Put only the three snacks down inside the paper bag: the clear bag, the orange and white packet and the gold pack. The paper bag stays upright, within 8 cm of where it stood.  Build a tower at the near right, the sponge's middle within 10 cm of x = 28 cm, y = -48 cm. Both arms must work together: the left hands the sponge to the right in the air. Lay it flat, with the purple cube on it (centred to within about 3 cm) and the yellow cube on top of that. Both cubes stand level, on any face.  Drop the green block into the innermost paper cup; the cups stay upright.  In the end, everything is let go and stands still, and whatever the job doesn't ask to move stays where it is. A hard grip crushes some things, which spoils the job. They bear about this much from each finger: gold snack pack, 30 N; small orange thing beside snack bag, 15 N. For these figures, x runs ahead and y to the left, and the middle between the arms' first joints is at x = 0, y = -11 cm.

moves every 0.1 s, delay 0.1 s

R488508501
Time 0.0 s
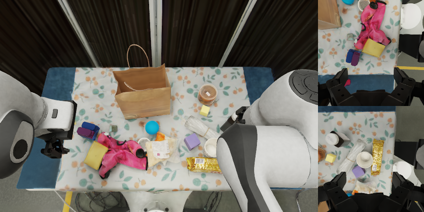C567 R553650284501600499499499400085e551564166 L426650287501600500502500400085e427564168

R477516501500498500500
R468522502
R470521503500499500500
R472518504500499501500
R471519503500498501500
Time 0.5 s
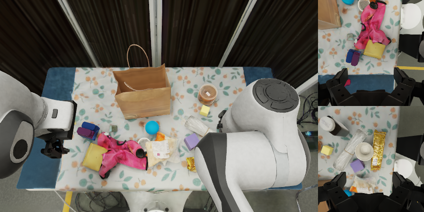C567 R541658285501600499502499400085e552563169 L426650287501600500502500400085e427564168

R471520503
R471520502501498500500
R471519503
R470520502500498500500
R470520503
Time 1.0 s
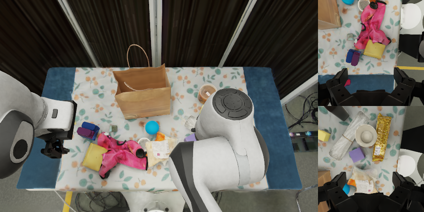C567 R527668285501600500506499400085e551560176 L426650287501600500502500400085e427564168

R470520503500499501500
R471518503501498501500
R471519502
R471520502500499500500
R470520503500498500500
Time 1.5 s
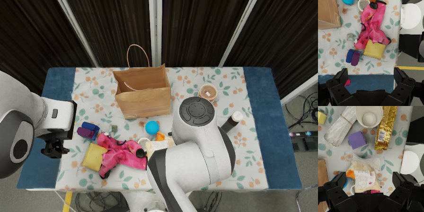C567 R512678286500600500509500400085e549558186 L426650287501600500502500400085e427564168

R471519504
R472519503500499501500
R477519502500498501500
R482517502
R489512502
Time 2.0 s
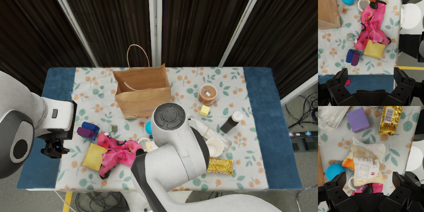C567 R499688287499600500512500401085e545557200 L426650287501600500502500400085e427564168

R493511501
R495511502
R496512501
R497510501
R497507501
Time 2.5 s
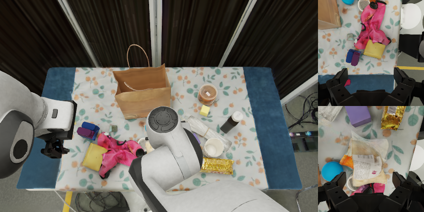C567 R496693287499600500512500401085e543557206 L426650287501600500502500400085e427564168

R497507501
R497508501
R497509501
R498506501
R498502501
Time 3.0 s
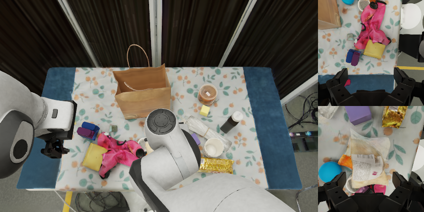C567 R495697287499600500512500401085e542558209 L426650287501600500502500400085e427564168

hold
hold
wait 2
R500514501
R499525501500499499500
R499524502
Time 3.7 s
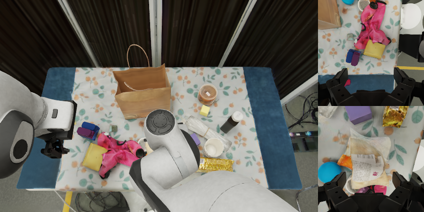C567 R495699287500600500512500401085e542558212 L426650287501600500502500400085e427564168

R499518502
R499512503
R499517501500499500500
R499517501
R500507502
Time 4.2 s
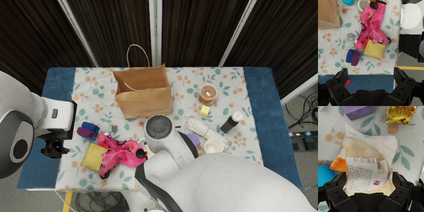C567 R495709287500600499514499401085e540560223 L426650287501600500502500400085e427564168

R499505501
R499506500
R500509499
R500509500
R500509499
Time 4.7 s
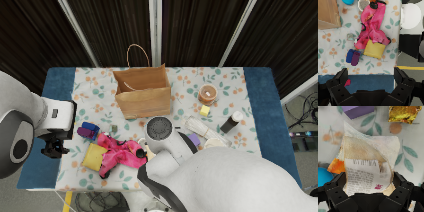C567 R495712287500600500514500401085e539562226 L426650287501600500502500400085e427564168

R500509499
R499506499
R500503499
R500502499
hold
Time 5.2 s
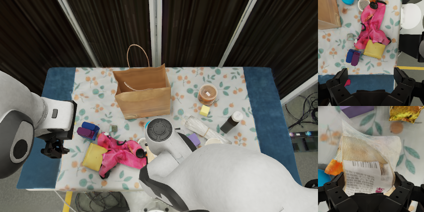C567 R495714287500600500514500401085e539562229 L426650287501600500502500400085e427564168

hold
hold
hold
hold
hold
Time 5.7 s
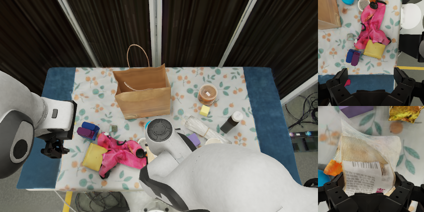C567 R495715287500600500514500401085e539563229 L426650287501600500502500400085e427564168

hold
R499500500500500500475 L511490500497494496475
R499499500500500500475 L522479500494487492475
R500500500500500500479 L519481501495491494478
R500500500500500500481 L518483502495492495487
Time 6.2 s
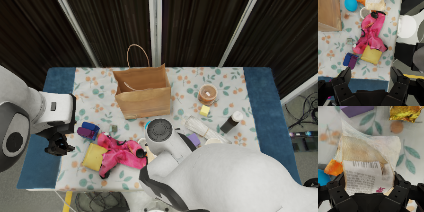C567 R495714287500600500514500401078e539563229 L431645286508600497513496401069e427564169

R500500500500500500481 L522483500494488493500
R500500500500500500481 L517484501495492494500
R500485500 L514485502496493496500
R500470500 L515489500495491495500
R501459499 L520483501495490493500
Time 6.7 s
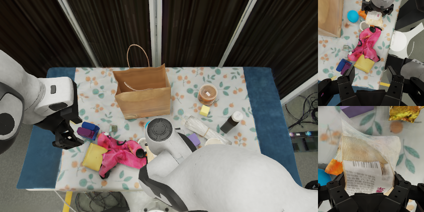C567 R494710287500600500514500401078e540561224 L440637286520598490529485406060e427562173

R501460498 L521483501495490493500
R500465498 L521488500494490493500
R500466499499500501490 L520491499494491494500
R498465498499501509490 L521491500494488493500
R498465498498502516490 L522492500493486492500
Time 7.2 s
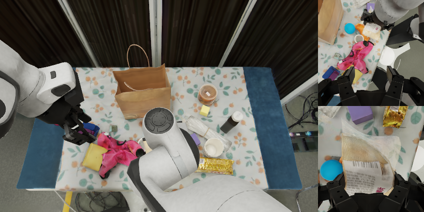C567 R494693287498600500513500401078e543557207 L450631286532594486543473414060e427561175

R499466498498502519490 L522496499493485490500
R498466497498502518490 L522498499493485490500
R496466497499503519490 L522501498493485490500
R498466496499503519490 L522502498493485491500
R498466496499502518490 L523502498493485491500
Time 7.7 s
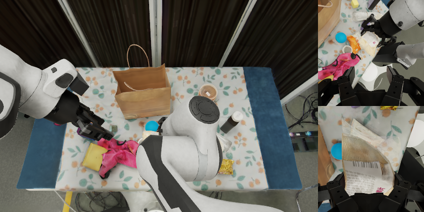C567 R493674287464593498506501400078e551557191 L462629285553584486559452435060e427561175

R496465497499502518490 L523502498493485491500
R497479498499501511490 L514502498496491495500
R498482498500501510490 L512502499497492495500
R497482498499501510490 L513500500496491495500
R498476499500501512490 L515502499496491494500
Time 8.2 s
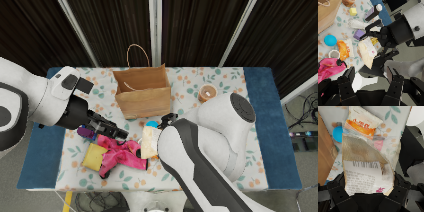C567 R492661286444583498503500400078e557559183 L471630285565575490563439452060e428562172

R500486498500500507490 L508502498498495497500
R498490499500501506490 L507500499499495497500
R498490498500501506490 L507500500498495497500
R499486500500501506490 L508501499498495497500
R499488498500500505490 L506502499498496498500
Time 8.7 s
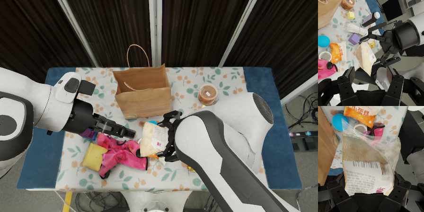C567 R492656286436576498501499400078e560559180 L475630284570571493564434460060e428563170

R498491499500500505490 L506500500499496498500
R499491499500500505490 L506501500499496498500
R499490499500501505490 L506501500499496498500
R499491499501500504490 L505501499499497498500
R499494499 L503500499
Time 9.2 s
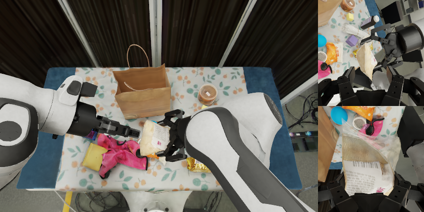C567 R492651286430571499500498400078e562560179 L478631284573568496563430466060e428564169

R499498499
R499498499
R499498500
R499498500
hold
hold
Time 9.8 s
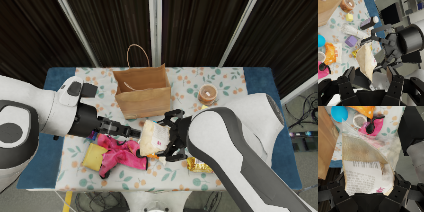C567 R491651285429571499501499400078e562560178 L478631284573568497563430467060e428564168

hold
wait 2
L509506500498497503500
L519513500495493506500
L525517500496493507500
L521516500497495505500
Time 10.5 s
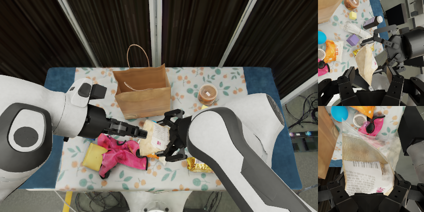C567 R491651285429570499501499400078e562560178 L484635284569573498570433475060e429564168

L510509501498497502500
L508509501
L509510502
L511512501
L507507501
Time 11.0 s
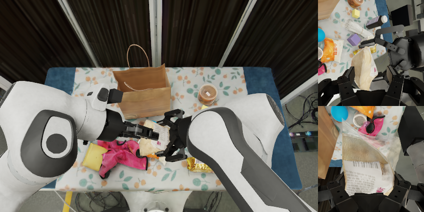C567 R491651285429570499501499400078e562560178 L489640284567574499572434478060e430564169

L503504501
L504504501
L505506501
L506506501
L505506501
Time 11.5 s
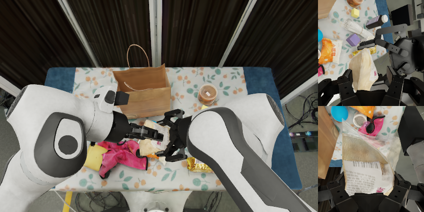C567 R491651285429570499501499400078e562560178 L492643284567574499572434478060e431563171

L506506501
L504504501
L501502501
hold
hold
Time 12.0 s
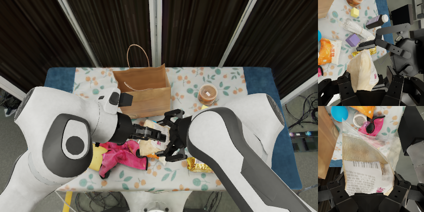C567 R491651285429570499501499400078e562560178 L493644284567574499572434478060e431563172

hold
L499500501500500500460
L500500501500500500460
L500500500500501500460
L500500500500501500460
L502499500500500499466
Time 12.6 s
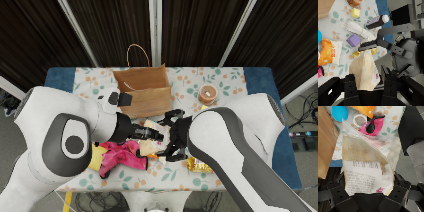C567 R492650285429570499501499400078e562560178 L492645284567574499572435478035e431563172

L504498498500500499474
R498501499 L505498498500501499480
R498501499 L505498497500501500481
R498500499 L505497497500501500482
R497500499 L505497497500501499483
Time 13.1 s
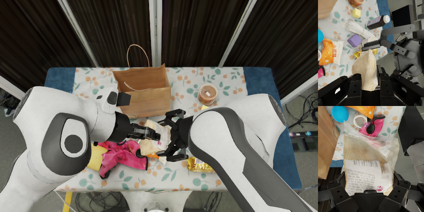C567 R492651286429570499500499400078e562561177 L492645285567574499573435478021e431562172

R497500499 L505497498500501499484
R497500499 L505497497500501499485
R497500499 L505497497500501499486
R497500499 L505497497500501499486
R497500499 L505497498500501499486
R497500499 L505497498
R497500499 L505497498
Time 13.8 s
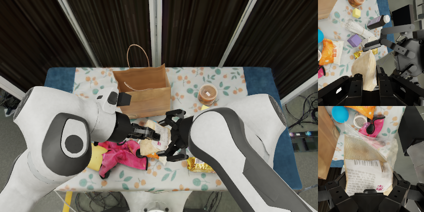C567 R492651285429570499500499400077e562561177 L492645285567574499572435478018e431562172

R497500499 L504497498
R497499500 L504498498
R497499500 L503498498
R497499500 L503499498
R497499500 L503499498
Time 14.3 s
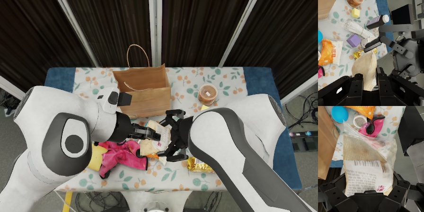C567 R492651285429571499500499400077e562561177 L492645284567574499572435477017e431562172

R497499500 L503499498
R497499500 L503499498
R497499500 L503499498
R497499500 L503499498
R497499500 L503499498
R497499500 L503498498
R497499500 L503498498
R497499500499500500514 L503498498
R497499500499500500508 L503498498
R508488500499500500509 L503498498
R520478501
R530470502 L499502500
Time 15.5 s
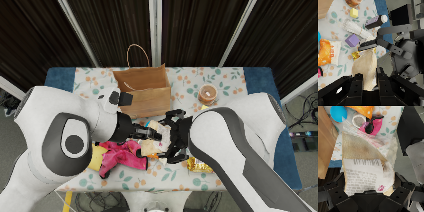C567 R493649285429571498501498400085e562561177 L494643284568573499571434477017e430563172

R523481502 L496504499
R521496498501497497500 L497500502
R525503497503494495500 L499498502
R528506497504491493500 L489490504
R523512496504489493500 L478480506500500501490
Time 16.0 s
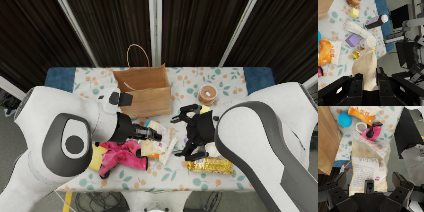C567 R505642285432573497507502400085e563563172 L493644284567574499572434477017e431563172

R514518496503490493500 L474474507
R516522498504489492500 L479481512500501506490
R520525498506487490500 L482489519500501510490
R517528499506486489500 L481490528500501512490
R512529500506486489500 L481489529499502511490
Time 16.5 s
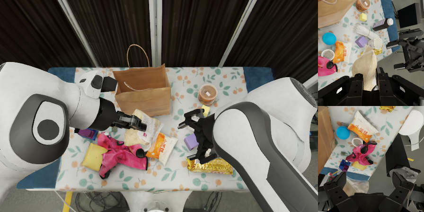C567 R512652282445583490529508405085e562561175 L482635291560580499578442476017e432562173

R504528504506485489500 L481492529499502511490
R501527506507485489500 L482491529500501511490
R495527509506486489500 L481491529501501511490
R491527511506486489500 L482491528500501511490
R487526513506486490500 L484492529500501511490
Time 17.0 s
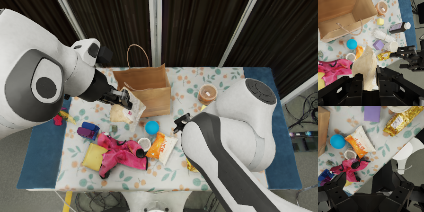C567 R511668284467594488558510419085e558558186 L470630306541591499588460474017e433558188

R486526515507486490500 L485493530500502511490
R487526514507486489500 L491494530500502511490
R486526514506485489500 L494496531500501511490
R487526514506486489500 L499499533500501511490
R488526515506486489500 L502500533500501511490
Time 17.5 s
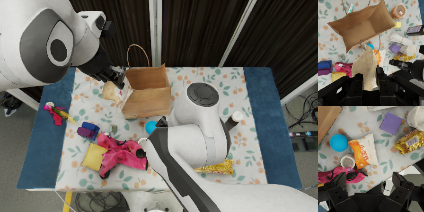C567 R502680289485599492578507438085e551557199 L465627320524597499593477471017e433557202

R492527512507487490500 L506502533500501511490
R492528510506487490500 L509503533500501511490
R496530508504493494500 L511508529500501511490
R497532508 L512510526500501511490
R500534507 L514515520500500507490
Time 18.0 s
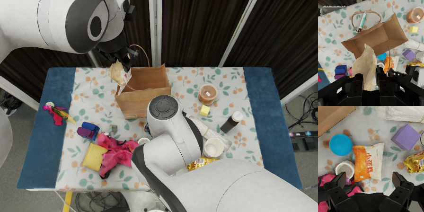C567 R497694293500600500589500454085e543558213 L469630336505600499595495469017e433559220

R502534505 L516517518500498502490
R502520503 L516524513500497499490
R503506502 L517527509500497498490
R504496502 L518529504500497498490
R504498501 L517530504501497498490
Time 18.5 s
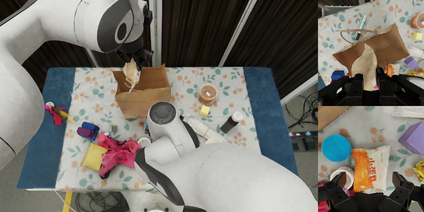C567 R496704294500600500589500454085e540561224 L478642342503600499596497474017e433562232

R504501500 L515532504501496498490
R504501501 L513533503501495497490
R503500501 L510534502500495497490
L508534502500494496490
L508536502500494496490
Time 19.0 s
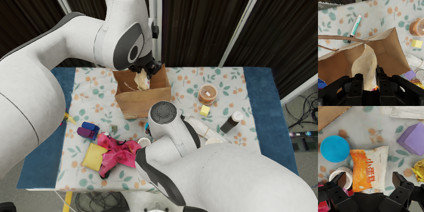C567 R497705294500600500589500454085e540561223 L483657343507600500598494481017e434564236

L507537502501494495490
L506534501501494496490
L505531502500494497490
L505529502500495498490
L505528502500495498490
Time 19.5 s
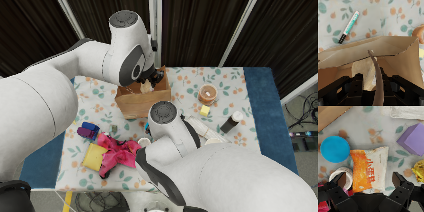C567 R497705295500600500589500454085e540561223 L486674344513599501599487492017e434567242

L504529501500495498490
L504528501500495498490
L505527502500495498490
L504523501500496499490
L503517501500497499490
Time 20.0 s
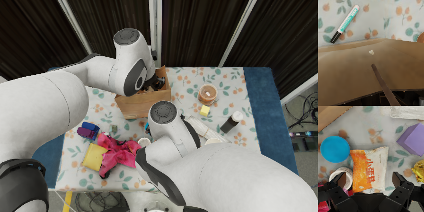C567 R497705295500600500589500454085e540561223 L488688344516599502599484501017e434570248

L502509501
L501509501
L501509501500499499490
L502511501500498499490
L501510501
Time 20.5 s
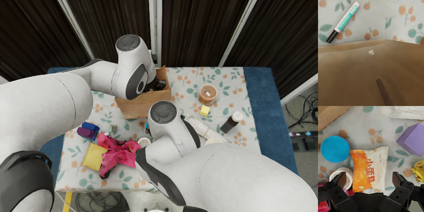C567 R497704295500600500589500454085e540561223 L488694344517599502598483504017e434572251

L502508500500498500490
L502508501
L502509501500499499490
L501506501
L500503501
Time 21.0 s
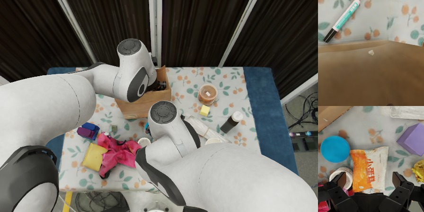C567 R497704295500600500589500454085e540561223 L489697344517598502598483507017e435574252

hold
hold
hold
hold
hold
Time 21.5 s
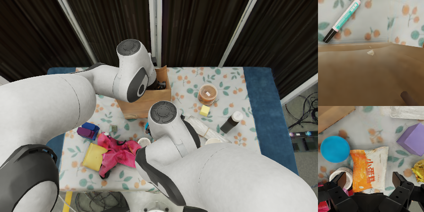C567 R497704295500600500589500454085e540561224 L489697344518598502598482507017e435574253

R500510500 L501500500500500500523
R500519500 L500500500500500500523
R499527501 L500500500500500500523
R498526502 L500500500500500500514
R498517502 L497485500500500500506
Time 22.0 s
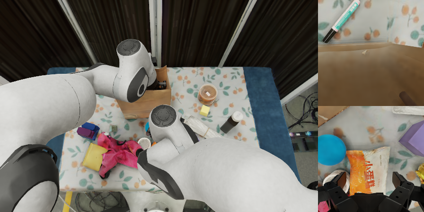C567 R497712294500600500589499454085e538563229 L489697344518598502598482507037e435574252

R499511502 L495470499
R500508501 L493461498
R499508501 L493463496499501501500
R498509501 L493468497499502502500
R499508502 L492467498499503502500
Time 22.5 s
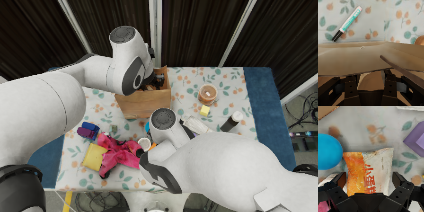C567 R497717294500600500589500454085e536565234 L486681344517599502598483505040e434568244

R500508502 L491464498499505503500
R500508501 L491466497499506504500
R498507501 L491467498499506505500
R498507501 L491466498500506506500
R499507502 L491466498500506506500
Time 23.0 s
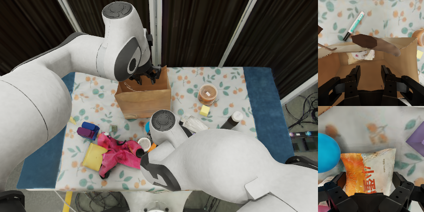C567 R497720294500600500589500454085e535567236 L482663343510599500599490495040e434564237

R500508501 L491469498500506505500
R500506501 L494480498499504503500
R499504501 L494485499499503503500
R499502501 L495487499499503503500
R499502501 L496483500500503503500
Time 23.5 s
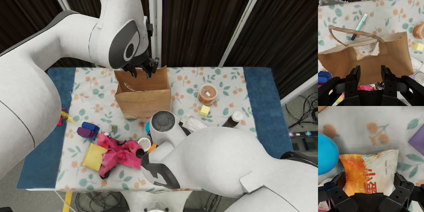C567 R497722294500600500589500454085e534568238 L479653343505600499599495488040e434563234

L496485499
L496490499500502502500
L496493499
L497493499
L497492499499501502500
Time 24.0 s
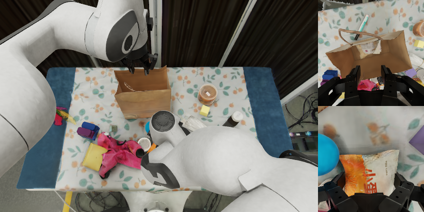C567 R497722294500600500589500454085e534568238 L478647343502600500599498485040e434562232

L497492499
L497492500500501502500
L498497500
hold
hold
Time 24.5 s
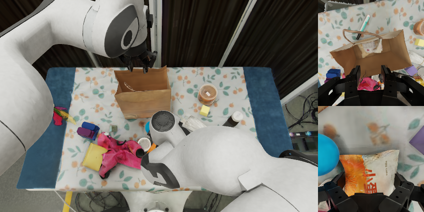C567 R497722295500600500589500454085e534568238 L477644343500600499599500483040e434562232

hold
hold
hold
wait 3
R500500500499500500494 L500500500500500500520
R500500500499500500494 L500499500500500500520
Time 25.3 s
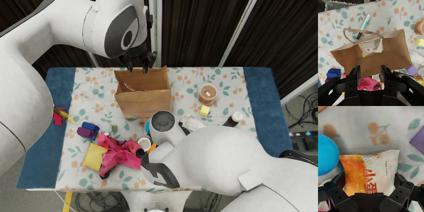C567 R497722295500600500589500454084e534568238 L477644342500600499599500483041e434562232

L500500500500500500517
L500500500500500500509
R505477496 L489483490499500496500
R510454494 L478466480499499492500
R510443494500501501500 L475464474499498490500
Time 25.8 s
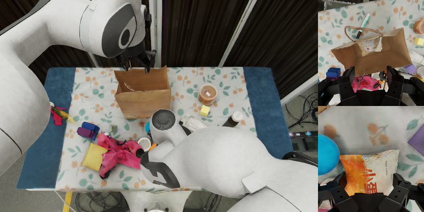C567 R498718294500600499589500454079e535566236 L475640340503600499599497484060e434561229

R505453493499502501500 L483478475500498492500
R500470495498502502500 L493493480499499493500
R499472497496508505500 L491492479499499492500
R499469496495513509500 L487488474499499490500
R497471494493514511500 L488492468499498490500
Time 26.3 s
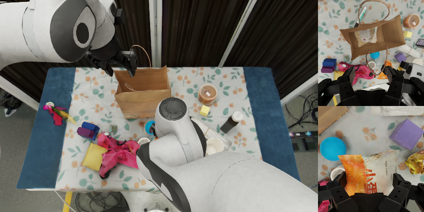C567 R499697293495600496584503446079e543558216 L467629328518598498598482487060e432557212

R496473494493515511500 L490496467500498490500
R494473494493515511500 L491497467500498490500
R494471494494515511500 L490496467500498489500
R495471493494514511500 L489496468499498490500
R495472493494515511500 L489495468499498490500
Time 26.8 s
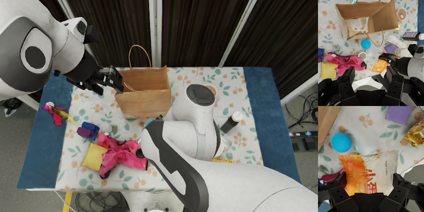C567 R497684290473596489564509424079e548557205 L461627312535594498593465492060e432557193

R495473493494515511500 L493496469499499490500
R495472493494515511500 L495497469500498490500
R495472493493515511500 L501500472500498490500
R495472494493515511500 L505501474500498490500
R495472494494514510500 L513504478499498490500
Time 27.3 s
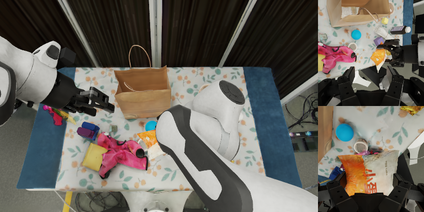C567 R495670289452587489538509408079e553557194 L459625296551586498586449496060e431561178

R495472493494514510500 L517505480499498490500
R495473493494514510500 L522506484500498491500
R496478494495512509500 L521507488500498492500
R497483495496509507500 L519506492500498494500
R497490496498504504500 L510504497500499497500
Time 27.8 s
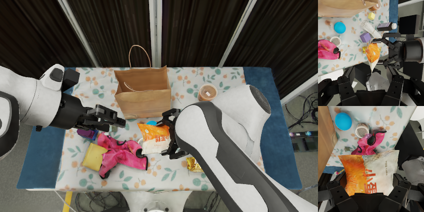C567 R493658287437577494514503401079e557558185 L468628287564577498577436499060e430564169

R498491497499504503500 L508502498501499498500
R498491498498505503500 L509502496500499497500
R498489497498505504500 L511504495500499497500
R498491497499503503500 L508503497501499498500
R499493497499503503500 L507501499501499498500
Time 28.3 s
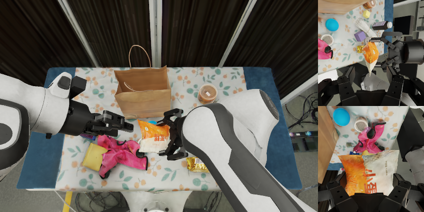C567 R492653286432573497505500400079e558559180 L473629285568573499573432501060e429565166

R499493497499503503500 L507502498
R499492497499503503500 L507503498500500498500
R498492497499503502500 L507502498500499498500
R498494498 L504501499
R499497498
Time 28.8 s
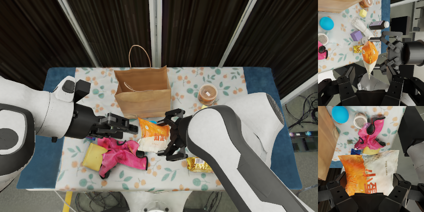C567 R492651286429571499500499400079e559560178 L476630283571571499571429501060e429566165

R499499498
R499499499
R499498499
R499498499
R499498499
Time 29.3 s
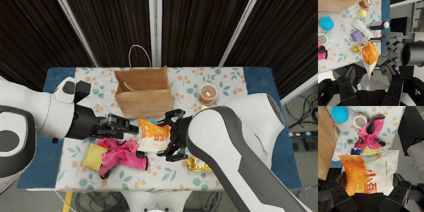C567 R492651286429571499500499400079e559560177 L476630283571571500571429501060e429566165

hold
hold
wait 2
L508508500
L516516500501500499500
L521522500
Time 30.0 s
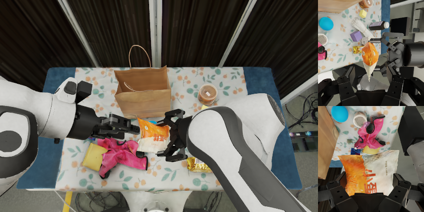C567 R492650285429571499500499400079e559560177 L478631283571571500571429501060e429566165

L518520500
L510510501
L509508501
L509509501
L511511500
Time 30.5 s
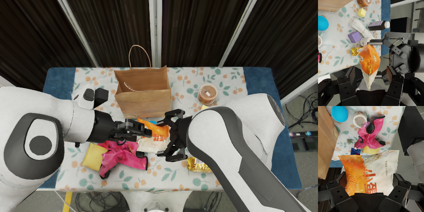C567 R491650285429571499500499400079e559560177 L485639283571570501570429501060e429565167

L506507500
L504504500
L505505500
L506507500
L506507501
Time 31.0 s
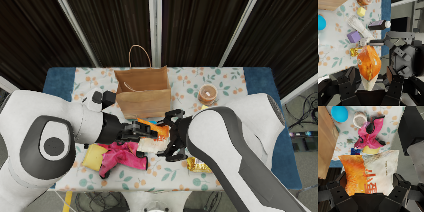C567 R491650285429571499500499400079e559560177 L488642283571570501570429501060e429564169

L505506501
L506506500
L504504500
L501502500
hold
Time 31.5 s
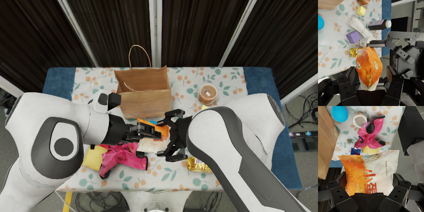C567 R491650285429571499500499400079e559560177 L490644284571570501570429501060e429563170

hold
L500500500500500500474
L499500500500500500474
L500500500500500500477
L500500500500500500486
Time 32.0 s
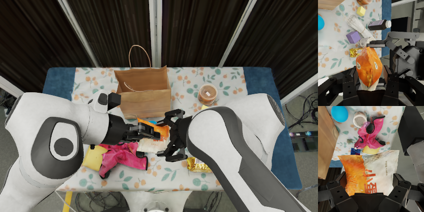C567 R491650285429571499500499400079e559560177 L490644284571570501570429501044e429563170

L501500500500500500495
L501500500
L500500500
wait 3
R500499500500500500506
R500499500500500500506
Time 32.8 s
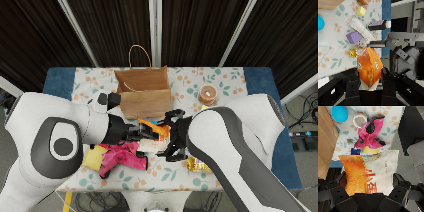C567 R491650285429571499500499400081e560561176 L490644284571570501570429501034e429563170

R511489500
R523481500
R531473501
R519484499
R519495498
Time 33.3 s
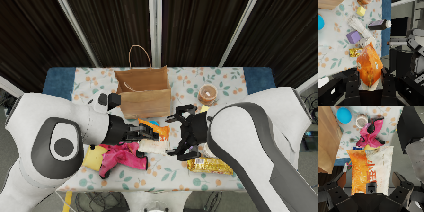C567 R499642286429570500500499400085e560562171 L490644284571570501570429501034e429563170

R527498497499500497500
R533501496499501497500 L489490503501501501500
R525507495500500496500 L479480506
R516515495500500496500 L474475506500501501500
R521518496500500496500 L479482512500503506500
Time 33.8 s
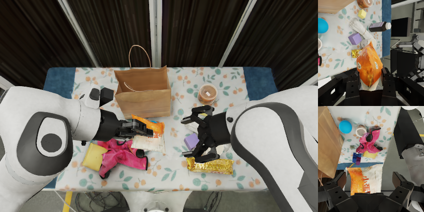C567 R511644284433574499499498400085e560564168 L483638286570571501571430500034e430563171

R528518496500501495500 L483488519501504511500
R531521494499501495500 L484488529501505513500
R528521493500501495500 L483489530501506512500
R528521493500500495500 L483491530501505512500
R529522494500500494500 L484490529501505512500
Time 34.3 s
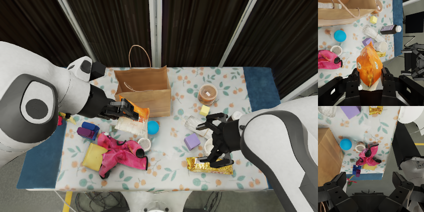C567 R525653281439579500498498400085e558564167 L474633299554584498584446491034e431560182

R529521494500501494500 L484489529501505512500
R529521495500501495500 L484489529501505512500
R529522494500501495500 L486492531501505512500
R530521495500500495500 L490493530501506512500
R529522494500500494500 L495495531502506512500
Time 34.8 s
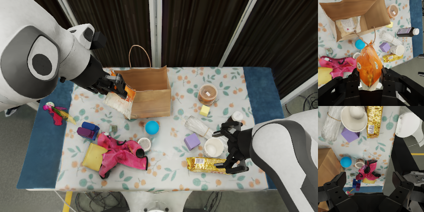C567 R540663279447585501496499400085e556564168 L466629314534594497592466481034e432557197

R529522494499501494500 L498496531502505512500
R529522494500501494500 L503498532502504512500
R529521494500500495500 L506500533501505512500
R529521494500500495500e494494514 L509503533501505512500
R529522494499501495500e494494516 L511504531501505512500
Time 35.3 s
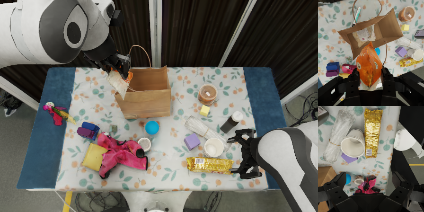C567 R553672276455589501495499400085e554562171 L466628329515599498595485472034e432557212

R527523495500501495500 L513508526502504511500
R525524495500500494500 L512511522502503511500
R519526496500500495500 L511519516501500507500
R516527496499500496500 L513523513500498503500
R510530497 L512529507500497501500
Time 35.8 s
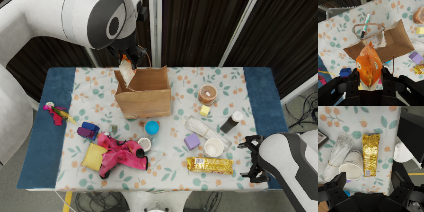C567 R565685274463593501493499400085e554559180 L472637341499600499595501468034e433561228

R507531498 L511531504500496502500
R500533499 L509533500500496503500
R497535500 L506534500500496503500
R497522501 L501534501501495503500
R500508501 L498534500501494504500
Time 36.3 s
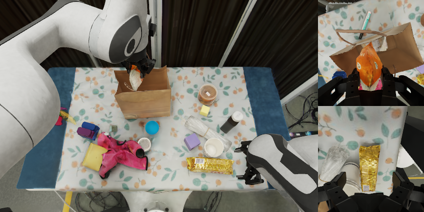C567 R565700273464593500493498400085e557557193 L475654342494600498597505475034e434564235

R501497501 L496535499501493505500
R500499498 L496535500500493505500
R501501497 L498521500500497502500
R501501498 L498519501501497502500
L496522499501495503500
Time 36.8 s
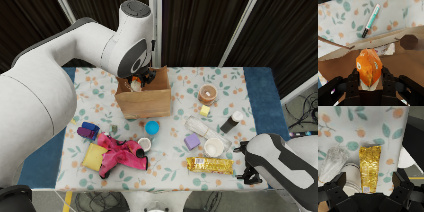C567 R566699273464593501493499400085e558557195 L473668343488599498598511484034e435566241

L496532498501494503500
L498532500501494501500
L496526501502494502500
L496525499501494502500
L499526499501495502500
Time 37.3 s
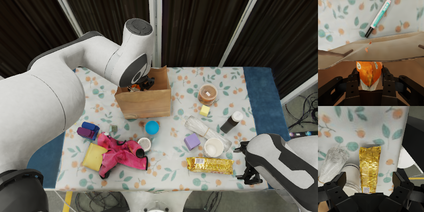C567 R566699273464593501493499400085e558557195 L470682342484599497599516494034e435569245

L499523500501496501500
L498516501501496501500
L499508500
L499507500501499501500
L500508500501498501500
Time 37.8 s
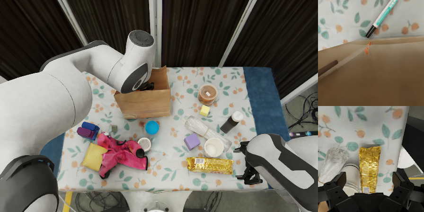C567 R566700273464593501493499400085e558557195 L469691342482598497598518501034e436572249

L500510499
L500509500
L500506500501498500500
L500506499
L500508499500499501500
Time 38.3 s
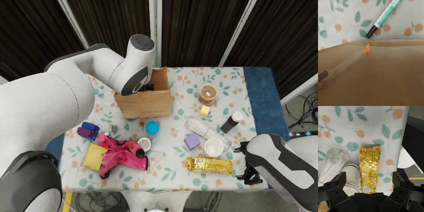C567 R566700273464593501493499400085e557557195 L469695341482598497598518504034e437573250

Re495500502 L500505500
Re495500502 L501501501
L501498501
hold
hold
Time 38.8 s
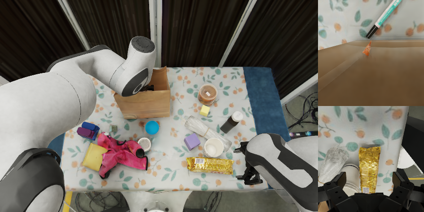C567 R566700273464593501494499400085e556557195 L468697342481598497598519504034e437573251

hold
hold
hold
hold
hold
hold
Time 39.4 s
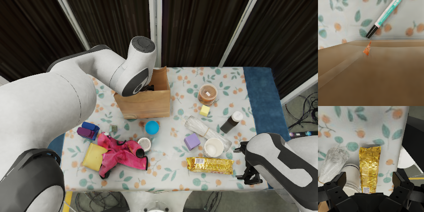C567 R566700273464593501493499400085e557557196 L469697342481598497598519504034e437573251

hold
R496509500500500500481 L500500500500499500514
R493518501500501500481 L501500500500499500514
R491525501500501499485 L501500500500500500511
R491524501501500499494
R492518501 L502486500
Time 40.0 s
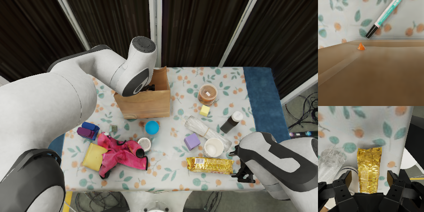C567 R563707273464593501493498400066e557557204 L469697341481598497598519505048e437573250

R494516501 L505471501
R495514501 L507462501
R496513501 L508464500500501499500
R496513501 L507469500500502498500
R496512501500501499500 L506469500500503498500
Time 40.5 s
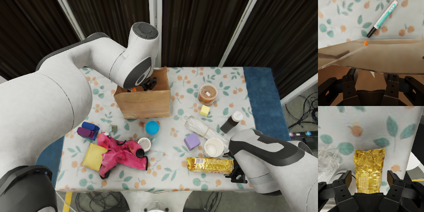C567 R560714273464593501493499400066e557558216 L471682342482598497598518504048e437569245

R496510501 L505466500499505497500
R497507501 L506467500499506495500
R498505501 L505468500500506494500
R499506501 L505467499500507494500
R498507500 L506467499500507495500
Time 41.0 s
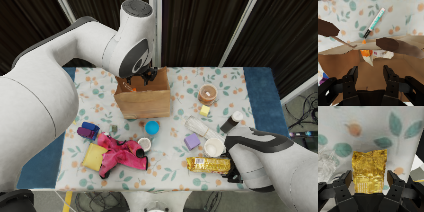C567 R558718274464593502492499400066e556560222 L474664342489599499599511494048e436565238

R498507500 L505470500499506495500
R499504501 L502482501499504497500
L502487500499503497500
L503487500500503497500
L503484500500503497500
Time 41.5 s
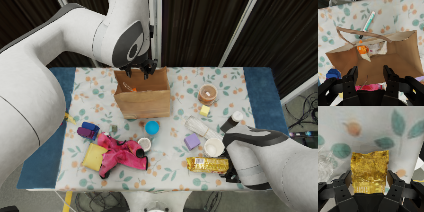C567 R557721274464593502492499400066e555561226 L476652343496600499599503485048e435563234

L502486500500503499500
L502492500500502499500
L502493500500501499500
L501493500500501498500
L501493500500502499500
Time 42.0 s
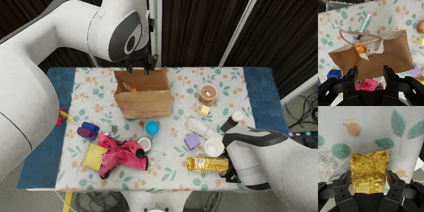C567 R557721274464593502492499400066e555561226 L477647342498600500598502481048e435563232

L501493500500502499500
L501494500
L500497501
L500500500
hold
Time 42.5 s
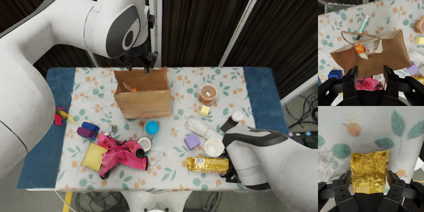C567 R557721274464593502492499400066e555561226 L477644343499600500598500480048e435562232

hold
hold
R500500500500500500482 L500501501500500499522
R500500500500500500482 L500500501500500499522
R500500500500500500486 L500500501500500500519
R500500500500500500495 L501501500500500500511
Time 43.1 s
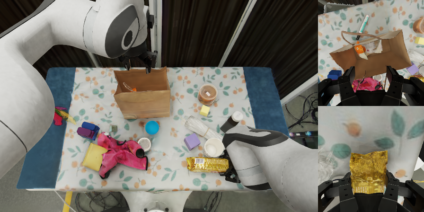C567 R558720274464593502492499400050e555560225 L477644343500600499598500480063e434562231

R500496497 L493489493500500498500
R500491496 L484478487499499495500
R501487495 L478470481499498493500
R501474495 L480473475499498492500
R502463493 L483479472499498491500
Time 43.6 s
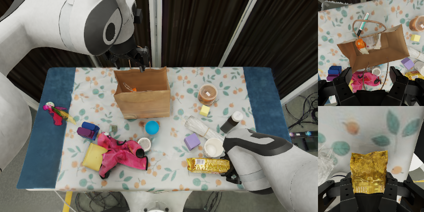C567 R558717272465594502492499400048e556559217 L472635338507600499598493482070e433560224

R501456493500500501500 L486486473499499492500
R501460493 L489490479500499494500
R502465494498499501500 L494496483499499494500
R502477497 L497498489499499496500
R497475499500500501500 L493496484500499495500
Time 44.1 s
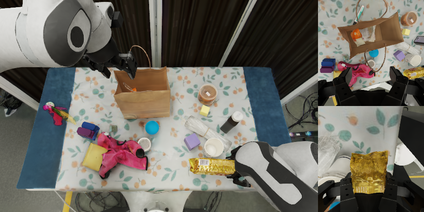C567 R558698270463593501492498400048e555558188 L466630327519598498597481485070e431557210

R491473501 L493496477500499494500
R491472501501500501500 L493496477500498494500
R487478502501500506500 L491496476499498493500
R482485504500499511500 L493496474499499491500
R473484510500498514500 L489496467499498490500
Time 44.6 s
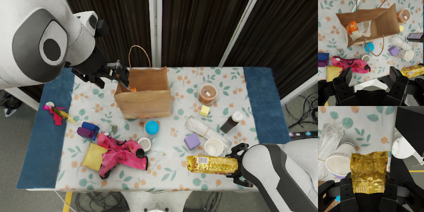C567 R552686270457590502492499400048e552561174 L463628317529596497595471488070e431557199

R471483513501498514500 L488494466500497491500
R470486512501499513500 L492495468499498491500
R470487511500499513500e504496513 L493496470499498490500
R469485512500499513500e503496515 L497498471499498490500
R470485513501498514500 L501499472500498491500
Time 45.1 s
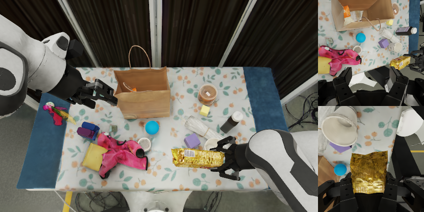C567 R535678275435576501495498400048e557560178 L458625300546589498588454493070e429559182

R470486512501499513500 L508503476500498491500
R470486512501499513500 L512504479499498490500
R471486512501499513500 L519507482499498490500
R470485513501499514500 L523508484500498491500
R473487512500499513500 L525509487500498491500
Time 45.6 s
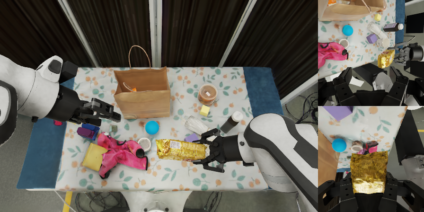C567 R519670280419559501498498400048e559558186 L466628290560580498580440497070e428563172

R477489510500499510500 L522509489500498493500
R482491509501499508500 L518507493500498494500
R490494506501499505500 L511503496501499497500
R493495505501500504500 L508502496500499497500
R493495505500500504500 L508501496500499497500
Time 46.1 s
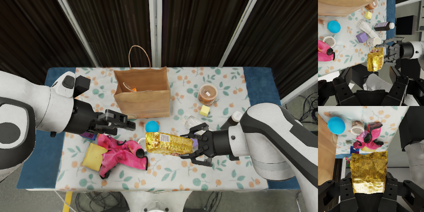C567 R511666283413549499500498400048e560557192 L473631286566575499575434499070e427564168

R490494505500500505500 L510503495500499496500
R492496504500499504500 L508503496
R494497504501499503500 L507502497500500498500
R494496504501500503500 L507501497500500498500
R494496505501500503500 L507501497500499497500
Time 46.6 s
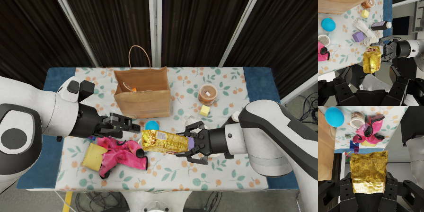C567 R507664284410543499500498400048e560557195 L477632284569572499572431500070e427565167

R494497504500500503500 L506502497
R497498503 L504501498
R499498502 L502499499
R501498502
R501498502
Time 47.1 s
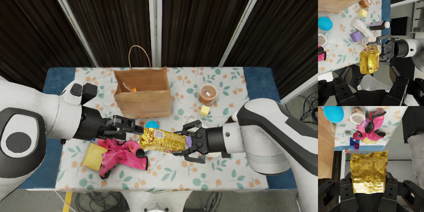C567 R505663285409541499500498400048e560557197 L479633284571571500571429501070e426565166

R501499501
R500499501
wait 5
L508509500500500499500
L516517500500500498500
L520523501
L518520503500500499500
L510509503
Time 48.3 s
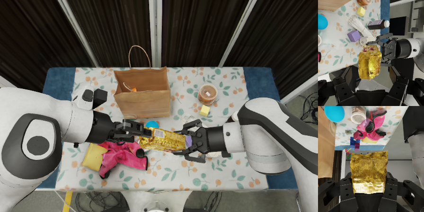C567 R505663285409540499500498400048e560557197 L484639283572569500569428501070e426564168

L509508502
L509509501
L511512501
L507508502
L504504502
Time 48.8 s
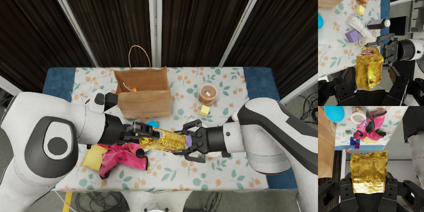C567 R505663285409540499500498400048e559557197 L489644283573569500569427501070e426563171

L505504501
L507506501
L507507502
L506506502
L505506502
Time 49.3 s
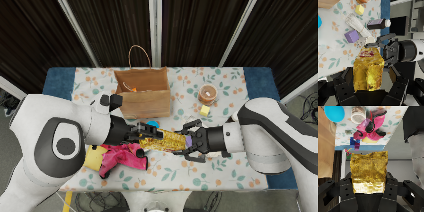C567 R505663285409540499500498400048e559557197 L492646283573569500569427501070e426562172

L503504501
L501502501
hold
hold
hold
L500500501500500500476
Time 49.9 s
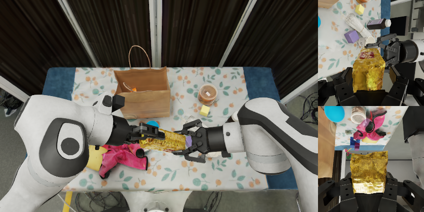C567 R505663285409540499500498400048e559557197 L493647284573569500569427501070e426562173

L500500501500500500476
L500501501500500500479
L501501501500500500488
hold
hold
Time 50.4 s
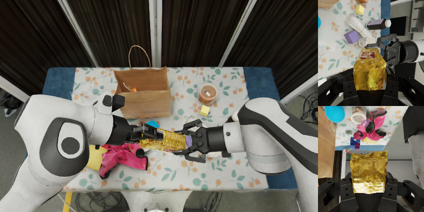C567 R505663285409541499500498400048e559557197 L493647284573569500569427501046e426562174

hold
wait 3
R500500499500500500537
R500499499500500500537 L500500500
R513495500500500500534
R526490501500500500524 L498499500
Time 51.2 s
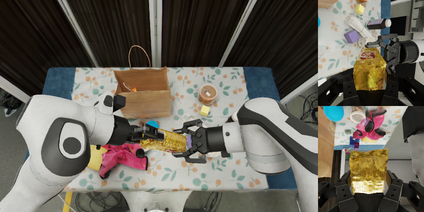C567 R506663285409540499501498400069e560557196 L493647284573569500569427501046e426562174

R534486500500500500516 L499499500
R532485499500500500507 L499499499
R521490499499500495500 L488489502
R513494499499500492500 L478479504500501501500
R507496500499499490500 L471472506500501502500
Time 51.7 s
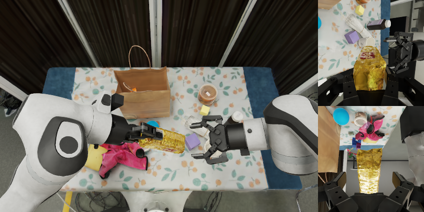C567 R518656286411545499501498400085e561558190 L489643285572569500569428501046e427562174

R507496499499500487500 L477476512500501506500
R510496500498500483500 L480480519500502510500
R507493500499500481500 L482481524500502512500
R507494500498500481500 L482481526500502512500
R506499500499500488500 L489489516500501507500
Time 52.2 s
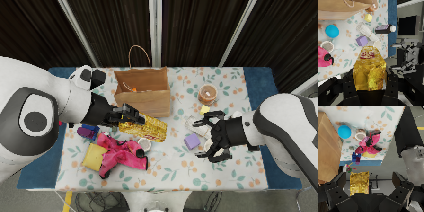C567 R520654286424565497501497400085e559559180 L478633293562578499578438498046e428561176

R504501500499500496500 L490489515500501507500
R503503500 L485488519500502509500
R503502500 L488487518500501507500
L489486518499502507500
L486488518500502509500
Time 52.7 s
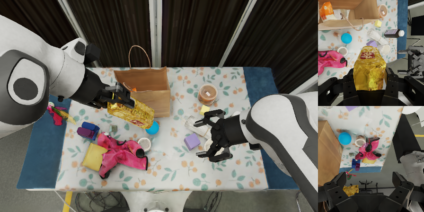C567 R521654286429570496501495400085e558560178 L472626302551586498586449496046e430559184

L489488516500501508500
L491487519500501507500
L489490521500502509500
L490485530501502512500
L495486531500502512500
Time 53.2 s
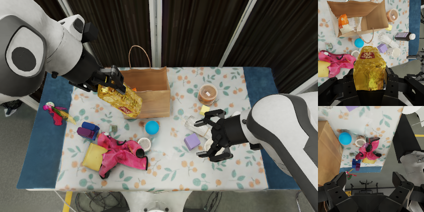C567 R522654286429570496501495400085e558560178 L465620312537593498593463493046e431557193

L503493531500502512500
L506496532500502511500
L510498534501502511500
L514500534501502511500
L511500520500501507500
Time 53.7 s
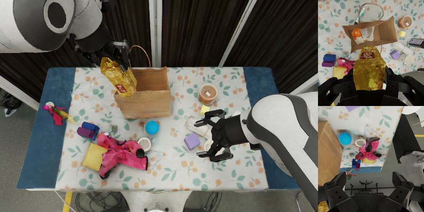C567 R522654286429570496501495400085e558560178 L467618329515599499598485489046e432557212

L510503519500501507500
L509505521501502510500
L517511525501501509500
L521518522500500505500
L513523514500499500500
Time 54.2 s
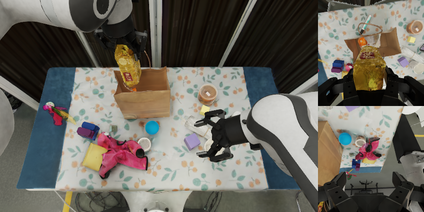C567 R522654286429570496501495400085e558560178 L473621339503600499599497487046e433560225

L514525510501498497500
L517530504500497495500
L516534502500497495500
L510522500501499497500
L510521500501499497500
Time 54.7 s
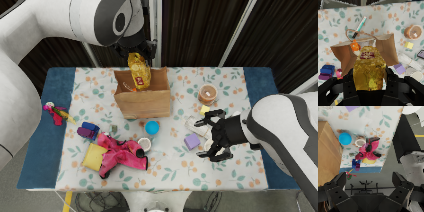C567 R522654286429570496501495400085e558560178 L480635342508600499599492491046e434562230

L513524500501498496500
L510523500500499496500
L510526501501499496500
L510525501501498496500
L509521500501498497500
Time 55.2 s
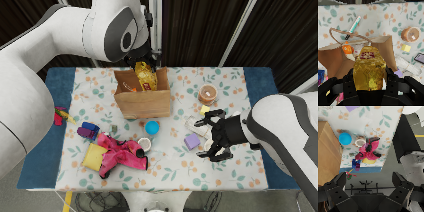C567 R522654286429570496501495400085e558560178 L484646343514599501599486494046e434562231

L508524500
L508521502500500498500
L508531501500500497500
Re495500500 L507535501
Re495500500 L505530500
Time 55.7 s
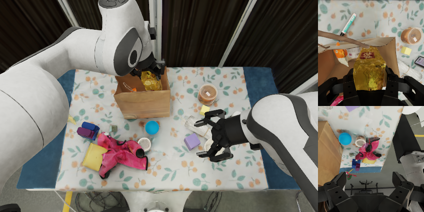C567 R522654286429570496501495400085e558560178 L487660343517598501598483495046e435564235

L505528500501500498500
L505530501
L504532501501500497500
L504518501
L504515501
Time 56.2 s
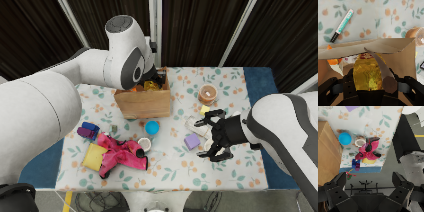C567 R522654286429570496501495400085e557560178 L489676343521598502598479495046e435567241

L503515500
L504520500
L502514501
L502507501500501499500
L502507500
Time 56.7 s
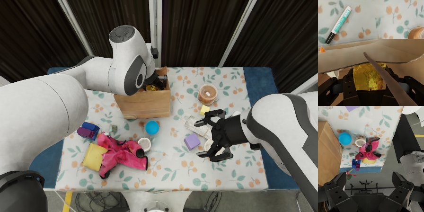C567 R522654286429570496501495400085e557560179 L490682343521598502598479495046e435568244

L502510500
L502510501
L502507501501500499500
L502507500
L503509500
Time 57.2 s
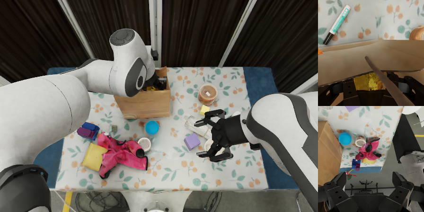C567 R522654286429570496501495400085e557560179 L490686343522598502597478495046e435569246

L503507500
L502503500
hold
hold
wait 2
L501499500500500499514
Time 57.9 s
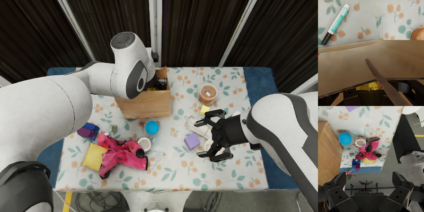C567 R522654286429570496501495400085e557560179 L491688343522597502597478495046e436570247

L501500500500500499514
L500500500500500500511
hold
L495477499
L489455498
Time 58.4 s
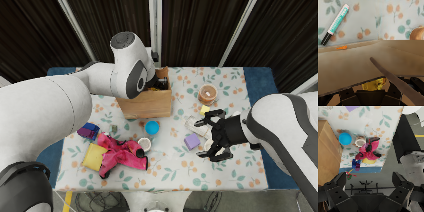C567 R522654286429570496501495400085e557560179 L491687343523597502597477495060e435569245

L484438497500502503500
L483442497499505505500
L484450499499507509500
L481449501499509512500
L479447498499509513500
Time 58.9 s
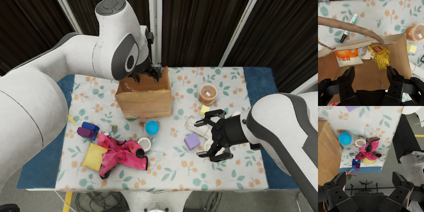C567 R522654286429570496501495400085e557560179 L482656342511599501598489485060e434563232

L480449494499508512500
L475455487499505507500
L471458480499502502500
L470475476
L474491475
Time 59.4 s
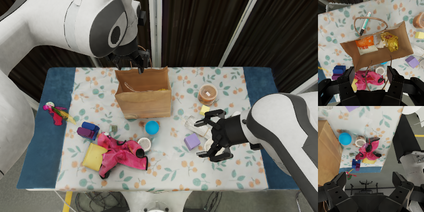C567 R522654286429570496501495400085e557560179 L470634336501600500597499478060e433559223

L481509476
L483512478
L481514478
L481517477
L481519476500501500500
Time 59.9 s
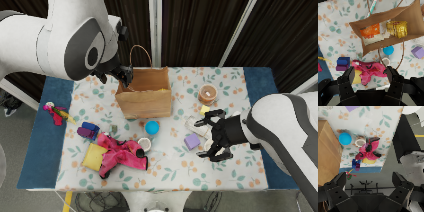C567 R522654286429570496501495400085e557560179 L459639323500600499597499477060e432557208

L482518476
L482517477
L481517477
L481518477
L481518476501501500500
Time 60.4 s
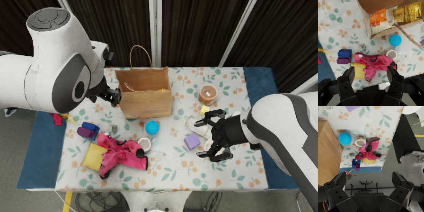C567 R522654286429570496501495400085e557560179 L450648311500600499597499477060e431557196

L482518476
L481518476
L481517477
L481517477
L482517477500501499500
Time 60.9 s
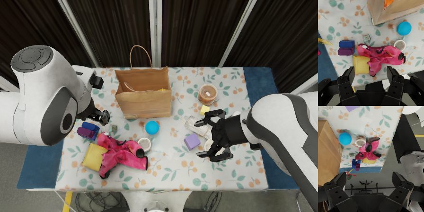C567 R522654286429570496501495400085e557560179 L440657299500600499597500476060e431559185

L482518477
L481517477
L481517477
L481517476
L481518477501501500500
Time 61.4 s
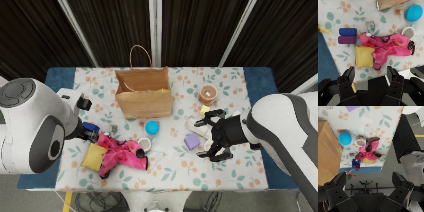C567 R522654286429570496501495400085e557560179 L431666286501600499597499475060e430562175

L482519479
L484520481
L487523485
L489525488
L492528492
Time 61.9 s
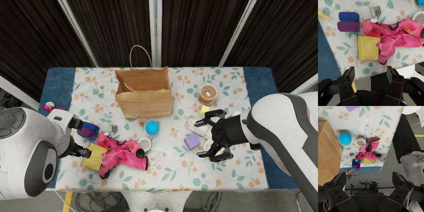C567 R522654286429570496501495400085e557560179 L424677277501600500597499475060e431563171

L494530495
L497531499
L498527501
L499521502
L499511501
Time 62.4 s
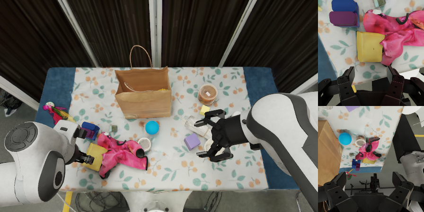C567 R522654286429570496501495400085e557560178 L422690275501600500597499475060e430560178

L500509501499501500500
L500510500
L500512501
L500510502
L500507501
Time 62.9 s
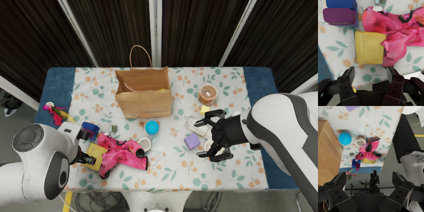C567 R522654286429570496501495400085e557560178 L422695275501600499597499474060e429558186

L500508500
L500508500499500500500
L500508501
L500504502
L500501502
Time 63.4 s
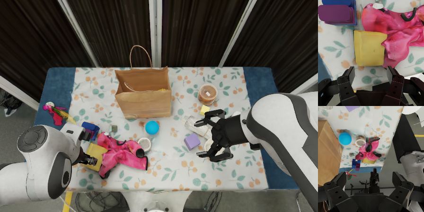C567 R522654286429570496501495400085e557560178 L422699275501600498596499474060e429557190

hold
hold
R486505499 L499509500499500500524
R473509498 L499518500498500500524
R464513498500501500500 L499525501499500500522
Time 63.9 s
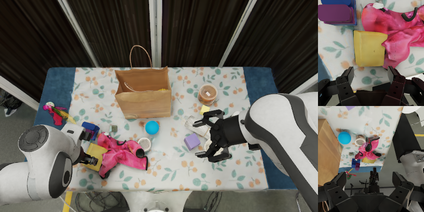C567 R519655285428570496501495400085e557560179 L422701275501600497597499474068e429557194

R466513499499502500500 L500524503500501500513
R469512499 L499522502501501500505
R467513499499501501500 L499522501
R467513500 L499520501502500501500
R467513499499502501500 L500518501
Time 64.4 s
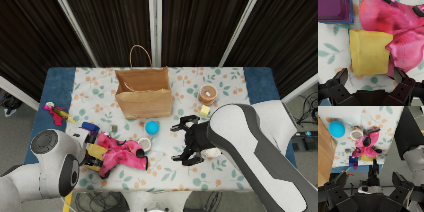C567 R500661284427569496499493400085e556559182 L422713275501600498596499473085e427557213

R468512499 L500515501
R471511499 L500513500
R480508501 L499508502
R484506501 L500507501
R486505501 L500507501
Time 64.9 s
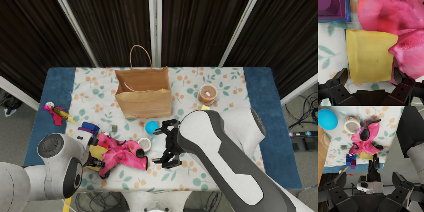C567 R488666283427568496498493400085e555558187 L422718275500600498596500473085e426559222

R485506500499501501500 L500507500
R488506501 L499505501
R491504502 L499504501
R493503501 L499504501
R495502501 L500506500
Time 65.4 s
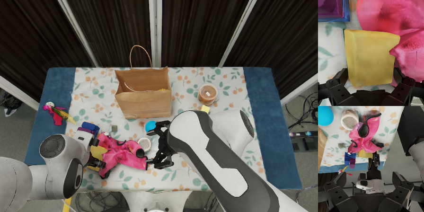C567 R482667282426567496498492400085e554557190 L422721275500600498596500473085e425560226

R499502501 L500507501
L500508501
L500508501
L500504500
hold
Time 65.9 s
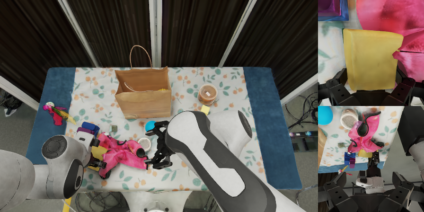C567 R482668282426568496497492400085e554557190 L422724276500600498596500473085e424561231

hold
hold
hold
hold
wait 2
L500500500501500500480
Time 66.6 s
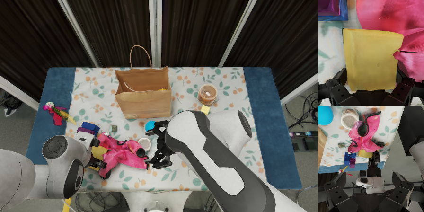C567 R482668283426568496497492400085e554557191 L422724276500600498596500473085e424562231

L500500500501500500480
L500500500500500500483
L500501499500500500490
L498498500498500492492
L497495500495500484492
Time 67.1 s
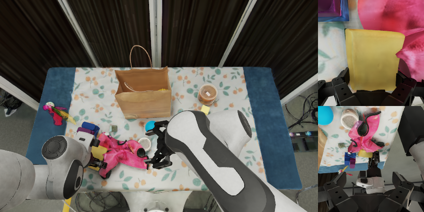C567 R482668283426568496497492400085e554557191 L422724276500600499596500473073e423561230

L494492501493500477492e479498489
L493490502492500472490e478498490
R487504498 L493489502492500468490e473501493
R474508495 L493489503494500467490e467504498
R465512494 L491492502495501473490
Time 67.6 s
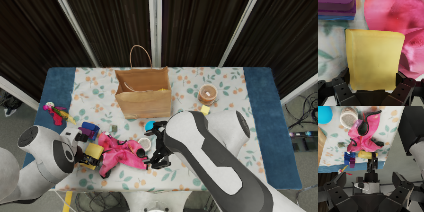C567 R479669282426567496498492400085e553557192 L419720276529595489592469475073e417561228

R467512495 L491496502496502482490
R470510497 L485498497498510492490
R469510495 L478499493500516497490
R468510495 L474500490501519502490
R468510495 L477500489501519501490
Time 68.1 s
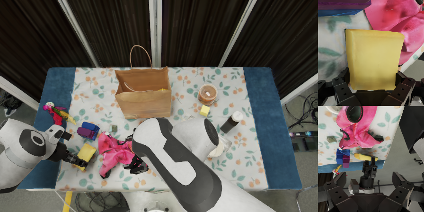C567 R462674279427568496498492400085e547557201 L412718274547586477577448463072e405564229

R469510496 L476500491501518500490
R468510496 L475499492500518500490
R468510495 L480500496500518500490
R468510495 L486500498501519500490
R469510495 L490500499501519500490
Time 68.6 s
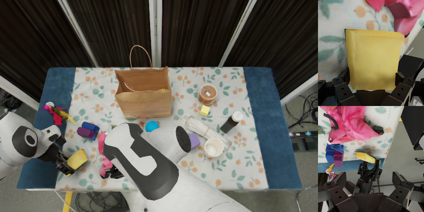C567 R444680275427568496498492400085e538558211 L401717270535586463558449436072e403565229

R469509496 L489500499501518500490
R469510496 L488500500501518500490
R468511496 L488501500501519500490
R470513497 L489500500501519501490
R472515497 L489500501501518501490
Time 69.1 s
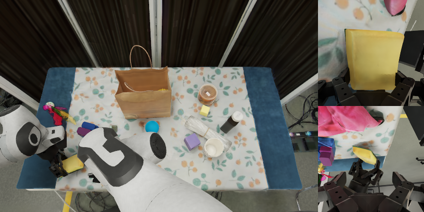C567 R430686273427568496498492400085e530562219 L396717269521587455535451421072e403565230

R475518498 L488500501501518500490
R476519498 L487500500500519500490
R479520499 L489500500500517500490
R483518500 L491501501501514501490
R487515501 L493501501501511500490
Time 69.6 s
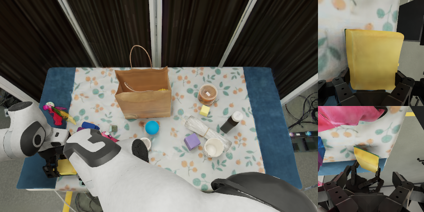C567 R419696271427568496498492400085e520568229 L391717269506587451508451413071e403565231

R493507501 L495500501501506500490
R494505501 L498500500
R495504500
R494507500
R495507501
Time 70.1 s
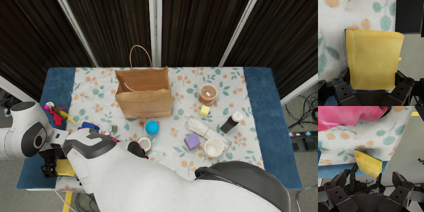C567 R415701271427568496498492400085e516572233 L390718269502587452502452413071e404565231

R495505502
R495504501
R495505500
R495504501
R497501501
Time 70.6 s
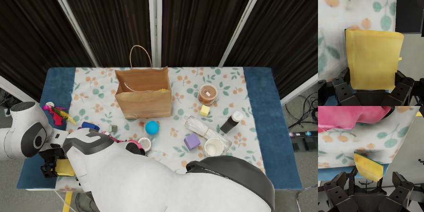C567 R413704271427568496498492400085e514574234 L390718269502588452502452412071e404565231

R498499501
R500498500
R500498500
R500498500
R499498500
R499498500
R500498500
hold
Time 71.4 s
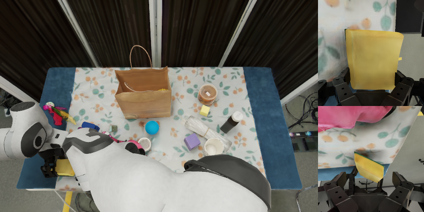C567 R413705271427568497497492400085e513575235 L390718269502588452502452412071e404565231

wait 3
R490508499499502501500
R481515499498503502500
R482516500
R486514502
R488509502
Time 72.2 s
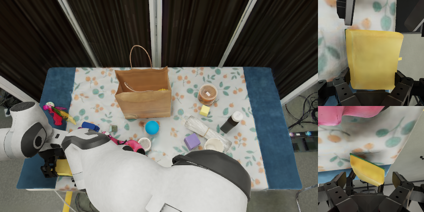C567 R407709271425566497495490401085e508580238 L390718269502588452502452412070e404565231

R486511499
R491511500500501499500
R494507503
R494504502
R492507500
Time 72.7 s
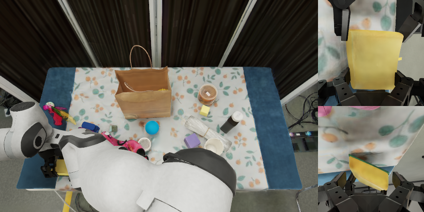C567 R403712271425566498494490401085e505583239 L390718269502588452502452412070e404565231

R493508500
R494507501
R494506501
R495506500
R497504501
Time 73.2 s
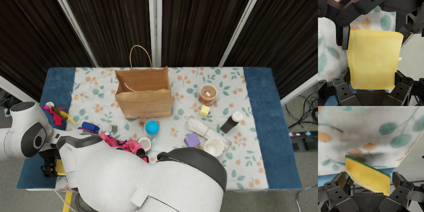C567 R400715270425566498494490401085e503586240 L390718269502588452502452412070e404565231

R499502501
hold
hold
hold
hold
hold
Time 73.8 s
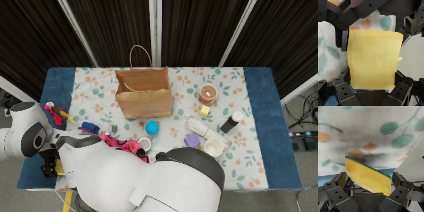C567 R400716270425566498494490401085e502586240 L390717269502588452502452412070e404565231

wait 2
R500500500500500500477
R500500500500500500477
R500500500500500500482
R500500500500500500491
hold
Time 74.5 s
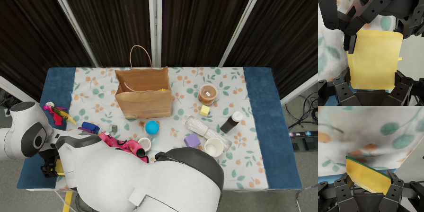C567 R400716271425567498494490401062e502586240 L390717269502588452502452412070e404565231

hold
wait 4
L500500500500500500515
L500500500500500500515
L500500501507502502515
L500500502515504504507
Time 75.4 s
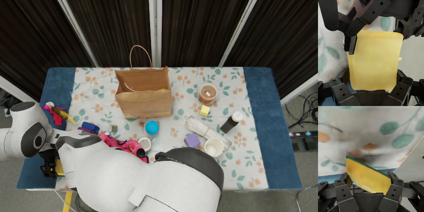C567 R399716270425566498494490401062e502586240 L390718270501589454501454411085e406564230

L499499499519505505500
L500500496518505504500
L499501500517505504500
L499500501518505504500
L499499499511503503500
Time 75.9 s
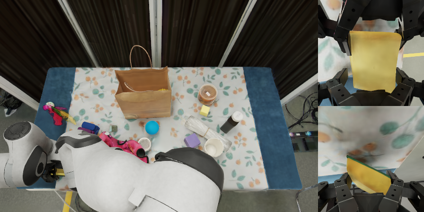C567 R399716270425566498494490401062e502586240 L390718270492598482496482402085e414560223

L499500498503501501500
L498499502
L499499504
hold
hold
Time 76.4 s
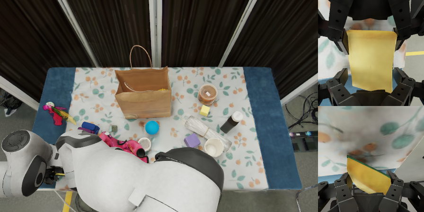C567 R399716271425567498494490401062e502586240 L389718270490599488495487401085e416559221

hold
hold
hold
L500500501500500500475
L500500500500500500475
L500500500500500500478
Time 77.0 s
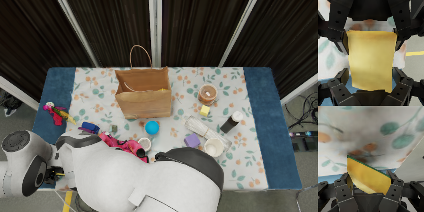C567 R400716271425567498494490401062e502586240 L389718270490599488495488401077e416559221

L500500500500500500487
hold
hold
hold
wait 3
R500500500500500500523
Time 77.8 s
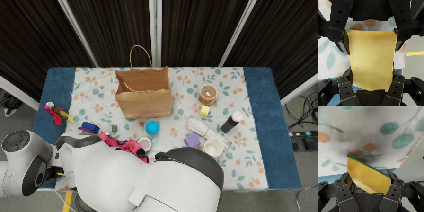C567 R399716270425567498494490401062e503586240 L389718270490599488495488401060e416559221

R500500500500500500523
R511490500500500500519
R522480500500500500510
R530472500
R518481499
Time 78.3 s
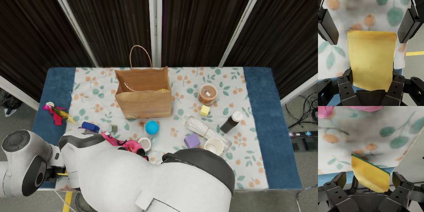C567 R405711271426567498494491401085e506582238 L389718270490599488495488401060e416559221

R510481497
R507475498
R512463500
R512453499 L500476500
R509450497 L500452500
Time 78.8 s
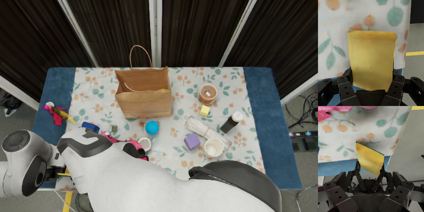C567 R412694271425566498494490401085e518570229 L389717270491599488495487401060e422559216

R508445498 L501431499e588493431
R511445499 L505426499e577503423
R517459499 L509442500
R522470501 L509459500
R527485502500499500500 L521477503501499499500
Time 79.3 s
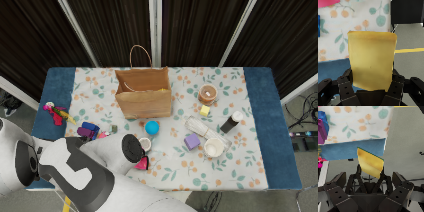C567 R417672272425566499494491401085e530561215 L390689270489599488495487401060e447560194

R527489503 L529486503
R530495502500499499500 L534497503502499499500
R532497503 L535500504
R534498503 L535498505502499498500
R534499503500499500500 L537498505
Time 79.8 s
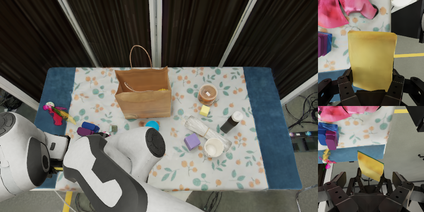C567 R432668274426568499494492400085e539558206 L405684272491599490496489401060e452563183

R534499503 L535499505502499499500
R533498504 L536499505
R533498504500499500500 L536499505502499499500
R533499503 L536498505
R533499503500498500500 L535498505502499498500
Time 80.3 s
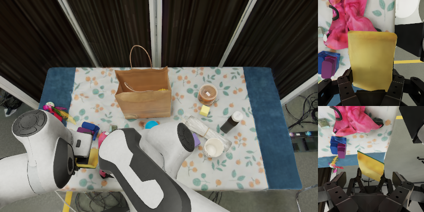C567 R450668277427568499495493400085e546557199 L424684275493599492497492400060e452565177

R533498503 L536498505
R534498504 L536499505502499499500
R534498503500499500500 L536499505
R533498503 L536500506502499498500
R533498504500499500500 L536500506
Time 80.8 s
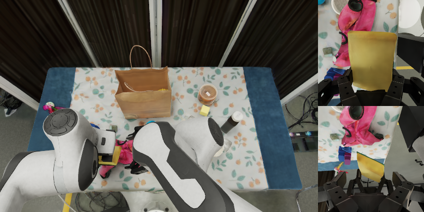C567 R467668279428569498497494400085e551557193 L442683277494600494498494400060e451565175

R533498504 L536500506502499498500
R533499503500499500500 L536499506
R533498503501499500500 L536499506502499499500
R533498503500499500500 L536500506
R533498503500499500500 L536500506502499499500
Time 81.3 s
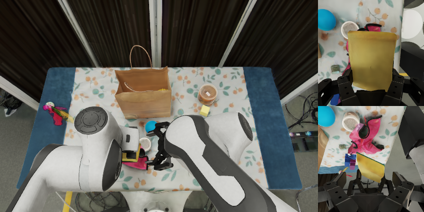C567 R484668282428570498498495400085e555558188 L460683280496600497499497400060e450564178

R533498504 L536499506
R530498503500499500500 L533499506502499498500
R525498502 L528500505
R520498502500499500500 L521500504
R510498501 L512500503
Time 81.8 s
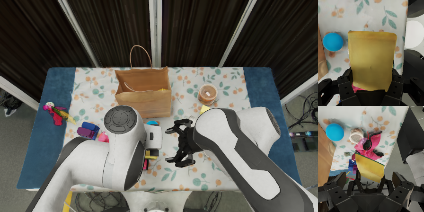C567 R500668284429570497499495400085e556558186 L476683282498600499501499400060e450563182

R508498500 L510499504
R508498500 L509500503
R511498501 L512500503501500499500
R509498501 L509500503
R506498501500499500500 L507500502
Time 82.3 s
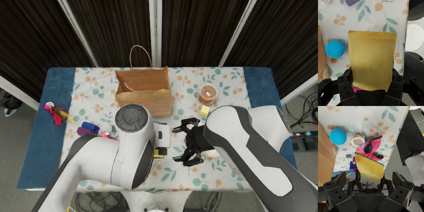C567 R505668285429571497499495400085e556558186 L482683283499600499501499400060e450562185

R506499501 L508500502
R506499501 L509499503
R507499501 L508500503
R504499501 L504500502
hold
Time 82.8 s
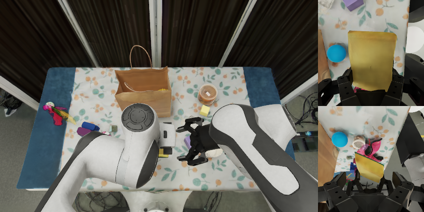C567 R508668285430571497500496400085e556558186 L485683284499600499501499400060e450562186

hold
hold
hold
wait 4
R489509499499502502500
R481517499498504503500
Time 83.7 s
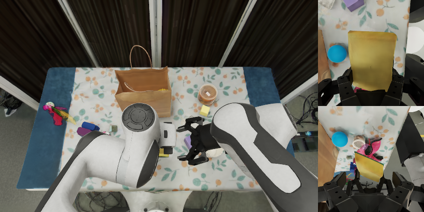C567 R508668285429570497500495400085e556558187 L485683284499600500501500400060e450562187

R484518499499503502500
R488513501
R489508501500502501500
R486512500
R491510500
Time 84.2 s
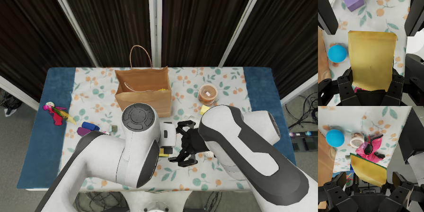C567 R500675285427568498496493400085e555557193 L485683284499600500501500400060e450562187

R494506501
R495504501
R493507500
R494507500
R494505501
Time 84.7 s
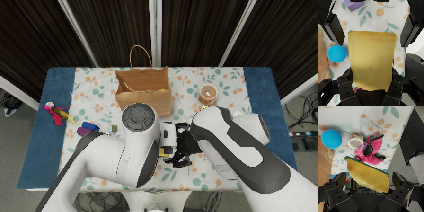C567 R497678285427568498496492400085e554557197 L485683284499600500501500400060e450562187

R495505501
R495505501
R497503501
hold
hold
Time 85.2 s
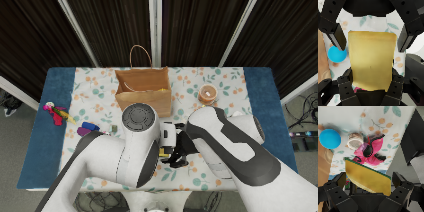C567 R495680285427568498496493400085e553556200 L485683284499600500501500400060e450562187

hold
hold
hold
hold
R500500499500500500477
R500499499500500500477
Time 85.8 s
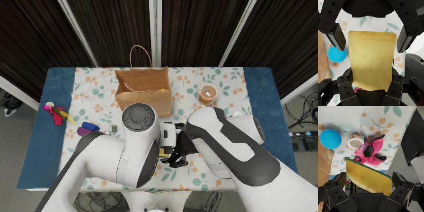C567 R495680285427568498496493400083e553556200 L485683284499600500501500400060e450562187

R500499500500500500482
R500500500500500500491
hold
hold
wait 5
L501500500501499500525
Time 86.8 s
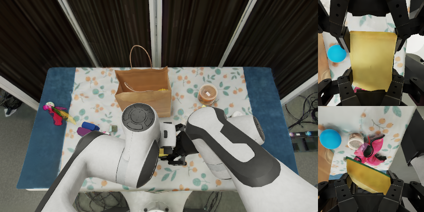C567 R495680285427568498496493400062e553556199 L485683284499600499501500400060e450562187

R500499500 L501499500501499500525
L500500499500500500522
R502500501 L498501499500500500514
R511499501 L488490500500500500506
R520498501 L480478502
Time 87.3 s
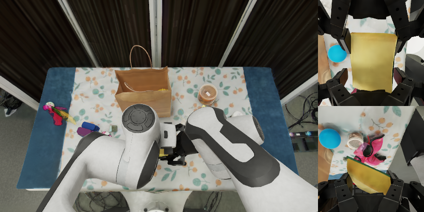C567 R495680285427568498496493400062e553557199 L485682284499600500501500400085e450562185

R526497500 L475470501500501500500
R530497498501499501500 L479479500500510500500
R533498497 L481489501500517501500
R536499496501499501500 L478495503500519501500
R535498496 L477495504500519501500
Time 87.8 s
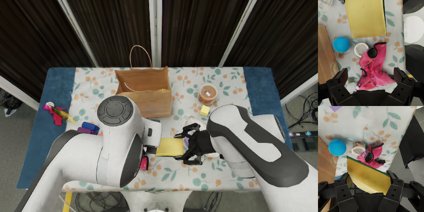C567 R509679285426568498496494400062e555557197 L474673286499600501484501401085e449564177

R534499495501499500500 L475496504500519501500
R535500495 L475498504501519501500
R535500494502500500500 L476500506501519501500
R535501494 L477502508501519501500
R534501493 L479504510500519501500
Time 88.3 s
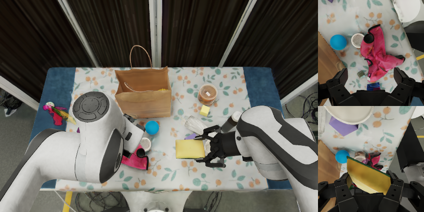C567 R527680283426568500496496400062e557557196 L462672288498600503451502413085e445563178

R534501493501499501500 L480506512500519501500
R535501495 L481509513501519501500
R535502495501499500500 L482510514501519501500
R534502494 L484512515501519500500
R534502494501499500500 L485513517500519500500
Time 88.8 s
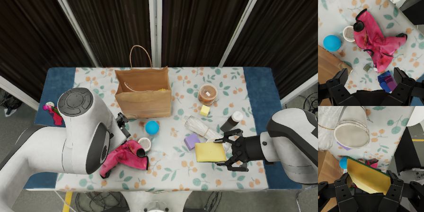C567 R545681281426568501497498400062e559557197 L452675294497600505423501436085e442560185

R535502494 L485514519500519501500
R535503494501499501500 L485514519501519501500
R533504494 L487514518501519501500
R533506494 L487515516501519501500
R532509495501498500500 L489516516500519501500
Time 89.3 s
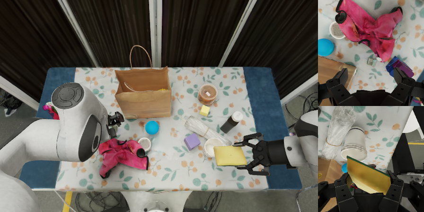C567 R562682278426567501497499400062e562557203 L445682303498600507406501467085e437557199

R531511496 L490517516501519501500
R530515496 L491522515500513500500
R530517496 L492526515500506500500
R529519497501499501500 L494531514
R527519498 L496533514
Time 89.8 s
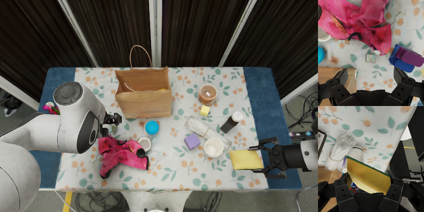C567 R578689276426567501499500400062e566560217 L440693310499600508401500489085e432558214

R523522499502500501500 L500520507
R520524499 L500506503
R514523499 L500496501
R512521500 L501498499
R507519501
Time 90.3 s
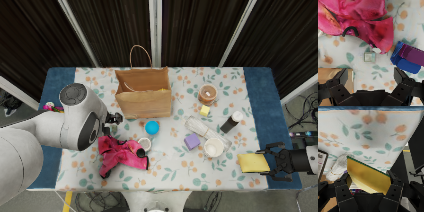C567 R588701275425567502500502400062e572566232 L440699313499600508401500489085e429559223

R506520501
R503521500
R502519501
R501515501
R501507501
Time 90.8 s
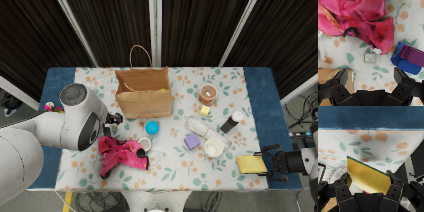C567 R590711275425567501500502400062e575571242 L440700312499600508401500489085e429559223

R501506501
R501506501
R501509500
R501509500
R501508501
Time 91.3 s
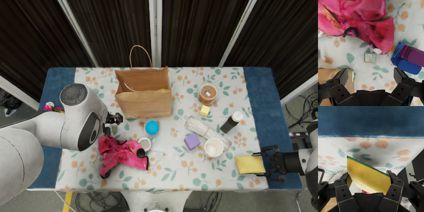C567 R590714274425566501500502400062e576573244 L440700313499600508401500489085e429559223

R500507501
R500505501
R501502501
hold
hold
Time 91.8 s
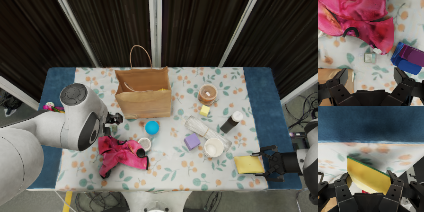C567 R590716275425567502500502400062e576575246 L440700313499600508401500489085e429559224

hold
hold
R500501500500500500522 L500511502499501500466
R500500500500500500522 L501521505497502500466
R500500498500500500519 L500529507496502500469
R500500496500500500510 L499527508497502500478
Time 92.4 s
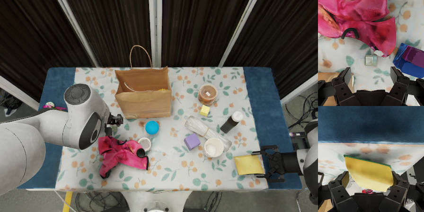C567 R590716275425567502500502400079e576575246 L441705313499600505400500491069e427561229

R500500494 L499523505499501500487
R500500493 L500522503500501500495
R500484495 L500522501
R500469497 L499522501
R500471499 L500513501
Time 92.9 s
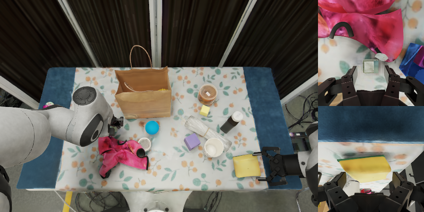C567 R590714273425566502500502400085e576573244 L441717314500600502400500493051e422567242

R499474498 L499506502
R498477496 L499501502
R499469499 L499503500
R500477499 L500503499
R499486497 L500502501
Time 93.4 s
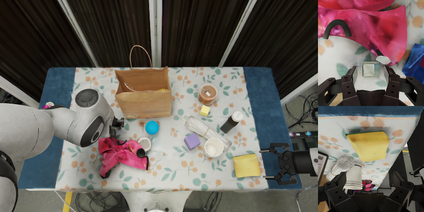C567 R590699273425567503499503400085e572565231 L441721315500600502400500493051e422569246

R498489497 L499502501
R499483499 L499502501
R500484499 L500503500
R499490498
R499493498
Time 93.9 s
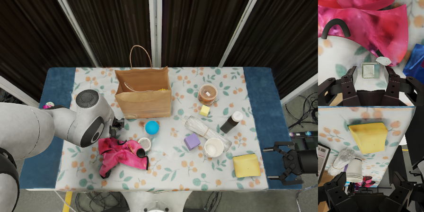C567 R590693273425567502499503400085e571562225 L441722315499600502400500493051e422570247

R499491498 L499501501
R500490498
R499491498 L500502500
R499494499
R499497499
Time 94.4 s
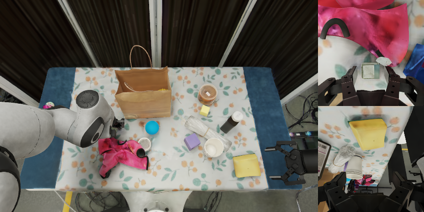C567 R590689273425567502499503400085e570561222 L441722315499600503400500493051e422570247

R499499498
R499499498
hold
hold
hold
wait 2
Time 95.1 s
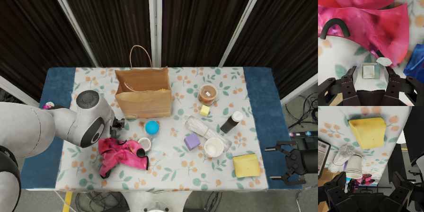C567 R590689272425567502500502400085e570561221 L441722315499600503400500493051e422570247

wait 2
L499500500500500500461
L499500500500500500461
L500500500500500500464
L500500500500500500473
L498501500500499500482
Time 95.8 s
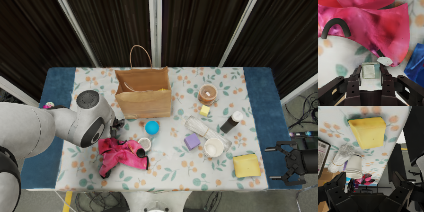C567 R590689272425567502500502400085e570561221 L441722315499600503400500493029e422569246

L498501499500499500485
L499476499500500500485
L499452498500500500485
L501435495
L505439492
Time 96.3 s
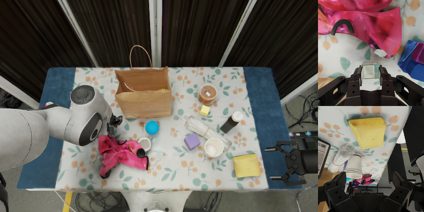C567 R590689272425567502500502400085e570561221 L440706315499600504400499493027e425564236

L515461489
L518473488
L525486484
L529490482
L531492482
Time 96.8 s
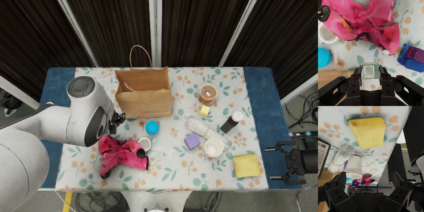C567 R590689272425567502500502400085e570561221 L449694310499600503400500493027e433558218

L532493482
L532495484
L533496485
L533497488499499500490
L534497489
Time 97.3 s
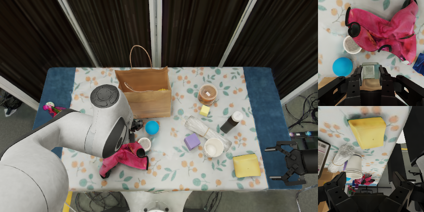C567 R590689272425567502500502400085e570561221 L465691303500600503400500493027e437558212

L535498492
L536500493
L535502494
L535501495
L536501494
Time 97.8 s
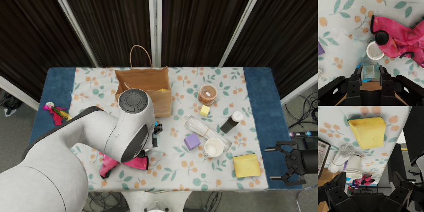C567 R590689272425567502500502400085e570561221 L483691299500600503400500492027e439558215

L536500494
L536501495
L536501495
L536501495
L535501494
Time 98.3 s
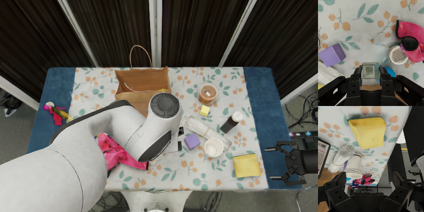C567 R590689272425567502500502400085e570561221 L503692296500600503400500492027e439561224

L535501494
L536501494499499500490
L535500495
L535500495
L535501495
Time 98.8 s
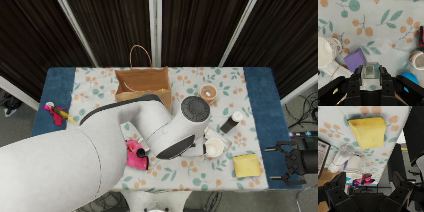C567 R590689272425567502500502400085e570561221 L520692294501600502400501492027e441564234

L536501495e516511515
L535501496e517511514
L534500495
L521500497
L517500499
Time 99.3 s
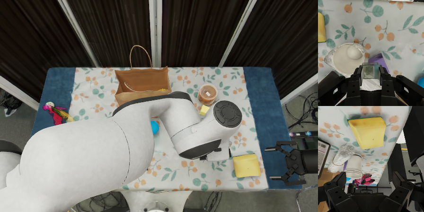C567 R590689272425567502500502400085e570561221 L537693291500600502400501492027e447569241

L516500499
L521500496
L516500496
L509502499
L506504500
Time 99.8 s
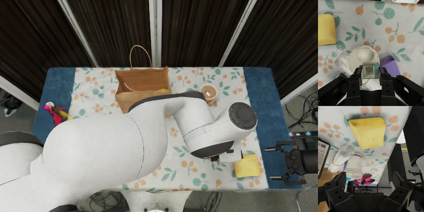C567 R590689272425567502500502400085e570561221 L545694290500600502400500491027e451573245

L506506499
L506505499
L506504499
L506505499
L505504499
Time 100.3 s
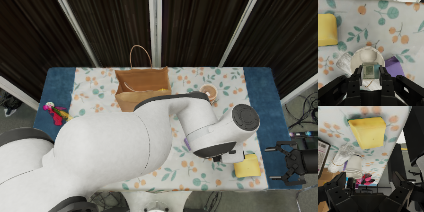C567 R590689272425567502500502400085e570561221 L547697290500600502400500491027e453575247

L504501499
L502499500
L501498500
hold
hold
L501499499
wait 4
R500500500500500500478 L500499499499500500533
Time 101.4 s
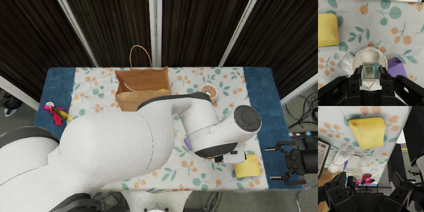C567 R590689272425567502500502400085e570561221 L548698290500600502400500491027e454576248

R500500500500500500478 L500499499499500500533
R500500500500500500482 L500499500499500500532
R500500500500500500491 L500500500500500500524
L497486500500500500515
L495471500500500500508
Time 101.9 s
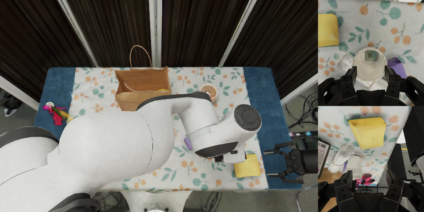C567 R590689272425567502500502400063e570561221 L548697290500600501400500491056e453575247

L492462500
L485469498
L480479497
L471486499
L470489499
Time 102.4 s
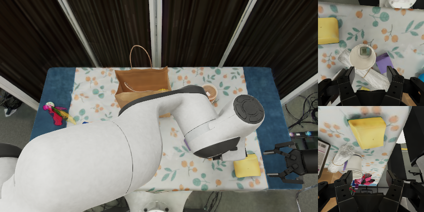C567 R590689272425567502500502400063e570561221 L542682290499600501400500491060e448568237

L468494497
L467495497
L466494499
L467494499
R489491503499504497500 L473495498
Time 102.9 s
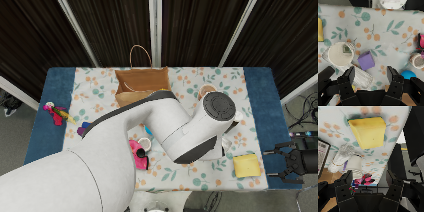C567 R590689272425567502500502400063e569561219 L525679289499600501400499491060e443561223

R477482506497508494500 L477496498
R469476507496510492500 L479496499
R481486502497506495500 L486498500
R483495504496507494500 L482497500
R477496510494511492500 L477496499
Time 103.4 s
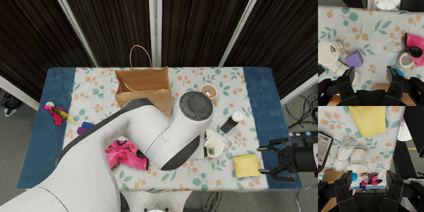C567 R580682275432573507485496401063e562557198 L514677289500600501400500491060e441558210

R475493510496508492500 L477496499
R477495508496510492500 L477495499
R481502509494514491500 L475496498
R470504514493515488500 L464494499
R466503515493514488500 L465493498
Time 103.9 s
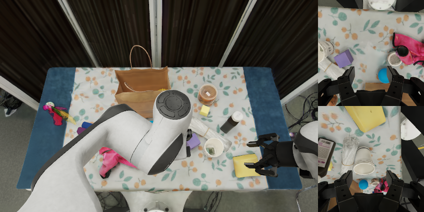C567 R566680281448584512463491407063e556558187 L499674289499600501400500491060e440558200

R471506515493515489500 L469494497
R471507516493515489500 L468494499
R469506515494515489500 L466494499
R469505515494515489500 L467494498
R470505515493515489500 L468494497
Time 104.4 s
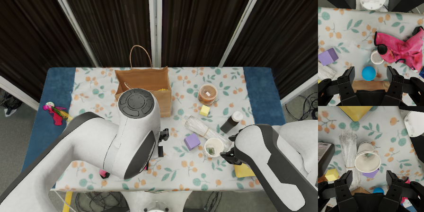C567 R553683287467593512441489420063e550558183 L484672288499600501400500491060e438558189

R471505516493515489500 L467494498
R472506517493515488500 L467494498
R472506516493514489500 L467493498
R475508514492514489500 L467494498
R478509514492515489500 L466494499
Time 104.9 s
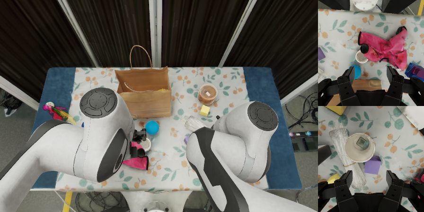C567 R538685294488599507420494440063e544558191 L467669287500600501400500491060e436560180

R483512511494511491500 L468495499
R486513509497506495500 L474495499
R491513506498504497500 L480496499
R496508504 L489498499
R497508503 L490498500
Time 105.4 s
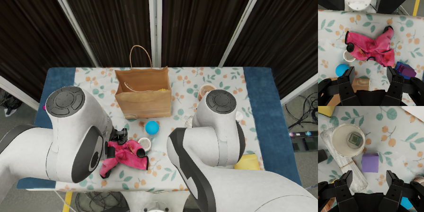C567 R531691298500600500412500453063e542557203 L454666287500600501400500491060e435562175

R499510502 L490498500
R498513501 L488497500
R498511502 L490498499
R499508502 L492499499
R499508501 L492499499
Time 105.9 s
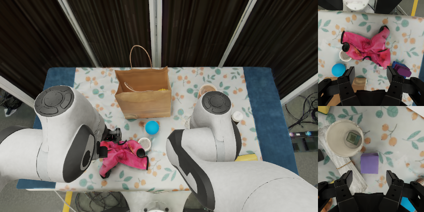C567 R530695298500600500412500453063e543557208 L450666287500600501400500491060e435562174

R498509501 L491498499
R498508501 L493498499
R499505502 L496499500
R499502501
hold
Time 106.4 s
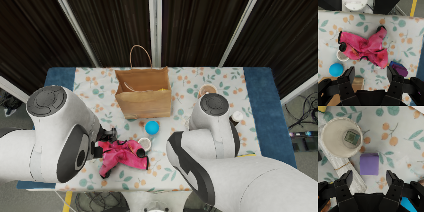C567 R530698299500600500411500453063e544558212 L447665286500600501400500491060e435562173

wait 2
R499510501
R500520501
R500527501
R501526501
R500521501501501500500
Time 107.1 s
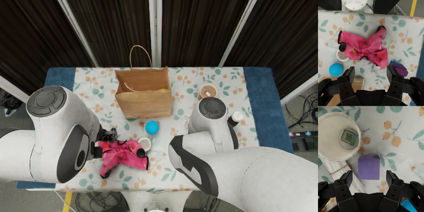C567 R530706299500600500411500453063e547559220 L447665286500600501400500491060e435562173

R500518501
R500515501
R500509501
R500507501
R500507501
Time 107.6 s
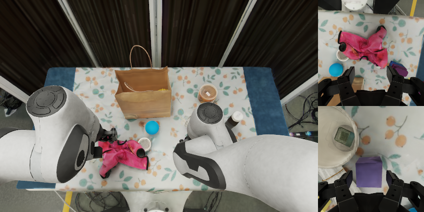C567 R530712299500600500411500454063e550561228 L447665286500600501400500491060e435562173

R500509500
R499509501
R499508501
R499508501
R500506501
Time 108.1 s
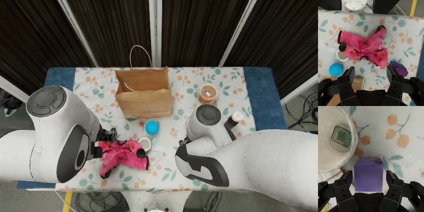C567 R530716299500600500411500454063e552563232 L447665286500600501400500491060e435562173

R500503501
hold
hold
hold
hold
R500500500500500500467
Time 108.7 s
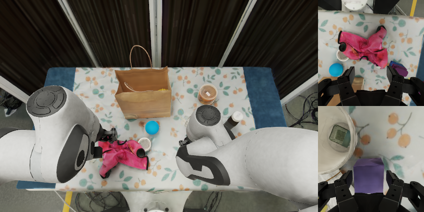C567 R530717299500600500411500454063e552563233 L447665286500600501400500491060e435562173

R500500500500500500467
R500500500500500500471
R500500500500500500481
R500476500500500500486
R500452500500500500486
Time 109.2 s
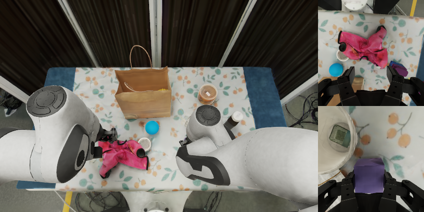C567 R530716299500600501411500454044e551563230 L447665286500600501400500491060e435562173

R501434498499500500486
R499436495
R508457494499496501490
R517469493500492501490
R526487487500487501490
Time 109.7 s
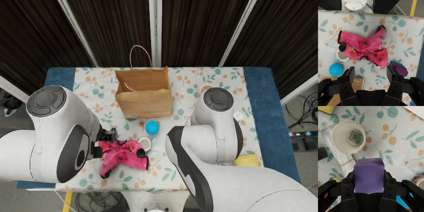C567 R532689299500600500413500451044e541557203 L447665286500600501400500491060e435562173

R528494485500483500490
R531500484499482500490
R532499485500482500490
R533498486500482501490
R533498484500482500490
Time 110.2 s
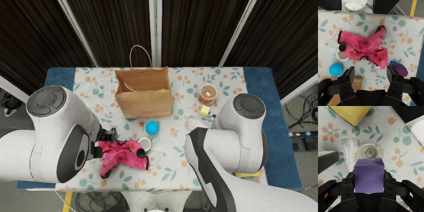C567 R547687292500600500432500427044e541557194 L447665286500600501400500491060e435562173

R533500484500482500490
R533499485500482500490
R534499485500482500490
R533499485500482500490
R533499485500482500490
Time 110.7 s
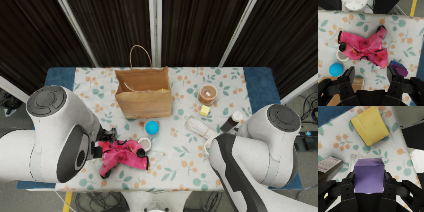C567 R563687285500600500460500409044e543558188 L447665286500600501400500491060e435562173

R533499485500482501490
R533498485500482500490
R533499484500481500490
R530502485500481500490
R528505486500482501490
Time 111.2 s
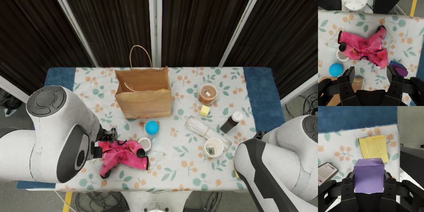C567 R579687278500600499493499400044e546558186 L447665286500600501400500491060e435562173

R520514491501489500490
R513522495501496500490
R505530498
R502528500
R501521501
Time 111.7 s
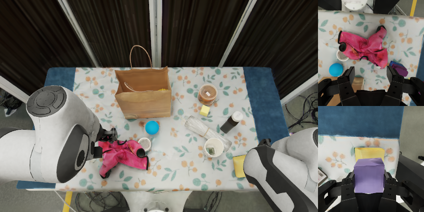C567 R587696274499600500506500400044e550557192 L447665286500600501400500491060e435562173

R500517500
R500514500
R500514500
R500511500
R500508501
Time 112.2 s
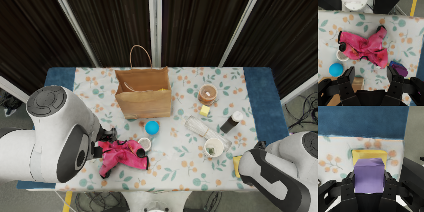C567 R587705274500600500506500400044e555557203 L447665286500600501400500491060e435562173

R500505500
R499506500
R499506500
R499508501
R500506501
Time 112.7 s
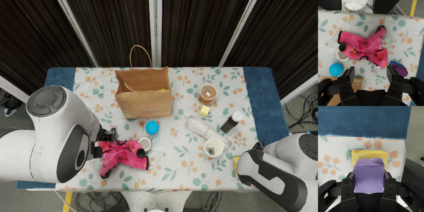C567 R587708274500600500506500400044e556557207 L447665286500600501400500491060e435562173

R500503501
hold
hold
hold
R500499500500499500522
R500499500500499500522
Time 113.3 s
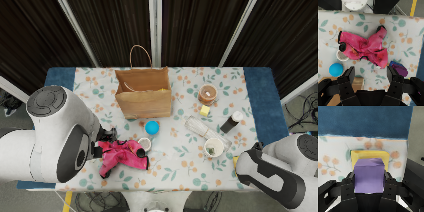C567 R587709274500600500506500400044e556557207 L447665286500600501400500491060e435562173

R500476500500500500521
R500453499500500500512
R496442501
R491452501499498500500
R483476508498493500500
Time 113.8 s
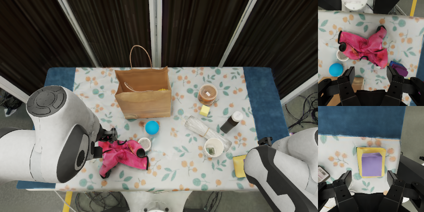C567 R586691275499600501507501400066e549557189 L447665286500600501400500491060e435562173

R478487513499490500500
R473494515500489500500
R472496515500488500500
R471495516500488500500
R471496517499489500500
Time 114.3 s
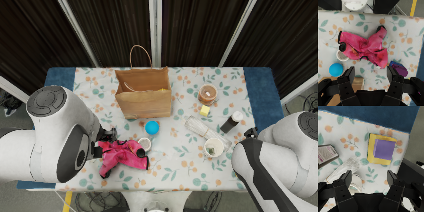C567 R572685283500600500529501404066e548558185 L447665286500600501400500491060e435562173

R471497516499489500500
R471496517499488500500
R471496517500488500500
R471496516500488500500
R473497517500488500500
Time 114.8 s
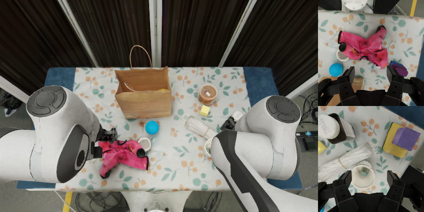C567 R558683290500600500547500412066e549557189 L447665286500600501400500491060e435562173

R474497518499489500500
R478498521499489500500
R481500522499488500500
R486502524500488500500
R490504526500488500500
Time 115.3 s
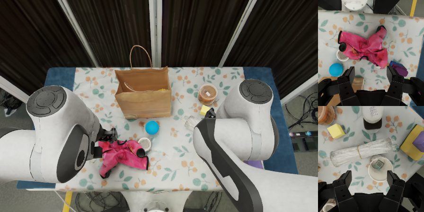C567 R545682299500600500565500424066e550557199 L447665286500600501400500491060e435562173

R494506529500488500500
R497506530500489500500
R501507532500489500500
R504508533500488500500
R505509534500488499500
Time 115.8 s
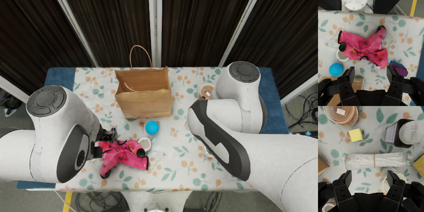C567 R543685314499600500580501440066e550558214 L447665286500600501400500491060e435562173

R505509534500488499500
R504510531500488499500
R505511529500488500500
R505514523499491500500
R503514518500494500500
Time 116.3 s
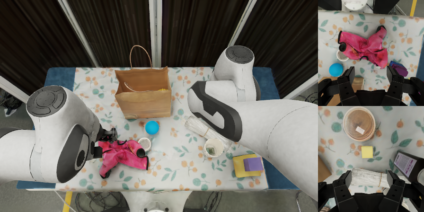C567 R545690329500600500591500458066e551562230 L447665286500600501400500491060e435562173

R502512513500495500500
R502511508
R502511504
R501511502
R501509502
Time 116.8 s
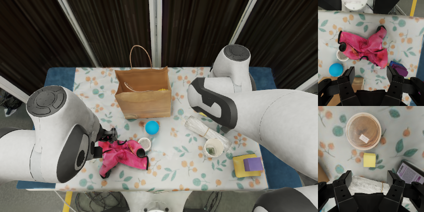C567 R545697334499600500593501463066e551565238 L447665286500600501400500491060e435562173

R501507502
R501507502
R501508502
R501507502
R501503502
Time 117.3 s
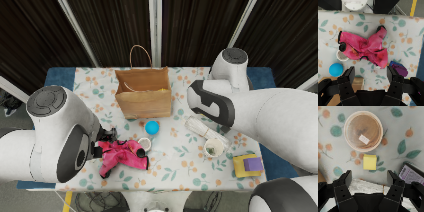C567 R545700334499600500593501463066e551567240 L447665286500600501400500491060e435562173

hold
hold
hold
hold
hold
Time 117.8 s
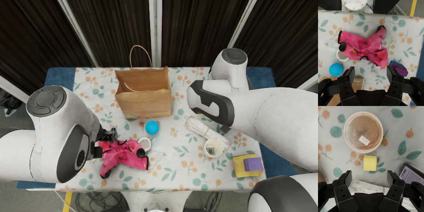C567 R545700334499600500593501463066e551567241 L447665286500600501400500491060e435562173

hold
hold
R500509500500501500490
R500517500500501500490
R500523501500501499494
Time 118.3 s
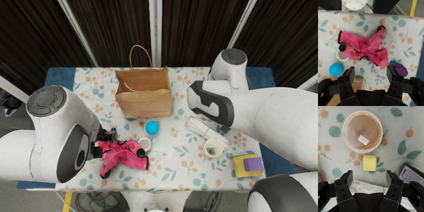C567 R545702334499600499593500462059e551568242 L447665286500600501400500491060e435562173

R500522501
R500519501
R500520501
R501519501501501500500
R500516502
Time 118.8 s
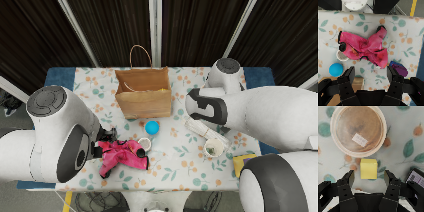C567 R545713334500600499592499461056e551572248 L447665286500600501400500491060e435562173

R500511502
R500506501
R500505501
R500506501
R500508501
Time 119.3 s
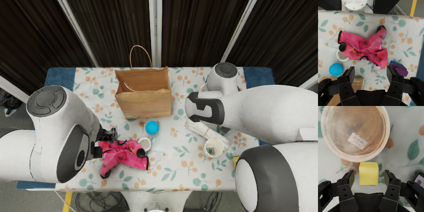C567 R546718334500600500592500461056e551574252 L447665286500600501400500491060e435562173

R500509501500501500500
R500507501
R500505501
R500503501
hold
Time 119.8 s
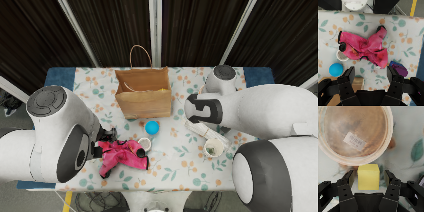C567 R546722334500600499592499460056e551576254 L447665286500600501400500491060e435562173

hold
hold
R500499501500500500462
R500499501500500500462
R500500500500500500466
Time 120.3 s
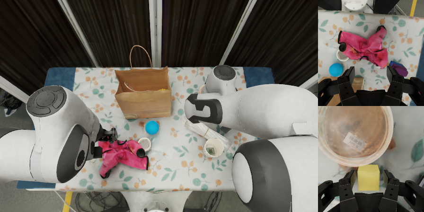C567 R546722335500600499592499460047e551576254 L447665286500600501400500491060e435562173

R500500499500500500475
R499476499500500500485
R499452498500500500487
R498434497500500500487
R497437495499500501487
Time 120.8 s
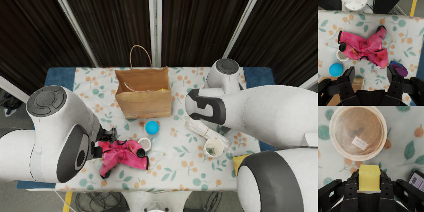C567 R545705335501600500592499460031e551570245 L447665286500600501400500491060e435562173

R497454490499501501490
R498461485500502500490
R499474476500507500490
R498485471500511500490
R499495468500513500490
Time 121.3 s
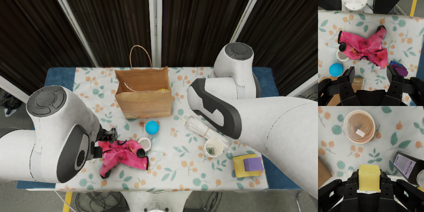C567 R545688328501600499588499453031e551561228 L447665286500600501400500491060e435562173

R498496467501513500490
R499496464501512500490
R500497465501512501490
R505498467500513501490
R508498469500513500490
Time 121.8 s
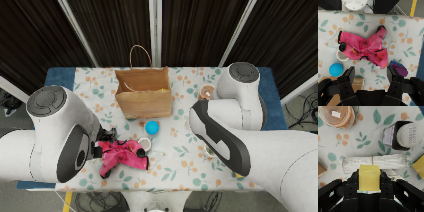C567 R545687311500600499575499434031e551558214 L447665286500600501400500491060e435562173

R512498471501513500490
R514498472501512500490
R520499474501512500490
R522500476500513500490
R525500478500513500490
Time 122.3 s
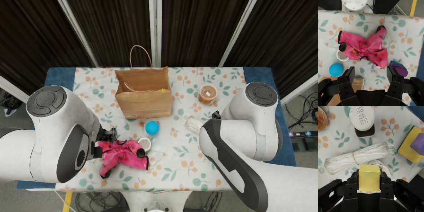C567 R552686298500600499557500418031e551557200 L447665286500600501400500491060e435562173

R527500478500512499490
R529500478500512499490
R529500478500512500490
R529501479501512500490
R529501479501512500490
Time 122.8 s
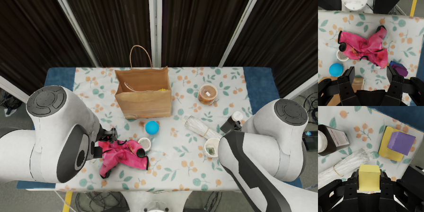C567 R567687287499600499536500407031e551557191 L447665286500600501400500491060e435562173

R528501479500513499490
R528500479500513499490
R528501480500512499490
R526502480500512500490
R520511485500509500490
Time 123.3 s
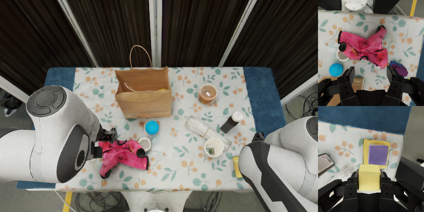C567 R581688277500600500513500401031e549558185 L447665286500600501400500491060e435562173

R515516490500505499490
R508514495
R504512498
R501510501
R500514500
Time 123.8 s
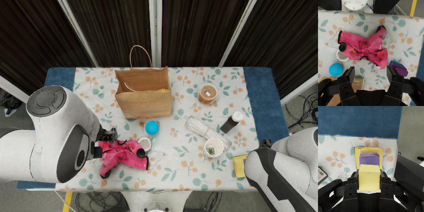C567 R586694274500600499507499400031e550557189 L447665286500600501400500491060e435562173

R501513500
R501508501
R501505500
R500506500
R500507500
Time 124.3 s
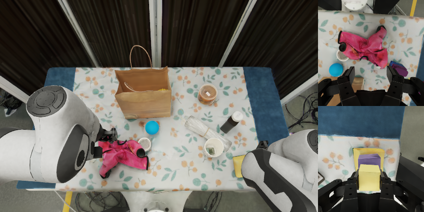C567 R586698274500600499507499400031e552557194 L447665286500600501400500491060e435562173

R500508500
R501506500
R501503500
R500500500
hold
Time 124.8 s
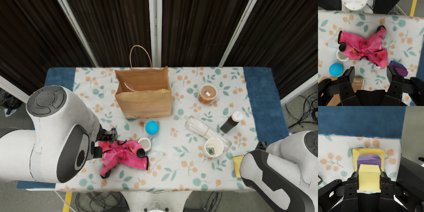C567 R587701274500600499507499400031e553557197 L447665286500600501400500491060e435562173

hold
R500500500501500500525
R500500500501500500525
R500481500500500501524
R500463500500500501515
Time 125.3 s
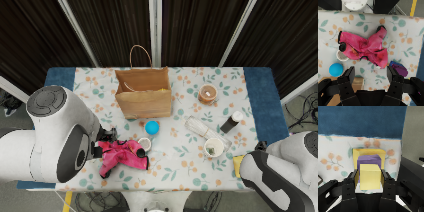C567 R587699274500600500507500400050e552557193 L447665286500600501400500491060e435562173

R500450500500500500506
R499453498
R499458499
R501456500
R500473499
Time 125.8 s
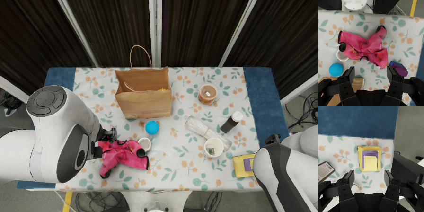C567 R587677274500600500507500400056e545561176 L447665286500600501400500491060e435562173

R499492499
R499505500
R501503502
hold
hold
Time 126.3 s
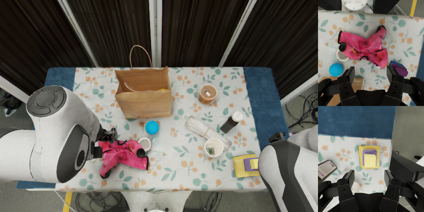C567 R587673274500600500507500400056e543562172 L447665286500600501400500491060e435562173

hold
hold
hold
hold
hold
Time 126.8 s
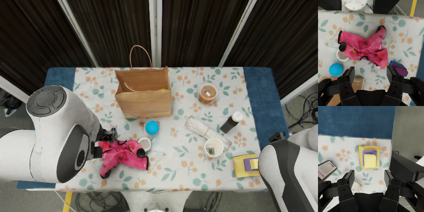C567 R587673274500600500507500400056e543562172 L447665286500600501400500491060e435562173

hold
hold
hold
hold
hold
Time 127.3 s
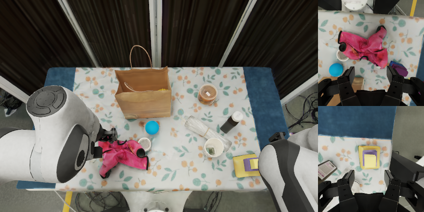C567 R587673274500600500507500400056e543562172 L447665286500600501400500491060e435562173

hold
hold
hold
hold
hold
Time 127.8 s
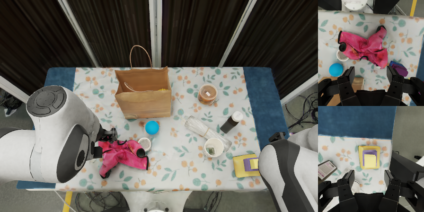C567 R587673274500600500507500400056e543562172 L447665286500600501400500491060e435562173

done
